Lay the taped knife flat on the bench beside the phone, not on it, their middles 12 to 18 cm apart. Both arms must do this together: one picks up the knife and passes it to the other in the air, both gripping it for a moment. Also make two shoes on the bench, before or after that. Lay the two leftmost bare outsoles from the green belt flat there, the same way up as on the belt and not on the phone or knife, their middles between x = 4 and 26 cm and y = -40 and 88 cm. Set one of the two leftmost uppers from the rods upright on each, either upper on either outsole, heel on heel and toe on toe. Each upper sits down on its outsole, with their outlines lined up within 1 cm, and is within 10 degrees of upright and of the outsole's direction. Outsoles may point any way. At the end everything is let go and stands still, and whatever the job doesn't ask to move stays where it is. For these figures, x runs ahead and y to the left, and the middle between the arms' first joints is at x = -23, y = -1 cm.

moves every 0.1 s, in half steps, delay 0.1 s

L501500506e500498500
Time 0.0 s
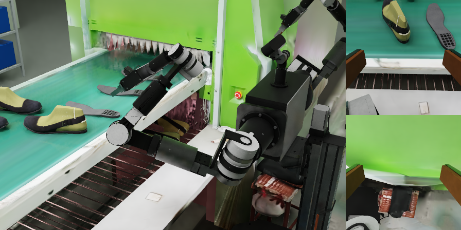C527 R639656793450583527550502587074e736646801 L455658615431563537549502587074e460677569

L503500521496502500500e503492501
L508502542493506499500e505484504
L512508562490508499500e507476505
L514514577487508498500e510468506
L514522586485508495500e511462507
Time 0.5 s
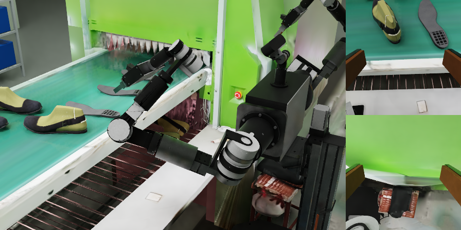C527 R639656793450583527550502587074e736646801 L457660627434566536553507584074e461673570

L514534593484508493500e515458510
L513544596483506491500e518454511
L508556595485504490500e519452512
L500564590486500487500e520452511
L491570581488496486500e523450512
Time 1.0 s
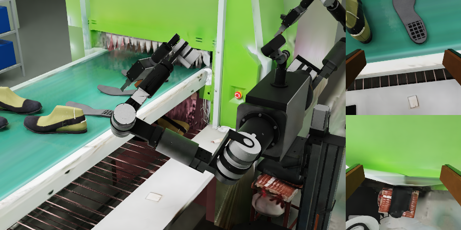C527 R639656793450583527550502587074e736646801 L461672653443576530559513579074e465661573

L482574573491492484500e524452514
L470574561494488485500e524454514
L460570551498484488500e524456514
L451562539500482488500e524458514
L443554530503480489500e523462512
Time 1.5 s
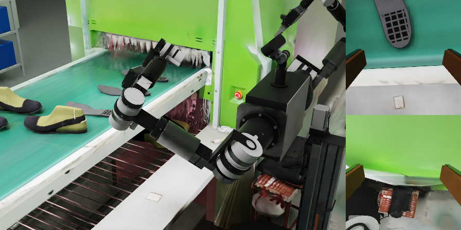C527 R639656793450583527550502587074e736646801 L452693672452585521552508585074e472649576

L438546521505480493500e522466510
L439536514504482495500e519472510
L442524508505482497500e517476509
L451516503506486499500e515480505
L463510500504490500500e510486501
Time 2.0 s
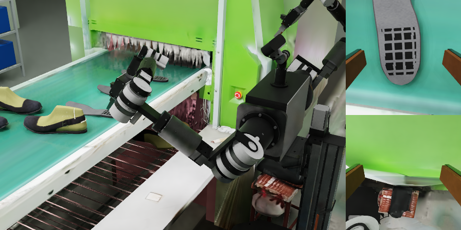C527 R639656793450583527550502587074e736646801 L438702676454587518539502592074e476642579

L477506499503494501500e505494501
L491502500e502498499
hold
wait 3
L494514501500500496500
L486528503497500490500
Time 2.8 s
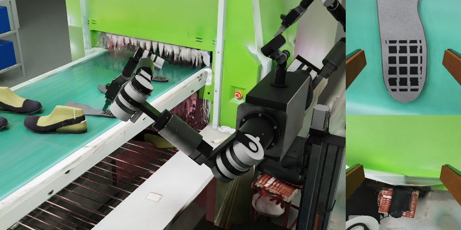C527 R639656793450583527550502587074e736646801 L434704676453587518536500593074e477641579

L488534502499500494500
L492532502
L496522500
L498516501
L500508500500500500461
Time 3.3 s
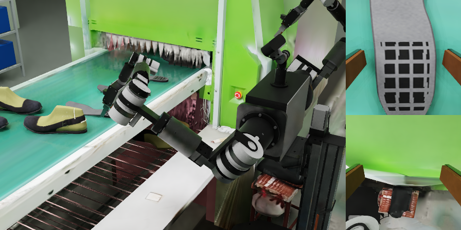C527 R639656793450583527550502587074e736646801 L432710677456588517535499593074e475644581

L500502500500500500461
L500500500500500500481
L500500500500500500483
L500500500499500498483
L500500500499500498483
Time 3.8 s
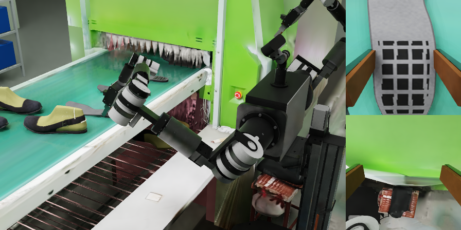C527 R639656793450583527550502587074e736646800 L432711677457588517535499594053e475644580

hold
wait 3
R488500475495512503500 L510480494500506500490
R475500448491522505500 L519458489500510500490
R464500424487532505500 L535452473501530502490
R456500406483540507500 L550456462501548502490
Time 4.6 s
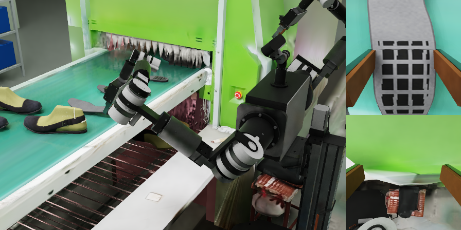C527 R635656785451583528560508580074e735639793 L435706675458589520543500590053e475643576

R454502402483542507500 L552476454500556500490
R454502402483542507500 L553496451500562500490
R454502402483542507500e472430366 L553504451502562499490
R454502402483542507500e465440361 L551504452502562499490
R454504407483542507500 L550504451500562500490
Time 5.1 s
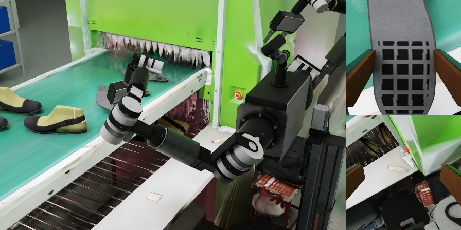C527 R622656758457584532584525547074e730620763 L450702663475588540585500553053e470649551

R450506409483542507500 L552504450500562500490
R449520426483542507500 L553502451502562499490
R446532441483542507500 L553502451502562499490
R443546461483542507500 L551506452500562500490
R442558475483542507500 L551506452500560500490
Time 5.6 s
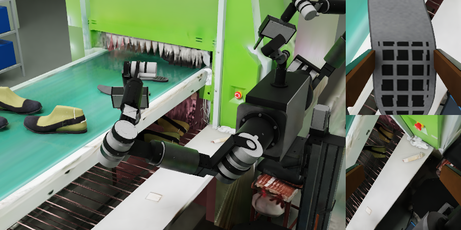C527 R608662738463587533593537506074e716610734 L465703650502588547600500495053e467661535

R442572496482542508500 L549518453501558497490
R440582511482542508500 L547530453501556497490
R440588516482542505500 L537564456500546500490
R439592518482542505500 L530594460500540500490
R438592521482542505500 L515616471499522498490
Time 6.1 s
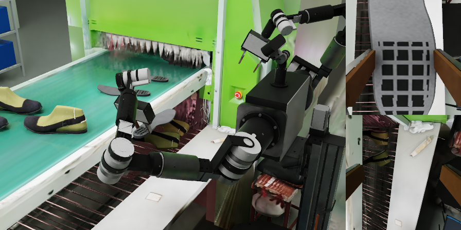C527 R591682738469590530583542463074e698606717 L477714637525588540584500446053e465673528

R440590520482542505500 L501626481
R440592520483542507500e395484489 L497630483
R440592520483544507500e389484503 L497630483
R441594518481542506500 L497630483
R439594518481542506500 L497630483
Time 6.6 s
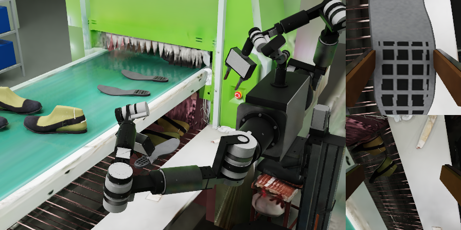C527 R574706743473593526557537427074e671602712 L477748633527588538581500442053e465690521

R439592518482542505500 L497630483e509574483
R439592518482542505500e376494561 L497630483e510574485
R452578513484534504500 L499610487
R464564509488526502500 L499588487
R481532506494512501500 L501562493
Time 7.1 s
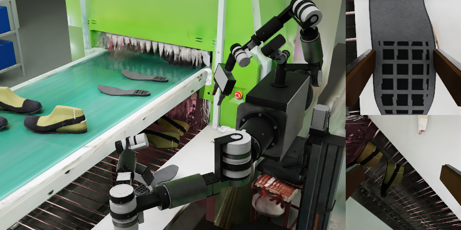C527 R558728747475595521524526406074e642603718 L476779629527588538581500442053e467706518

R498510501 L501544497
L500528500
Re497492532 L501518497
Re497492532 L499508498500502500522
L500502500500502500522e502512499
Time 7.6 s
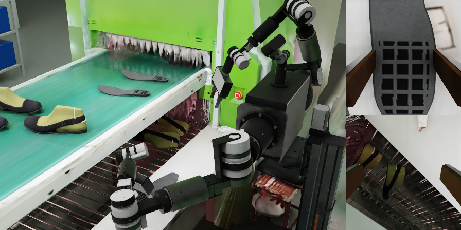C527 R557731748476595520521525405075e637602724 L476788628528588538581500442058e467710518

L500500500500500500510e502510499
hold
hold
hold
hold
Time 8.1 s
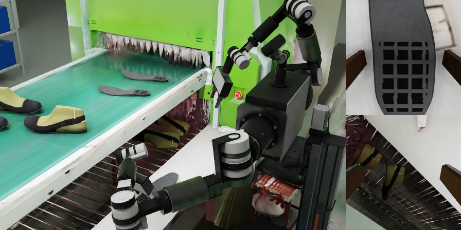C527 R557731748476595520521525405075e637602725 L476788628528588538581500441074e468711518

hold
hold
hold
R497502499499502503500e498502497
R490508494496504505500e491502500
R480516489490506506500e480504509
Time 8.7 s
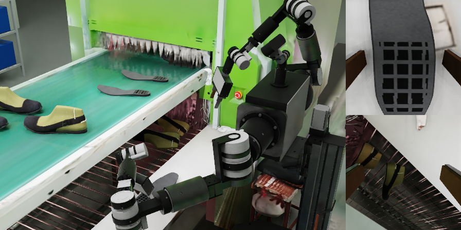C527 R556732747475595519520524405075e636602725 L476788628528588538581500441074e468711518

R470524483484508509500e469506515
R461530481481512511500e463508521
R455534477477516513500e457512525
R449536476472520516500e451514528
R446538478470522520500e446518531
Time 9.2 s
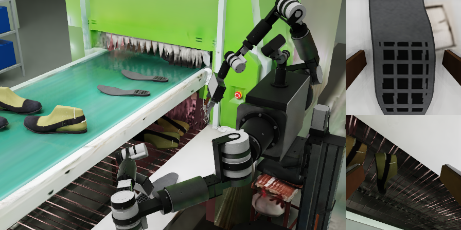C527 R546739742465594505507508401074e627605730 L476788628528588538581500441074e468711518

R441540481470526520500e441524534
R438540485467528519500e435528535
R438538492465530520500e433534536
R440536500466532522500e433538536
R440536509466534522500e434544538
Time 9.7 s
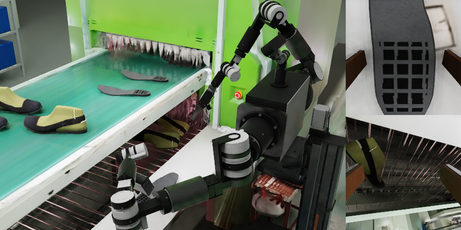C527 R527749738443581488480472406074e610613740 L476788628528588538581500441074e468711518

R444534518468536521500e434548538
R449534527469538522500e435552535
R455532535469538522500e436556534
R465532543472536520500e443558533
R473530550475534521500e446560531
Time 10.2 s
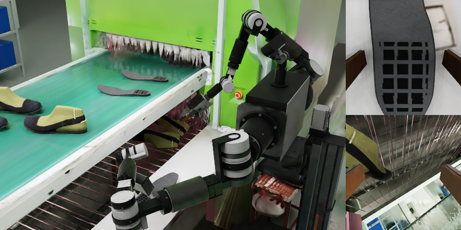C527 R514755745425565489461443428074e594625748 L476788628528588538581500441074e468711518

R481528552477534520500e449560527
R488526553480532518500e456560523
R496524553483530519500e459558521
R502522552485526518500e463558521
R508520546488524516500e469552518
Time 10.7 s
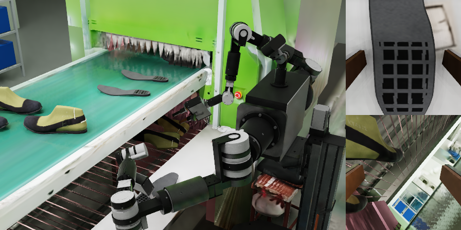C527 R509761759412547503457423454074e582641755 L476788628528588538581500441074e468711518

R509516541492520514500e475546512
R510512534493516511500e480540509
R509510527494514510500e484532509
R506508519495510507500e488524507
R506506510e495512503
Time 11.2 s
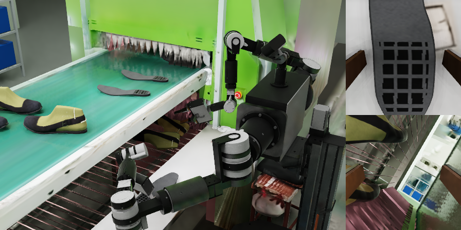C527 R511764768408537515460415467074e576651758 L476788628528588538581500441074e468711518

R502502503e498504501
hold
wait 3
R489506501e497506502
R460522507e491522505
R426540515498498501500e483540510
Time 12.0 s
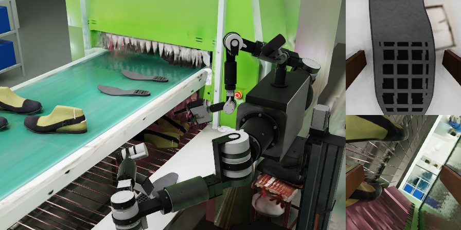C527 R509765770408536516460414468074e575654759 L476788628528588538581500441074e468711518

R402552521497496502500e478556515
R392554525498494501500e478564515
R393552526500494500500e479564512
R404544525503494501500e483562510
R424534520503494501500e487550510
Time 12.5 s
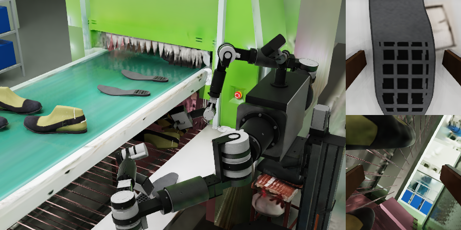C527 R483778775407536511462414467074e570668762 L476788628528588538581500441074e468711518

R457520513e494530506
R485506506e498510501
hold
hold
hold
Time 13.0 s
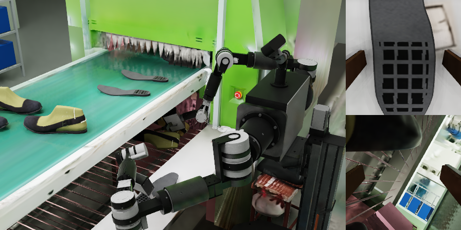C527 R475782778407536509463414465074e569674763 L476788628528588538581500441074e468711517

hold
R498504492502500499500 L498478497
R498508485 L494456494
R499508482e504506528 L493424504503492501500
R500506484e507506540 L496402514505484501500
R498502488498504501500 L502392536507472505500
R494500485498506501500 L509388557510460506500
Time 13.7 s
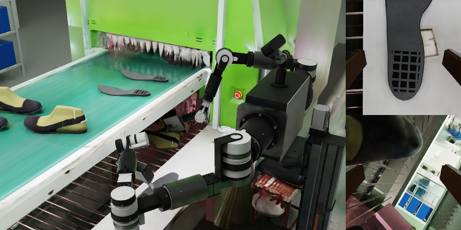C527 R474783774407536511463414464074e569676766 L475768631522587544588502453074e467705517

R491498484498508501500e502506515 L513388564512458505500e489476520
R490494487501512502500e504508523 L512390562512458505500e482490538
R487490489499520503500 L513390564510458506500
R486490483499524503500 L514388566510458506500
R486494480499526503500e496524489 L521390569514458504500e473602672
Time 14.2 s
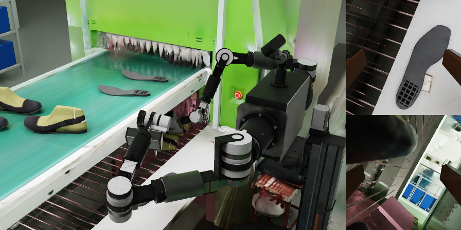C527 R472782771409534523460414469074e569678766 L477740646498584555599509490074e463704528

R487498485499528503500e497536502 L521392569514458504500e480542675
R490502490498530504500 L522392570514458504500
R489502485499532503500 L517386566512458505500
R490504483501534502500e495566496 L512392574513456506500
R494506485499534503500e498582501 L508400583513452506500
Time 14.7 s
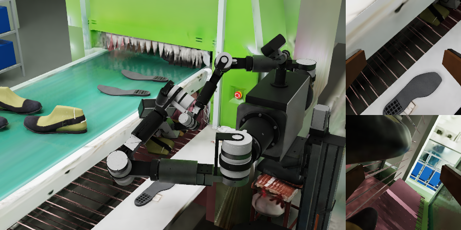C527 R468781768418531548455413480074e567688761 L481711664471577557594511534074e459702568

R497508486499536503500 L499426599513450506500
R496506484499536503500 L492448615513450506500
R496508481499538503500 L483478620510452506500
R497510483499540503500e532666443 L477498621510454506500
R533464481508524509500 L475508622510456506500
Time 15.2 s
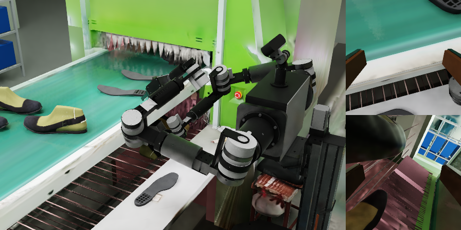C527 R466779764437527573454411493074e569713757 L478698692442569544567508574074e471681602

R567412485522510518500e506516531 L475512622509456504500
R533432488516500512500e504506532 L474514621509456504500
R506488499 L476512620510456506500e613470610
L480510599507464505500e612470592
L484504578506472503500
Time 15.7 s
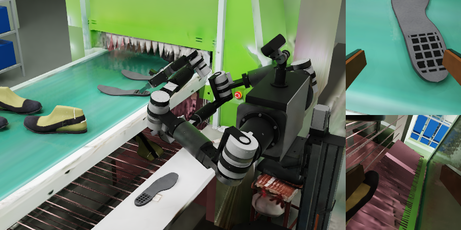C527 R474768761441515579461409488074e571724758 L470701724426563523530502595074e494675631

L493502541504484502500
Re505512504 L499494507
Re505512504
hold
hold
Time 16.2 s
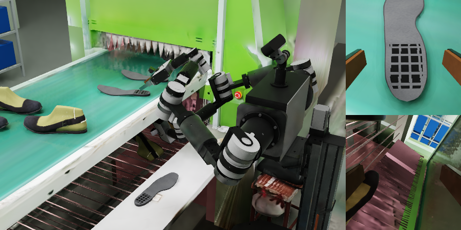C527 R474768761441515579460409488074e572725758 L468702732423561516521500598074e506670639

hold
hold
hold
hold
hold
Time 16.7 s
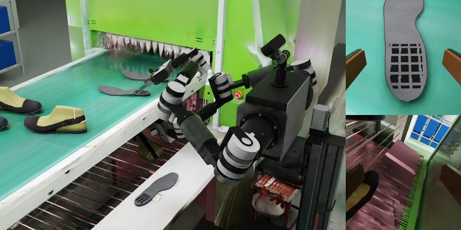C527 R474768761441515579461409488074e571724758 L468702732423561516521500598074e506670639

R500496491499496503500e498494501
R499484470496490509500e492474507
R505472451493484516500e486448508
R518470446494478517500e483424510
R535478464495478515500e484408512
R551488496499482510500e487400510
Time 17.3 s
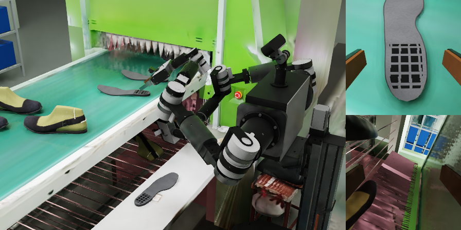C527 R477764752430513570472404490074e569713760 L468702732423561516521500598074e506670639

R562492532503488505500e491402505
R563490558506496503500e497410502
R554486566508500502500e499430498
R533488546e501456497
R513494518e501484497
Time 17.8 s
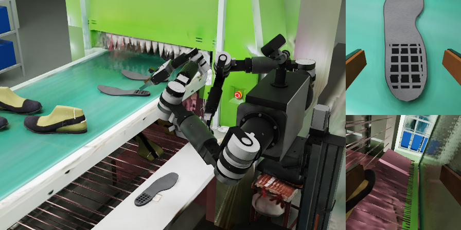C527 R492762762425508566477404486074e567691761 L468702732423561516521500598074e506670639

R502498503
hold
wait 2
R500500500499498498500e501492497
R505504504499488494500e503462498
R517510518495478487500e508424498
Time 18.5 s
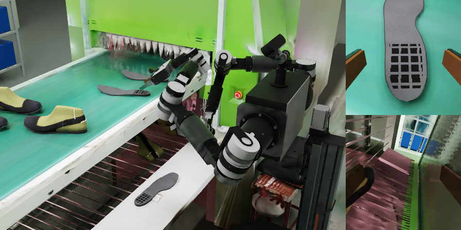C527 R493762764424509564476404485074e568685761 L468702732423561516521500598074e506670639

R541514543493476476500e517392497
R573512580494484469500e526378492
R602504615495496466500e533378488
R617492629495508471500e537390484
R610482617496514477500e532414484
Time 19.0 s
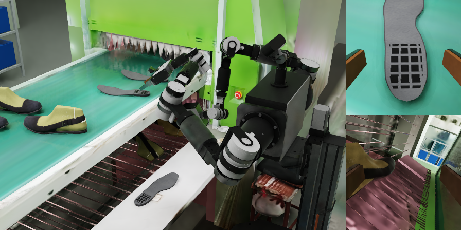C527 R511766782422534552454412489074e573660760 L468702732423561516521500598074e506670639

R574484578499512487500e524448489
R529490532500506496500e509480495
R506498506
hold
hold
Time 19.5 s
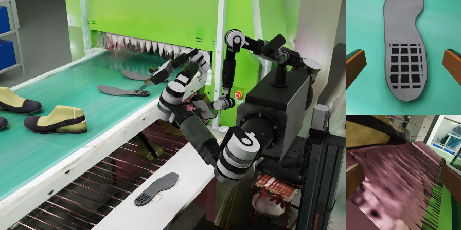C527 R524764795428541557447416493074e577649758 L468702732423561516521500598074e506670639

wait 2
L481518506500502496500
L461536513498504492500
L472536507499502494500
L488530500
L495522499e499496498
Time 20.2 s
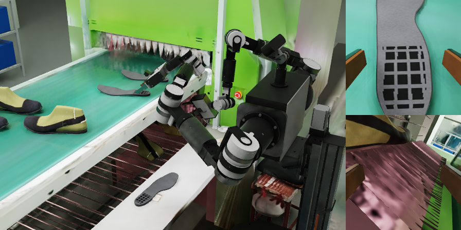C527 R524764795428541557446416493074e577649758 L463708733426564518523500597074e505673639

L496514500e504490500
L496504500498498501461
L500502500500498500461
L500500500500500500482
L500500500500502500484
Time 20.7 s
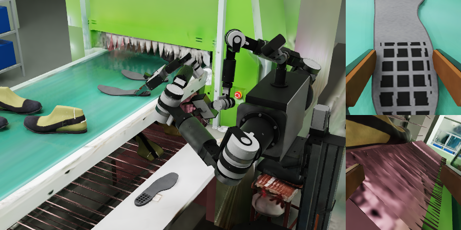C527 R524764795428541557446416493074e577649758 L463710733425565517522500598053e504673639

L500500500500500500484
L499500498500500500484
hold
hold
hold
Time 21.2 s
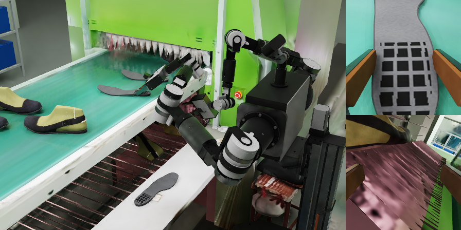C527 R524764795428541557446416493074e577649758 L463710733426564517522500597053e503672638

hold
L509478495500506500490
L520458491500510500490
L536452477500530500490
L547456466500548500490
L545474458500556500490e403470390
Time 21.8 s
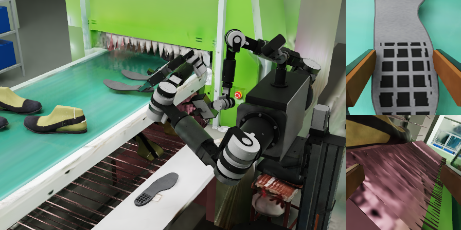C527 R524764795428541557446416493074e577649758 L469703730430565530539500592053e495667629

L547494457501560502490e405490386
L545502454501562502490
L545504454500562500490
L547504453502560499490
L548504454502560499490
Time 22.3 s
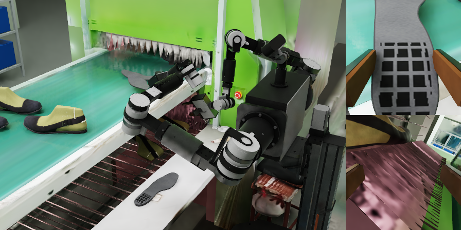C527 R524764795428541557446416493074e577649758 L483701719458564564583500555053e472668601

L548504454500562500490
L547504453500562500490
L547504453501560497490
L548504454501560497490
L548506454502560499490
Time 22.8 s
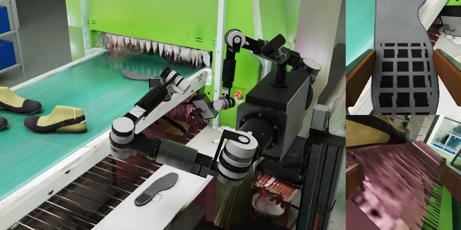C527 R524764795428541557446416493074e577649758 L498702707502564577600499498053e461680578

L549510456502558499490
L550526455500556500490
L553540456499554498490
L551574460501540497490
L549602465502528499490
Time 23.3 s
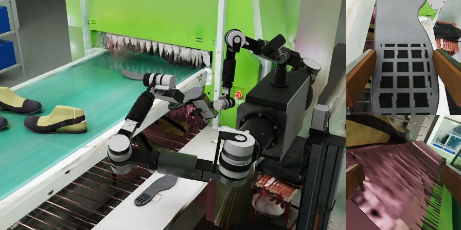C527 R524764795428541557446416493074e577649758 L511710695540563566585500448053e459695571

L541618472500516500490
L534622478
L532626479e507568468
L534626478e512566468
L531624478
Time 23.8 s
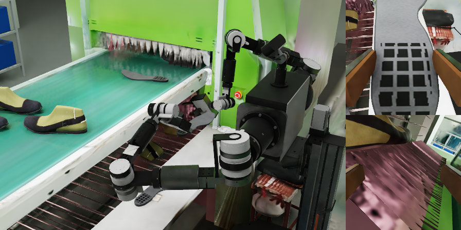C527 R524764795428541557446416493074e577649758 L522745688547563562580500440053e461718565

L531624478
L534624478
L534624478
L529604481
L523584484e529564481
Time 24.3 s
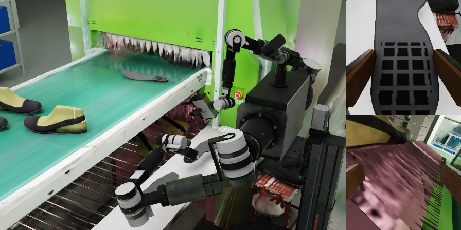C527 R524764795428541557446416493074e577649758 L529773684547563562580500440053e466735559

L512560493e525550488
L505542497
L502526499
L502518499
L502508499500500500523
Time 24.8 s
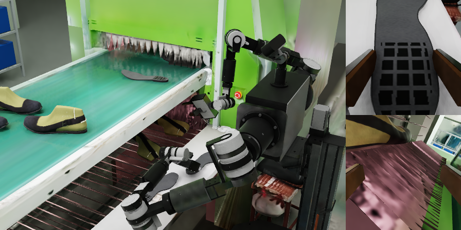C527 R524764795428541557446416493074e577649758 L532786683547563562580500440053e471744556

L501502497500500500523
L500500500500500500510
hold
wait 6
L497478495
L493454492
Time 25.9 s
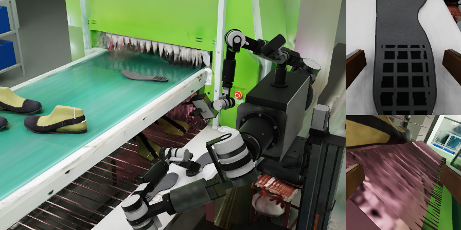C527 R524764795428541557446416493074e577649758 L532786682547563562580500440074e470743557

L467444512479484496500
L444444532458468491500
L431466553447456488500
L426494565441448485500e491426625
L432502566449442479500e503450602
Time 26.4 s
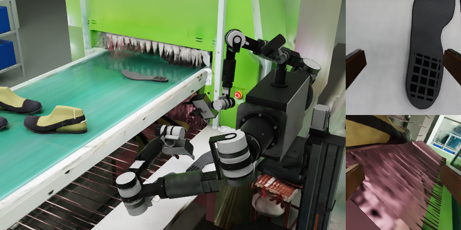C527 R524764795428541557446416493074e577649758 L519776689538579549592476468074e465729571

L435504564459436473500
L443508553477430467500
L452510546490426466500
L457514538497424467500
L461512536503424468500
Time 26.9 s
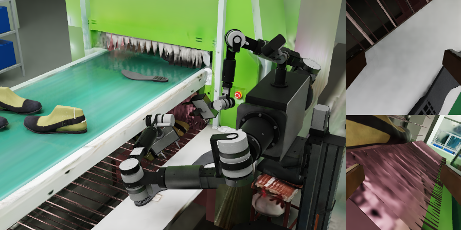C527 R524764795428541557446416493074e577649758 L503778704531581550577448536074e467726584

L463514532505424468500
L462514531505424468500
L462516531506424469500e519552489
L463516532507422468500e530558504
L472512527506438474500
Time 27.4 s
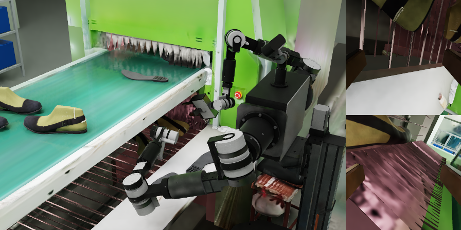C527 R524764795428541557446416493074e577649758 L492781714508571570515430570074e471738579

L480510521504452479500
L490506510501474490500
L502502503
hold
hold
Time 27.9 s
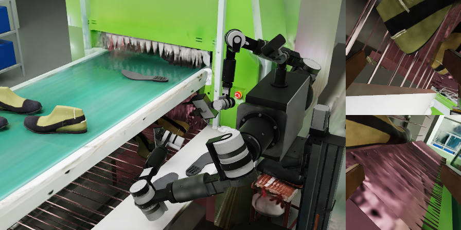C527 R524764795428541557446416493074e577649758 L488783717496570572486429569074e476747583

hold
L510494529499502498500
L524488558
L530484568
L530484568502502499500
L527510560
L523538553
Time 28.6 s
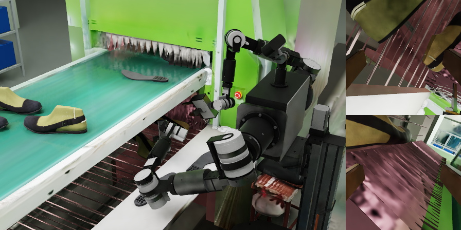C527 R524764795428541557446416493074e577649758 L494780732498569572486429569074e480744596

L525550552
L527550551
L501528527
L477506504
L468498493505502501500
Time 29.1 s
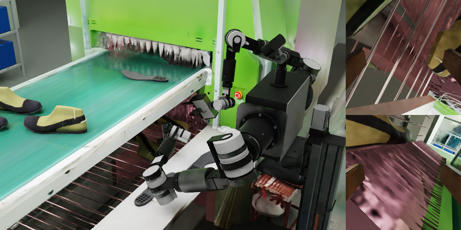C527 R524764795428541557446416493074e577649758 L497790743498569572486429569074e486746605

L470496487513502502500
L462496482519502501500
L457496481521504500500
L450496480522504502500
L447494484523504501500
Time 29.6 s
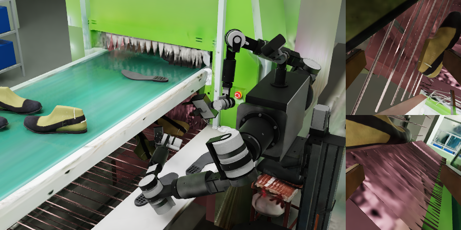C527 R524764795428541557446416493074e577649758 L487788740500557582489419557074e483750594

L446496489523504501500
L445498492523502501500
L474480471513500499500
L504462450e484502447
L478480416502498483500e468484415
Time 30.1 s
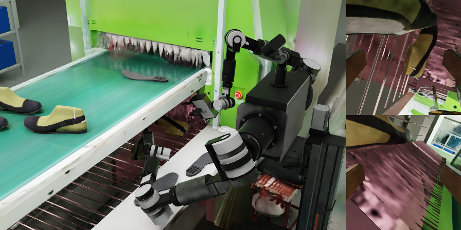C527 R524764795428541557446416493074e577649758 L477783734502542591490410542074e479752581

L441506389503494468500
L432514389502492467500
L437514398502494471500
L462506441501496486500
L487500485
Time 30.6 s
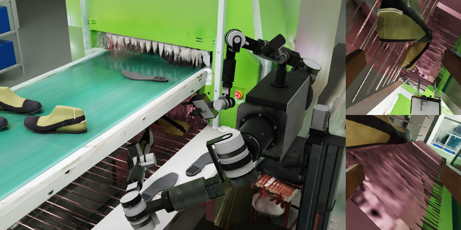C527 R524764795428541557446416493074e577649758 L465784709508539592466414539074e470742558

hold
hold
hold
L496510514
L493520527
L492524534
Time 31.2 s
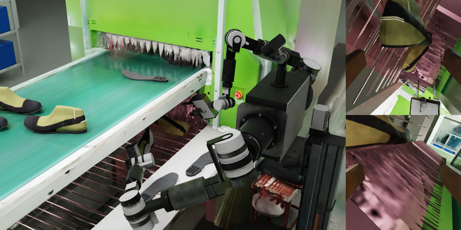C527 R524764795428541557446416493074e577649758 L464786710508539592465415539074e469741559

L491526537
L501526543
L512524546
L512520541
L508518539
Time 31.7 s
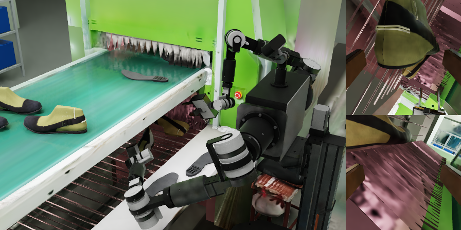C527 R524764795428541557446416493074e577649758 L464792721508539592465415539074e472745571

L506510535
L506504535
L505502534
L506500531
L505500529501496493500e510502529
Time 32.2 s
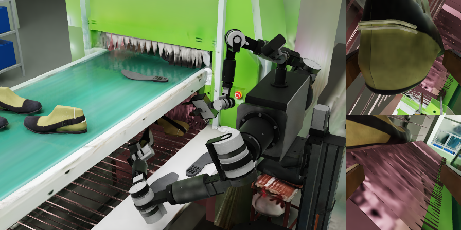C527 R524764795428541557446416493074e577649758 L466795731508539592465415539074e477748581

L505498529503494485500e515512526
L504498528506494483500
L504500528506494483500
L504500516503496489461
L503500505501498497461
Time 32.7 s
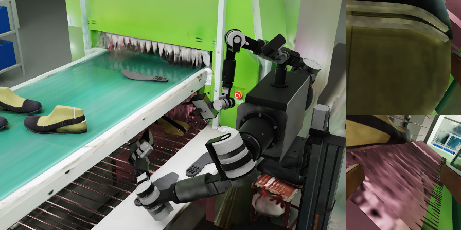C527 R524764795428541557446416493074e577649758 L466794737508535593453419534074e481751587

L500500500500500500463
L500500500500500500463
L500502500500500500463
hold
hold
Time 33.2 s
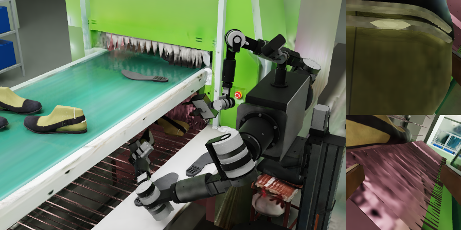C527 R524764795428541557446416493074e577649758 L466794738508534594452419534073e481752587

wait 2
L502498499502506515490
L504496495504510528490
L505494493506514538490
L505492493506518547490
L507492492505518550490
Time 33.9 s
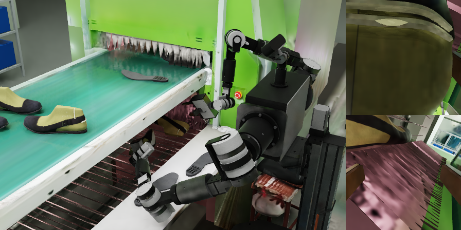C527 R524764795428541557446416493074e577649758 L467793737508533594476409534073e482753585

L507492492508518551490
L506492490508518551490
L506492490507518549490
L506492490506520552490
L504492491506518552490
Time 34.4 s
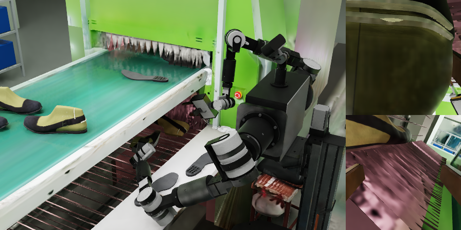C527 R524764795428541557446416493074e577649758 L469790735509530595526407527072e482756582

L505494488505518550490
L505496485504518551490
L508504474495518551490
L510512465488518551490
L509516456482516549490
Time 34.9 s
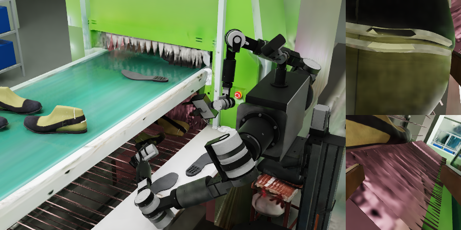C527 R524764795428541557446416493074e577649758 L473789729511537592573434518073e480754577

L512518449477512548490
L512518447477512548490
L512516449478514547465
L513516451476512546466
L513514451476512546468
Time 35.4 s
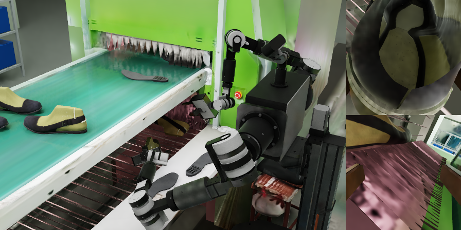C527 R524764795428541557446416493074e577649758 L476795716501558582595473518068e476750570

L511512459482512538469
L509508467487510530470
L504504484493504516509
L501500497498500504510
L500498500500500500506
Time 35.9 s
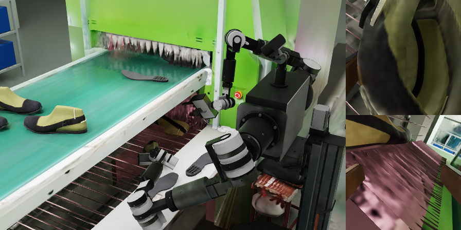C527 R524764795428541557446416493074e577649758 L478797708490567574599501513076e475749569

L500498500
hold
hold
L499484498
L500468496
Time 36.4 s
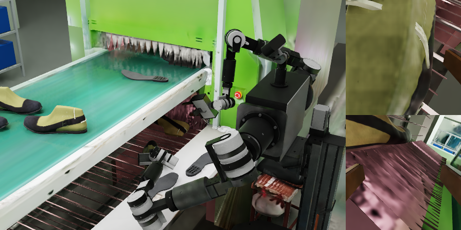C527 R524764795428541557446416493074e577649758 L479796708491567574599500512076e474748568

L501448495
L501436493
L501432493503506501500
L499430494503512501500
L498440497504514500500e471446486
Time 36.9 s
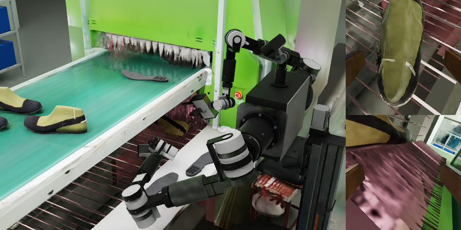C527 R524764795428541557446416493074e577649758 L479782706493566574600500509076e470741567

L497450499505514501500
L496474498503508501500
L497492499
hold
hold
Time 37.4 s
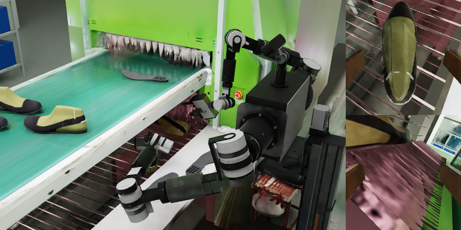C527 R524764795428541557446416493074e577649758 L479774706499564576600500501076e466733566

hold
L497510511
L497518523
L495526532
L493530541
L494532542
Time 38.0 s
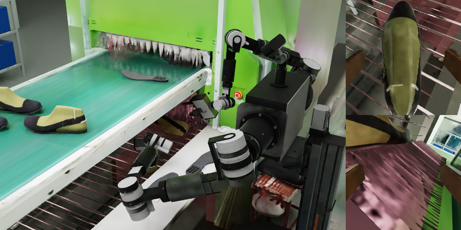C527 R524764795428541557446416493074e577649758 L477778711499564577600500501076e467734570

L494534542500498500500
L496528537
L498522529
L499526523
L500534521
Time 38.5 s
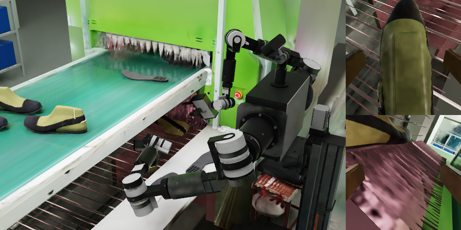C527 R524764795428541557446416493074e577649758 L476786721498564577600500502075e470737579

L500532516
L501526513
L501514506500500500460
L501504502500500500460
L500500500500500500473
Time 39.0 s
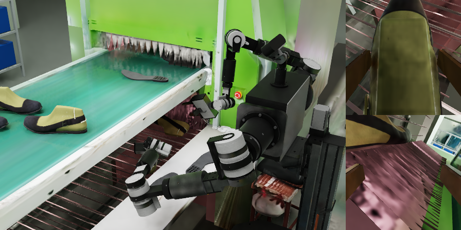C527 R524764795428541557446416493074e577649758 L476791724498564577600501502063e472740582

L500500500500500500473
L500500500500500500473
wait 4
L503490498500490500490
L505478497500482500490
L513454495502478499490
L515436489502476499490
L525424483500490500490
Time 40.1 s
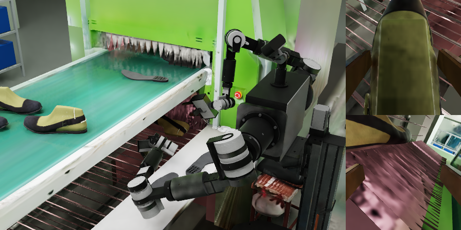C527 R524764795428541557446416493074e577649758 L477785722487565575599501517063e474743582

L533420481
L555438471503510501490
L581460461503518501490
L590476456498520501490e487484477
L595480457498522501490e487486482
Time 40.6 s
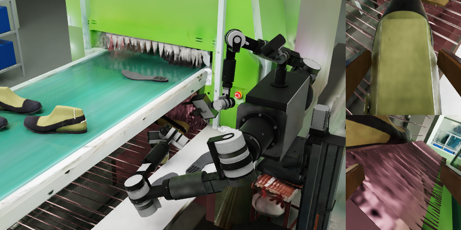C527 R524764795428541557446416493074e577649758 L495769713493565576600501508063e471739579

L594482458500524500490
L594484458500524500490
L592488459500530500490
L594490463498538501490
L581494468498542501490
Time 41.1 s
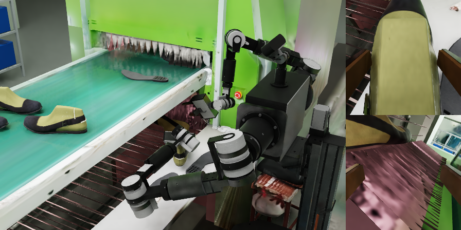C527 R524764795428541557446416493074e577649758 L521766702514566574598501480063e468735576

L571498476500542500490
L563500478498542501490
L562500479498544501490
L547500485498534501490e495478515
L537500488498526501490e502494515
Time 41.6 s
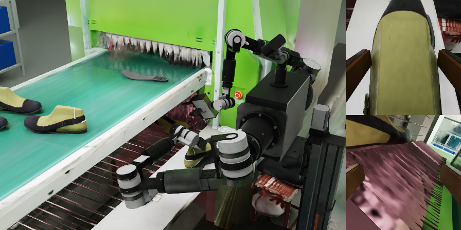C527 R524764795428541557446416493074e577649758 L537767696539567563584501446063e465726577

L522498494499514498490
L505498501
hold
hold
hold
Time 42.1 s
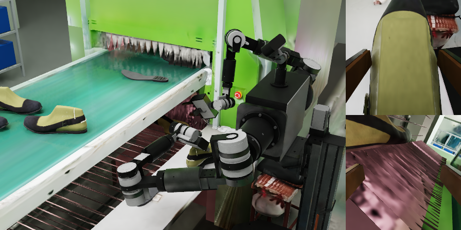C527 R524764795428541557446416493074e577649758 L541767695545567559579500439063e465726578

hold
L499516498503500501490
L498532497
L498532497
L499522498e508530491
L500514500e509528492
L503510501
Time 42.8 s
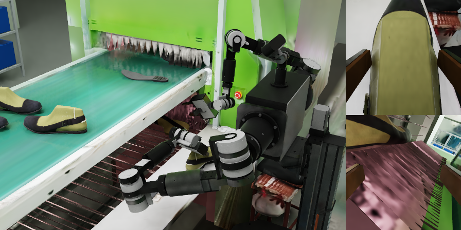C527 R524764795428541557446416493074e577649758 L541773695545567560580501439063e466730576

L500506500502500499514
L500502500502500499512
L500500500500500500507
hold
hold
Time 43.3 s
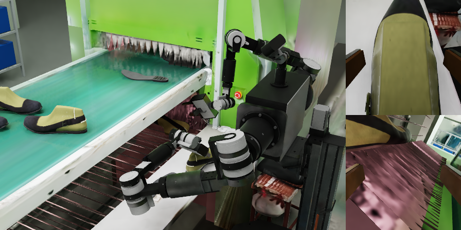C527 R524764795428541557446416493074e577650758 L541774695545566560580501439076e467733576

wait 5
R493508508e496508500
R471526530e488524507
R445544557498502501500e480544514
R426558577e473560518
R415560585e471570519
R414558583501496502500e475574517
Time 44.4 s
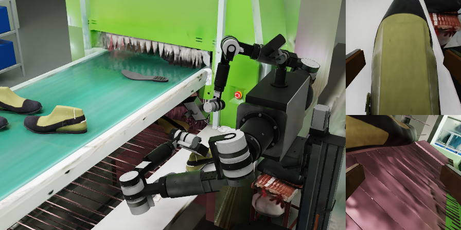C527 R510774809429541557447416494074e573659760 L541774695545566560580501439076e467733576

R420550573503494501500e478570515
R438538553503494498500e485554511
R462520531e491532505
R486508512e497512502
hold
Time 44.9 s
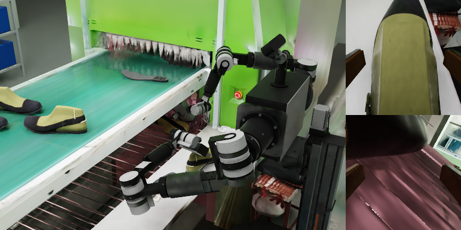C527 R494784823427540555447416491074e569673763 L541774695545566560580501439076e467733576

hold
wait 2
R506504494497500495500e502490499
R521512484492502486500e507472496
R521510481491502484500e506470494
R508502491496500493500e504484495
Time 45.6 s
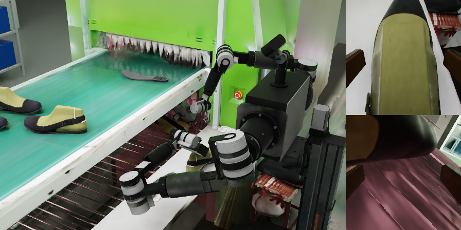C527 R497786821430547554441419495074e569671763 L541774695545566560580501439076e467732576

hold
hold
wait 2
R496504493 L496478493
R493506488498502501500 L490456487
R491502484e506498527 L477434483499496498500
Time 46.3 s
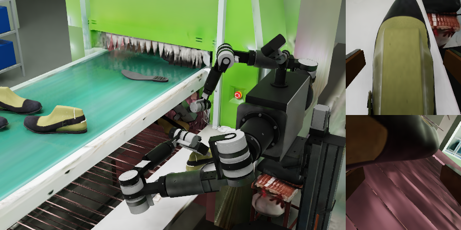C527 R497786820431549554440420495074e570669762 L540770694545566560579501439076e466731575

R489500481e508496539 L468418479495492496500
R490498483 L433454499477472476500
R487494482501502502500 L401494520461452460500e495486496
R482490473502502503500e504502516 L397516529458444455500e500502500
R481488467502502503500e506500527 L403526532462442453500
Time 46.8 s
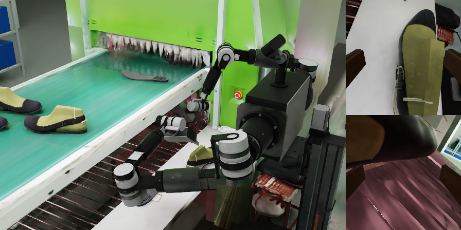C527 R494785815431548554441420495074e570669765 L523760694544569557589472465075e463723572

R479494463500506504500 L410530528471438452500
R475500457501508506500 L416530527478434453500
R474502450503508505500e495528499 L423532523488432454500
R473504449503508505500e497532511 L431532521493430456500
R475504452501508506500 L435532516496428456500
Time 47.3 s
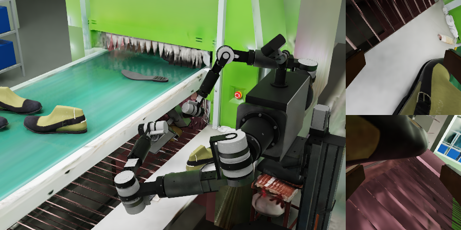C527 R488784804433543560444417496074e570673766 L498768703534562571563429532075e464728567

R500500500500500500500 L500500500500500500500
R500500500500500500500 L500500500500500500500
R497490502 L478498510501476486500
R498502492 L495508499500494496500
R500500500
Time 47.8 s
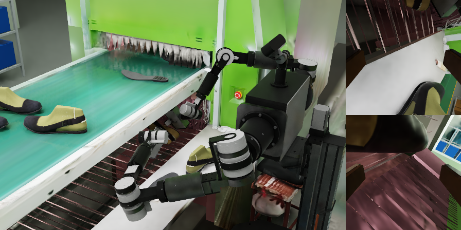C527 R487783802433541562445417496074e569675765 L495770704529559575551424541075e465731563

R496502493 L490506503500490496500
R494504485500502500500 L484512504499480489500
R493504483e502518524 L483514503498478488500
R493504483499502503500e503522537 L483514503499480487500
R496508484 L463522512499456473500
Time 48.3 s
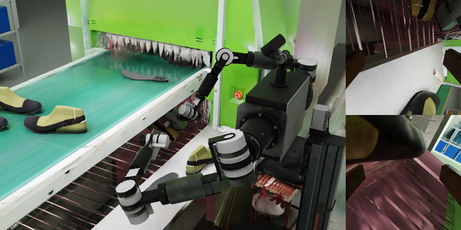C527 R485783800434540563445416496074e569677766 L491772705523558578539421547075e466734562

R495508482 L443528517498432460500
R486506467499506503500e498532508 L452526513499442466500
R500500500500500500500 L500500500500500500500
R500500500500500500500 L500500500500500500500
R497500495 L480504502500484491500
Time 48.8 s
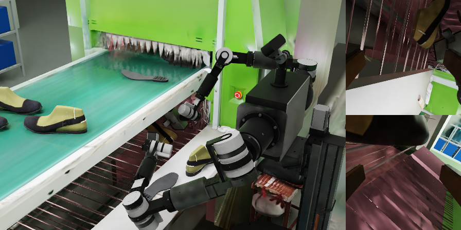C527 R485782800434539565446416495074e569678769 L483776707507556583505417556075e472745561

L498506501
hold
Re502504512
Re502504512
hold
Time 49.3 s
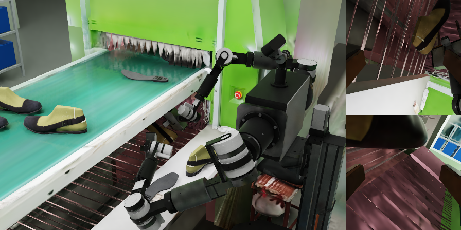C527 R485782799435538565446416495074e569679769 L482776707505556583500417556075e473747561

hold
hold
hold
hold
hold
hold
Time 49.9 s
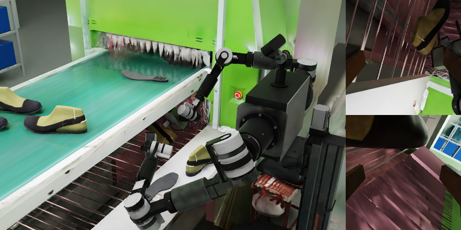C527 R485782799435538565446416495074e569680769 L482776707505556583500417556075e473747561

R487504494501502506500
R475506489502504512500
R480506486501504506500e499540514
R488502484e503530526
R491498484499504503500
R490496483499504503500
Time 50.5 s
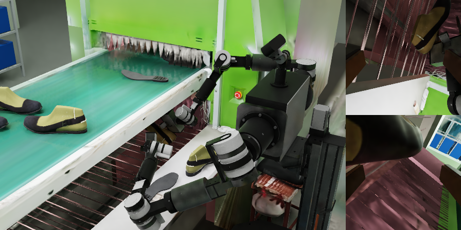C527 R481782797435534568450414495074e569687771 L482776707505556583500417556075e473747561

R485492474499506503500e500526504
R480490470501508502500e500534504
R475498459502510503500
R469502446503510505500
R467506438502510503500
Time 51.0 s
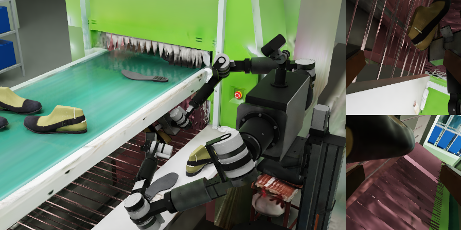C527 R475780789439531573452412497074e568694767 L482776707505556583500417556075e473747561

R465506439502510503500e503590461
R510454453512506514500
R558404472523504519500
R532430487516498512500
R504484495e502500512
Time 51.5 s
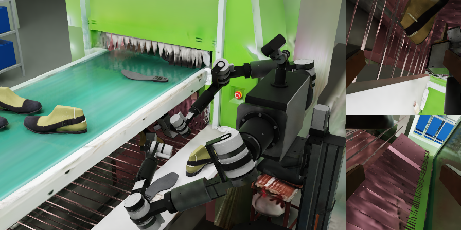C527 R477769777441516579460409489074e567701760 L482776707505556583500417556075e473747561

Re501510511
hold
hold
hold
R498498497500498500500e500496500
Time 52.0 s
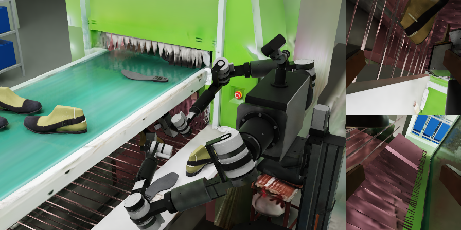C527 R477768777441515579461409488074e567699761 L482776707505556583500417556075e473747561

R493494483498490501500e498480501
R489490469495480503500e499458503
R494488462492474502500e500436504
R507490464490472499500e502420503
R527498475489470493500e507406501
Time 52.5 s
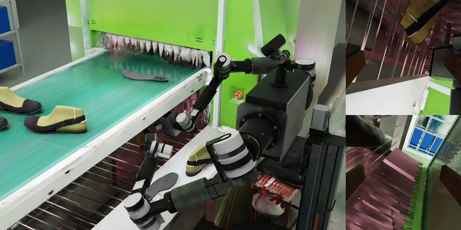C527 R476767770429519568464408487074e568690762 L482776707505556583500417556075e473747561

R550504495490474487500e512398498
R573508523491482484500e518398495
R595510550491490480500e523398492
R612504575494498478500e528400489
R620496590495506480500e531408485
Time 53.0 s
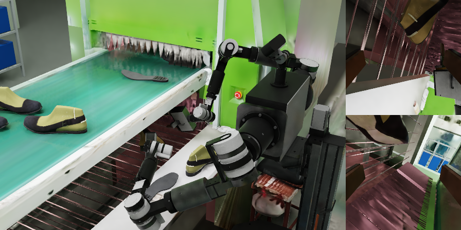C527 R495770775423536552452413491074e572665760 L482776707505556583500417556075e473747561

R620490593495512482500e531420485
R609484587496514484500e529432486
R587482568499512489500e524450489
R551486540501508495500e514472492
R518496515e505490497
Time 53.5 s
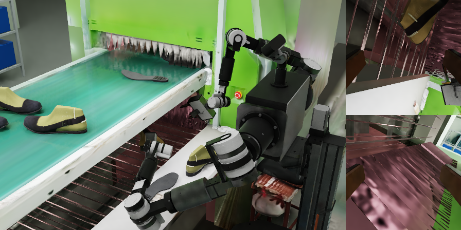C527 R523768796434549558440420499074e578647757 L482776707505556583500417556075e473747562

hold
hold
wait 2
L515502542502498499500
L527506584501494497500
L535506598501494495500
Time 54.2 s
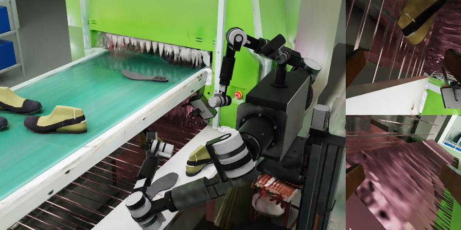C527 R524767797435549558440420499074e579647757 L483777713504556583499417556075e474748567

L536504599502496496500
L536506599502496496500
L537506597501494495500
L537506597501494495500
L535504598504496495500e540490590
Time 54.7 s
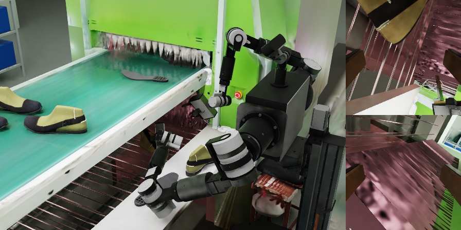C527 R524767797435549558440420500074e579647757 L491778739501554584493416554075e484752592

L532520581e536490572
L528536562
L527542556
L525542557
L502524531
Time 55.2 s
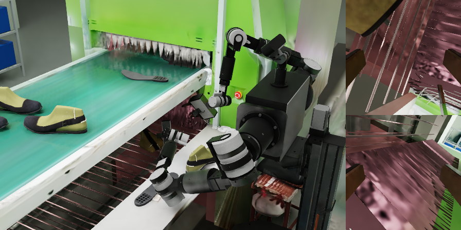C527 R524767797435549558440420500074e579647757 L499787760501553585490415552075e493751609

L478506506
L470498492
L474498487504500500500
L468498484509500500500
L461498481510500501500e472498467
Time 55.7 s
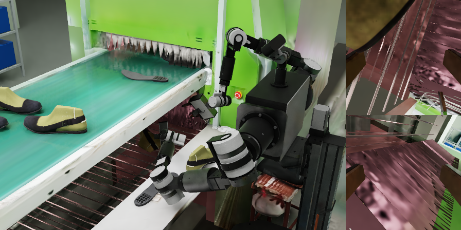C527 R524767797435549558440420500074e579647757 L494787759502550586490414550075e493750610

L457498481510500501500e472490470
L451498482509500500500
L451498487509502500500
L450498489510502501500
L476478470e485508465
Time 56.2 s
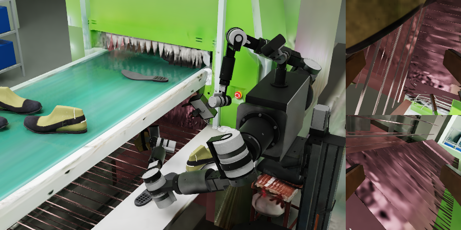C527 R524767797435549558440420500074e579647757 L482786755503542591491410542075e485748601

L504458450
L478480425501496481500
L443508404500492468500
L432514405500492468500
L440512415501492469500
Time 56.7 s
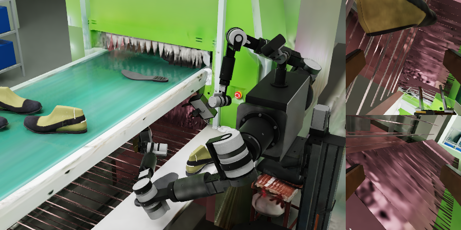C527 R524767797435549558440420500074e579647757 L474783737506540592476412540075e478748585

L463506452500494484500
L488502486
hold
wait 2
L503510517
L505520534498496501500
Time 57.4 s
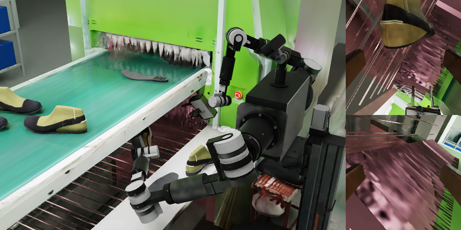C527 R524767797435549558440420500074e579647757 L468784729507539592466414539075e473744578

L508526542
L510530545499496498500
L506526547e522508552
L509524548
L504520544
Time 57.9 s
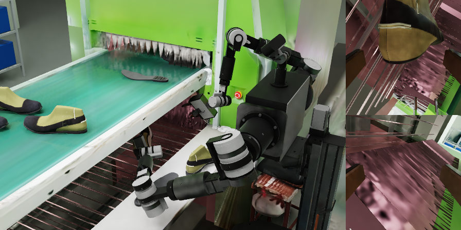C527 R524767797435549558440420500074e579647757 L469791741504540592464415538075e478746589

L499516539
L498508538
L502502536
L501502534
L500500532
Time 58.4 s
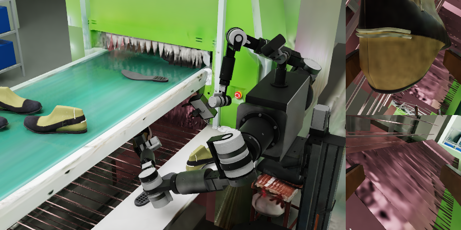C527 R524767797435549558440420500074e579647757 L469794752504540592465415539075e485746602

L502498531504496491500
L502498529507494484500
L502500529506494483500
L501500530506492483500
L503500517503496489460
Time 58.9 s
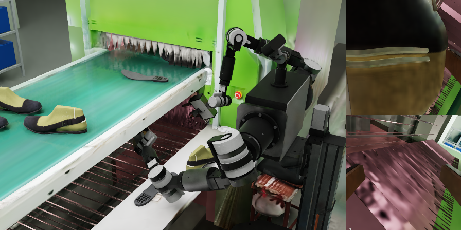C527 R524767797435549558440420500074e579647757 L468794759504535594453418532076e492749610

L503502505500500496460
L500502500500500500460
hold
L500500500
hold
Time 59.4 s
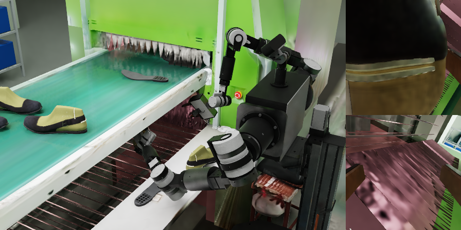C527 R524767797435549558440420500074e579647757 L469794760504534594452419532075e494749612

hold
hold
L502498496502506512490
L505496493503510526490
L508494491503514537490
L511492487504518548490
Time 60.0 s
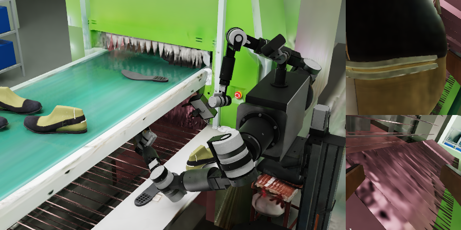C527 R524767797435549558440420500074e579647757 L470792759504534594470411533073e493751609

L511492487505518550490
L513494486505518550464
L513492486505518550465
L510492485505518550465
L510492485505518550490
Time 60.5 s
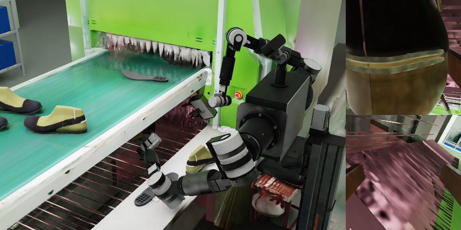C527 R524767797435549558440420500074e579647757 L473790755505531595516406530070e491753604

L511492487505518550490
L512494484504518551490
L512496481501518550490
L518504471488518548490
L520512463480516546490
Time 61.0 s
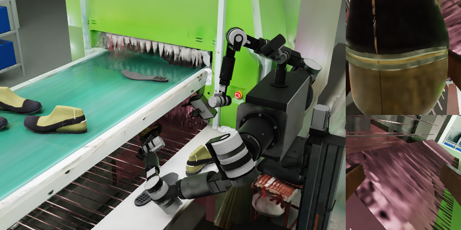C527 R524767797435549558440420500074e579647757 L477789751507533594562424522068e488754598

L518518455473516545490e472480475
L523518452469512543490e481486483
L522514453469512543490
L522516453468512541490
L524514454470512540490
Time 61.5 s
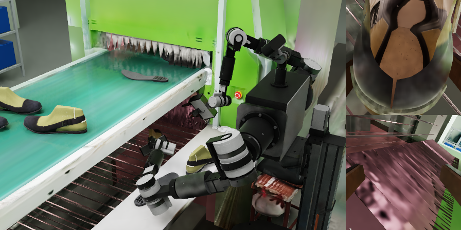C527 R524767797435549558440420500074e579647757 L483794739500559581589464526067e481747594

L524514454470512540490
L520510463476510534490
L516506472481508527490
L510506485489504513514
L503500498498502504510
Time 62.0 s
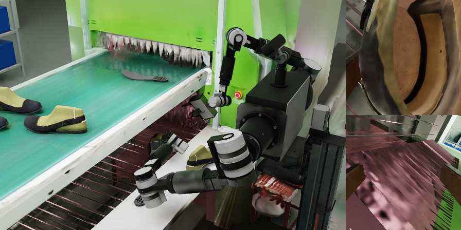C527 R524767797435549558440420500074e579647757 L488797728486574565597499522068e478741597

L501498502501502502506
hold
hold
hold
L501484497
L501468495
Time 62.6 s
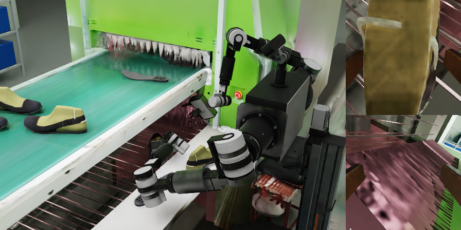C527 R524767797435549558440420500074e579647757 L489796728486574566598500522076e478740597

L499448494
L501436493
L500430496507502501500
L500430496515504503500
L498442497518506504500
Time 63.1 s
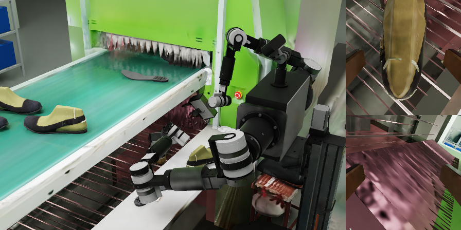C527 R524767797435549558440420500074e579647757 L489782727486572568598500520076e474735595

L499452498518508504500e486502464
L499476498511504503500
L498496497
hold
hold
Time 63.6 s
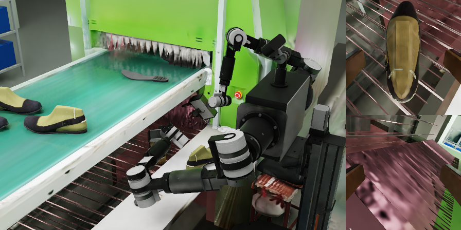C527 R524767797435549558440420500074e579647757 L489774726487564576599500517076e472735590

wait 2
L498508513
L495516524
L493524536500502500500
L492530543500504500500
L492532543
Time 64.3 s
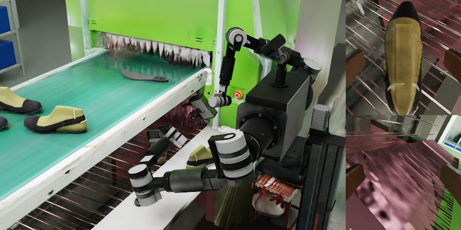C527 R524767797435549558440420500074e579647757 L488778732488564576599499516076e474736594

L491532544498502501500
L494526538
L494520531500502500500
L495526524
L497532520
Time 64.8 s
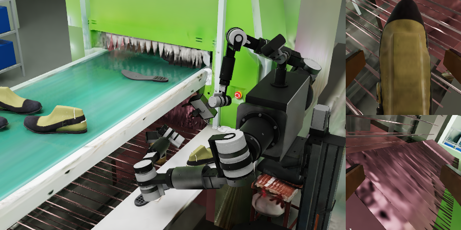C527 R524767797435549558440420500074e579647757 L486785742489564576599499514076e478736601

L500530516
L501526513
L499514507500500500460
L501504502500500500460
L500500500500502500473
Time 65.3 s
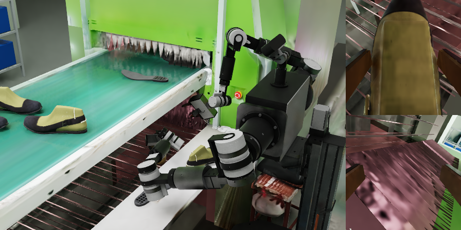C527 R524767797435549558440420500074e579647757 L485791745490564576599499514063e481738604

L500500500500502500473
L500500500498500501473
hold
hold
hold
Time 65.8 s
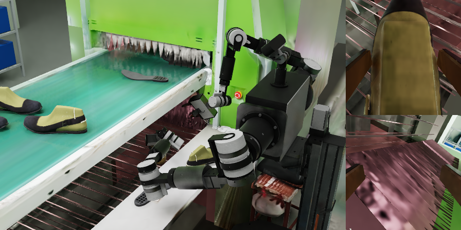C527 R524767797435549558440420500074e579647757 L485791745490565576599500514063e481738605

hold
L502490499500490500490
L504478495500482500490
L512456493502480499490
L516440491502476499490
L519428480501488502490
L521420472
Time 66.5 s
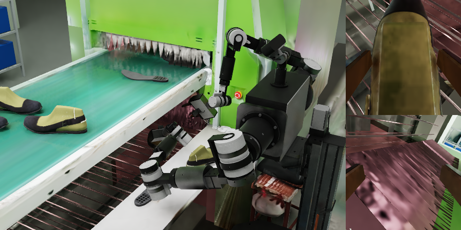C527 R524767797435549558440420500074e579647757 L487781742477565573595499531063e482739605

L515440441500504500490
L516462415500508500490
L515478404500508500490
L514484400500508500490
L513486398500510500490e466492411
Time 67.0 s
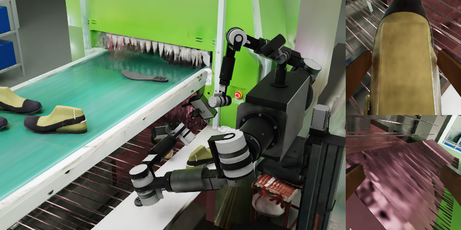C527 R524767797435549558440420500074e579647757 L493769723481565574597499526063e474737591

L514486400498510501490e469490409
L507488399498512501490
L505490400500516500490
L495494402498522501490
L490496402498528501490
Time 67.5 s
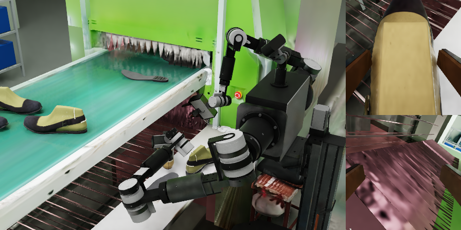C527 R524767797435549558440420500074e579647757 L496766696491565575599499512063e467734565

L481496402499530503490
L478500404498534501490
L474500406498536501490
L471498408498536501490e509440398
L471498408498536501490e515456413
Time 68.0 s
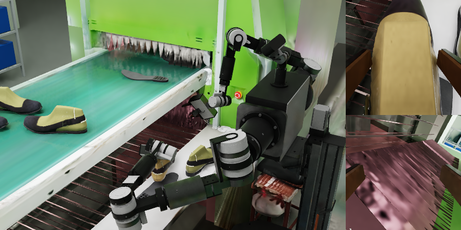C527 R524767797435549558440420500074e579647757 L492767670516566573598500479062e464720533

L475498408500536500490
L475498408500536500490
L476498410499536498476
L481496426499528498477
L485498442500522500478
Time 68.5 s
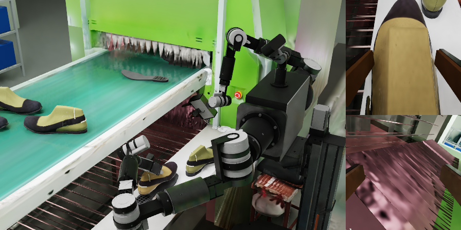C527 R524767797435549558440420500074e579647757 L486767646540567562584500447058e469714516

L492498470500512500490
L497498495
hold
hold
L497506499507500492490
L494516497512500484490
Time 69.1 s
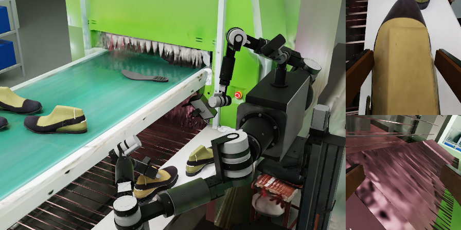C527 R524767797435549558440420500074e579647757 L485767640545566560580499441058e470714514

L495522496507500489490
L499522498
L502514499
L502510499
L500506500500500500517
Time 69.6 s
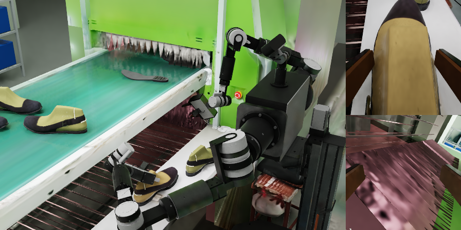C527 R524767797435549558440420500074e579647757 L484772640549561563580497440058e472718513

L500502500500500500517
L500500500500500500508
hold
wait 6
R497502495499496498500e503496501
R492506482499490494500e504492500
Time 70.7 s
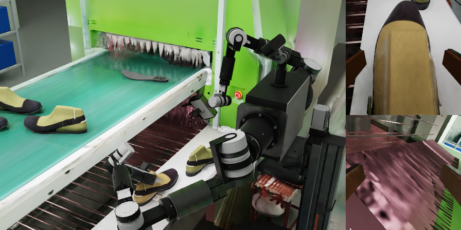C527 R524768796435549558440420499074e579646757 L484772640549561563580497441074e472719513

R486512464498480488500e508488498
R484518444497468483500e510482494
R485520430501458477500e512478493
R492522417502450471500e516474491
R502524407503444468500e517472490
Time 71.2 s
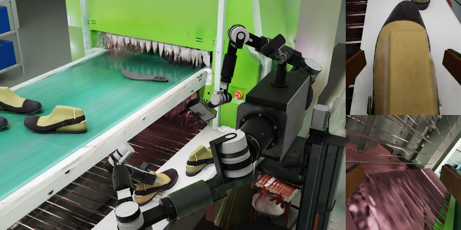C527 R521773779430564534429434477074e582641755 L484772640549561563580497441074e472719513

R517524401506438467500e519470489
R535524400508432466500e520468486
R556522404511428464500e522468485
R576520415515424462500e524466486
R590516432515422462500e526466485
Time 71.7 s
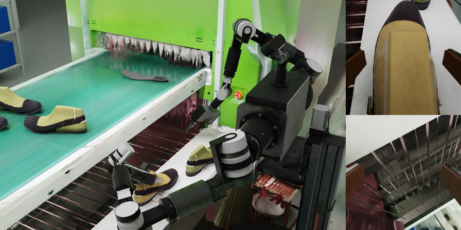C527 R533781753448585498443463427074e587633752 L484772640549561563580497441074e472719513

R603510451518422462500e525468483
R610504472520424463500e527468482
R611496492519428464500e526472485
R607490510520434466500e524474486
R599486524519440469500e523476484
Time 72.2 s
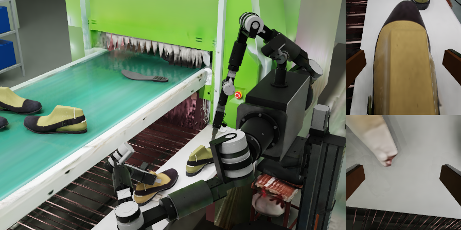C527 R564782747487599491498490400074e594626748 L484772640549561563580497441074e472719513

R588482533516446472500e521480488
R573480535514454476500e519482489
R557480532514464480500e516486491
R540484526510474485500e512490493
R521490516505486493500e507494496
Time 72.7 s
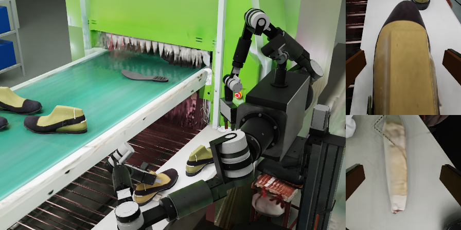C527 R581777755509600503534499406074e598621745 L484772640549561563580497441074e472719513

R506496506e503498498
hold
hold
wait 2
R500530504500500500491 L497478495
R500562512500500500491 L491456489
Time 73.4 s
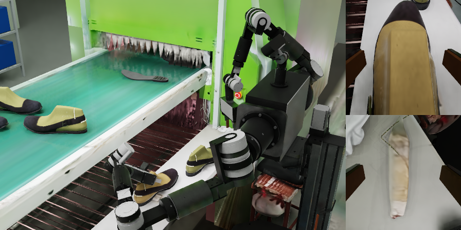C527 R583778756511599505538500407072e598622745 L484771639549561563580497440074e471718513

R505558509 L488432486498500501500
R508544502 L488414486
R507530501 L515412522489498509500
R505520501 L542420557481496515500
R503510501499500498460 L560428577479496519500
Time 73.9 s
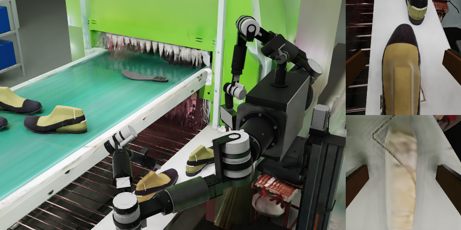C527 R583789758511599505538500407066e590630749 L485752641546567559581496442074e469708516

R502504499499500498460 L569436585476496518500
R500482500500500500470 L571438588477498520500
R500464500500500500483 L571438588477498520500
R497444499500500500484 L570438587474498519494e495394669
R497430499500500500484 L571438588474498519494e518390674
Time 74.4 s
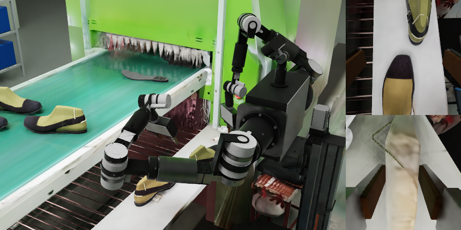C527 R584785758512599505538500407031e592628753 L503736663531585543584497446073e460683550

R496456500e539468544 L574438589477496520500
R496490500e513492534 L573440587477496520500
R501500497 L560450574479498516500
L550460559484498512500
L527478531492498507500
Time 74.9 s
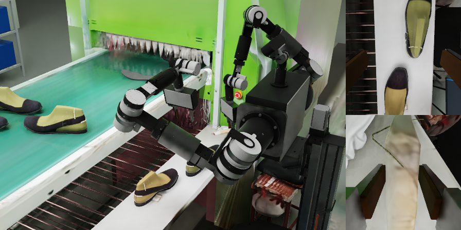C527 R584778758512599505538500407031e599622760 L520721684515596524586499450070e471657589

L508494507
hold
hold
hold
R489498497499498503490e500498496
R462490485499490505490e502496487
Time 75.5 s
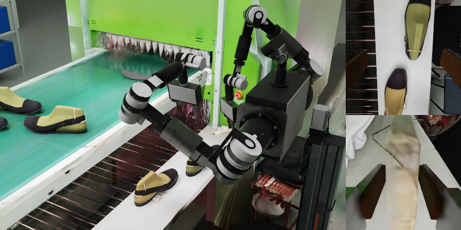C527 R583777757512599504538500407031e599622759 L522719687513597522587500450070e476653595

R429478469498482508490e503496480
R403466447497476511490e504494475
R388454428495470512490e505494468
R380440410491464512490e506492462
R382430394489462513490e507492459
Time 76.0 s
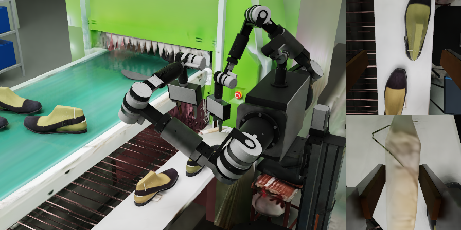C527 R560769744502600502557500418031e600620753 L522719687513597522587500450070e476653595

R393422384489462513490e509494458
R408420380488462511490e508494461
R427422383485464511490e507496464
R446430397486468508490e507496468
R464446421490476506490e505498476
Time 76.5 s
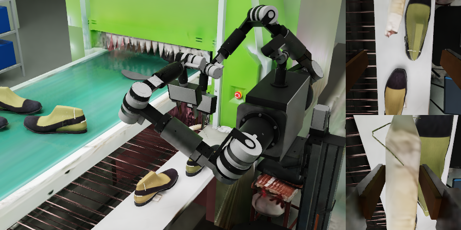C527 R536748714493599490582499443031e602619744 L522719687513597522587500450070e476653595

R479468452494486506490e504498486
R492488482e501500495
hold
hold
hold
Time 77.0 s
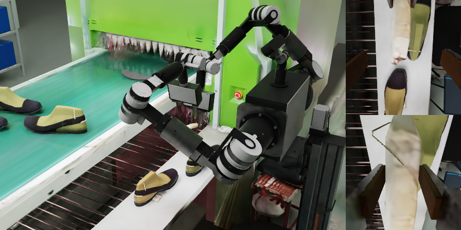C527 R532742706492599485587500451031e603618741 L522719687513597522587500450070e476653595

hold
hold
hold
hold
hold
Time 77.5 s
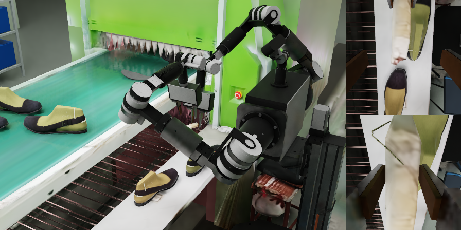C527 R532742706492599485587500451031e603618741 L522719687513597522587500450070e476653595

hold
hold
hold
hold
hold
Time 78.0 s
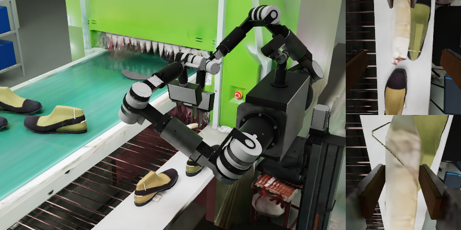C527 R532742706492599485587500451031e603618741 L522719687513597522587500450070e476654596

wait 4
L502530508
L506558515
L508568514
L508568514
L508554509
L506540506
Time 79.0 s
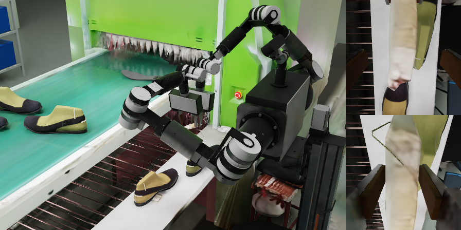C527 R532742706492599485587500451032e603618741 L524734690513597523587500450069e475659599

L502520503500500500460
L503506501500500500460
L502500499500500500467
L500500500500500500481
L500500500500500500485
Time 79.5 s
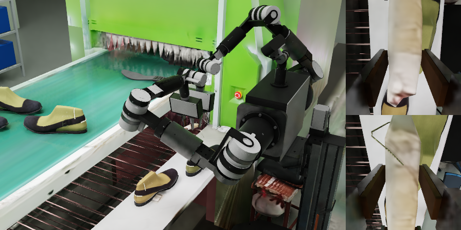C527 R533743705492599485587500451031e603618741 L524737691512597523587500450031e474661601

L502500499500500500485
L502500499500500500485
hold
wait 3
R500500500500502500535
R500500500500502500535
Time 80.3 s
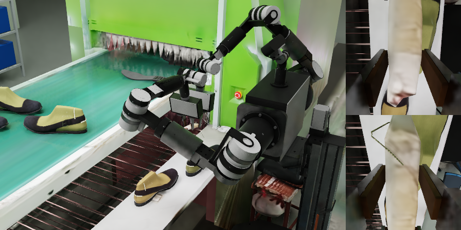C527 R532742705492599485587500451039e603618741 L524737691512597523587500450031e474661601

R501500502502500499519
hold
hold
hold
R504484507 L482502473
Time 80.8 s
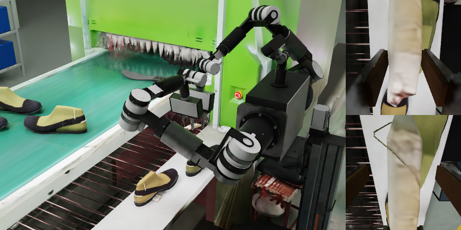C527 R532742706492599486587500451065e603618741 L524737691512597522587500450031e474662598

R508466514 L464504445502502496490
R514452524e524480555 L446506418504502495490
R520446535e530476568 L434508397507502496490
R528452541 L431508392507502496490
R534462547 L431508392506502494490
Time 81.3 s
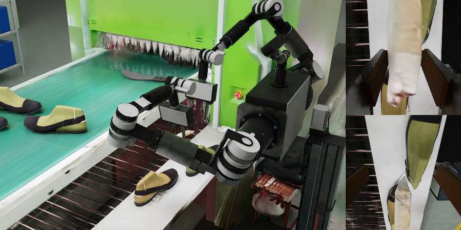C527 R537732712492599486587500451065e609614750 L512739671515595526585500448031e465668576

R539470552 L431508392506502494490
R540474553e542482561 L431510392507502496490
R532480544e534488559 L431510392507502496490e500568359
R526484534 L430508390504502495490e512570364
R514492517 L431510392506502494490
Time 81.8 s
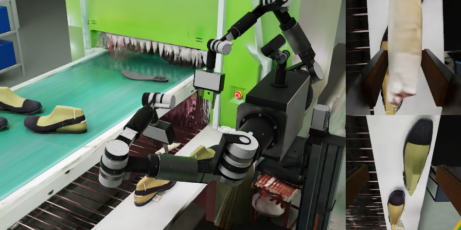C527 R546726725492599486587500451065e619608762 L494741642520593530584500445031e461682538

R503498505 L432510393506502494490
L431508392506500494490
L431508392507500496490
L431510392507502496490
Re497504515 L433508391506502494490
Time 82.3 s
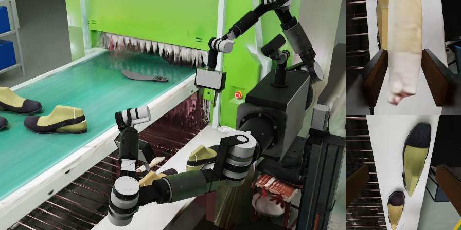C527 R547725726492599486587500450065e621608764 L475743613525590535582500442031e472693507

Re496506518 L435516394506500494490
L438526395504500495490
L447546403504502495490
L457562412505502497490
L471582425504500495490
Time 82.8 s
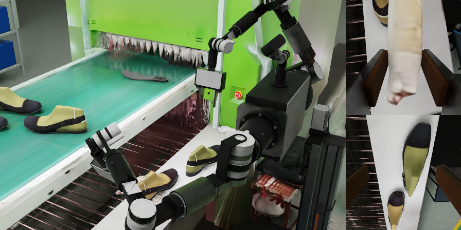C527 R547725726492599486587500451065e620608766 L459751586529587539580500440031e485700490

L482594439504500495490
L489600449
L493602451501500497490
Re498504513 L496584461
Re497504515 L498568469501502497490
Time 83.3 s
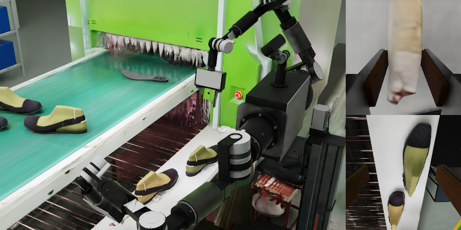C527 R547725726492599486587500451065e620608766 L454775571531585542579501439031e492704483

L500554484
L500546496
L502532499
L502520499
L500510500500500500525
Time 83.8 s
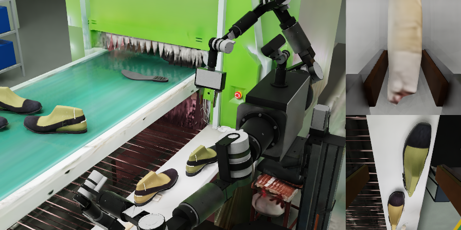C527 R547725726492599486587500451065e620609768 L454787568532585542579500438031e492706483

L502504499500500500525
L502500499499500498512
hold
hold
hold
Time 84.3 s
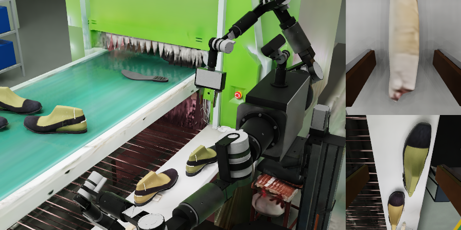C527 R547725726492599486587500451065e620609768 L454788568533585542579500438055e491706484

hold
hold
hold
hold
hold
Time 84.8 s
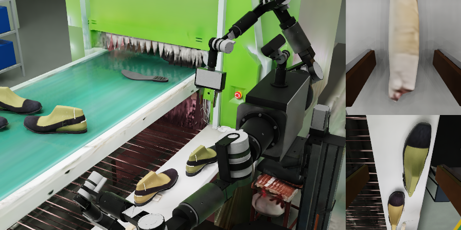C527 R547725726492599486587500451065e620609768 L454788568533585542579500438055e491706484

hold
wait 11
L500484500
L500466500
L495444496
L491430492
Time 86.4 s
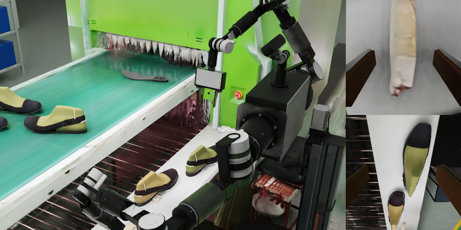C527 R547725726492599486587500451065e620609768 L454783568533585541579499438055e492705483

L485424486
L481422479
L482436480
L485448486
L492472493
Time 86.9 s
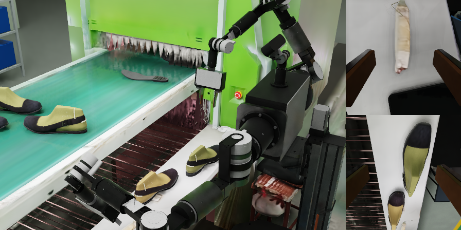C527 R547725726492599486587500451065e620609768 L451765563533585541579499438055e493703482

L497494499
hold
hold
hold
hold
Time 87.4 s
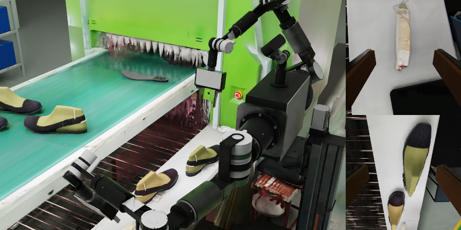C527 R547725726492599486587500451065e620609768 L450762563533585542579500438055e492702482

hold
hold
hold
hold
hold
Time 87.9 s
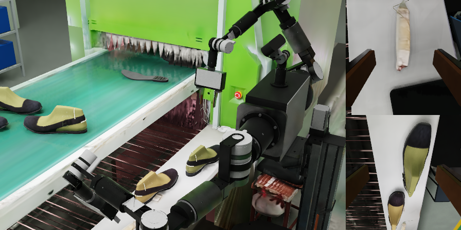C527 R547725726492599486587500451065e620609768 L450763563533585542579500438055e492702482

hold
hold
hold
hold
hold
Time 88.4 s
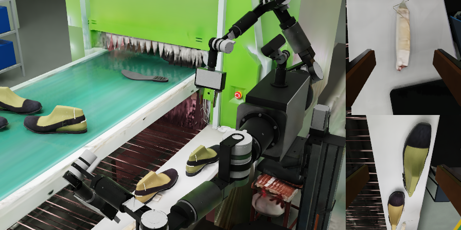C527 R547725726492599486587500451065e620609768 L450763563533585542579500438055e492702482

done
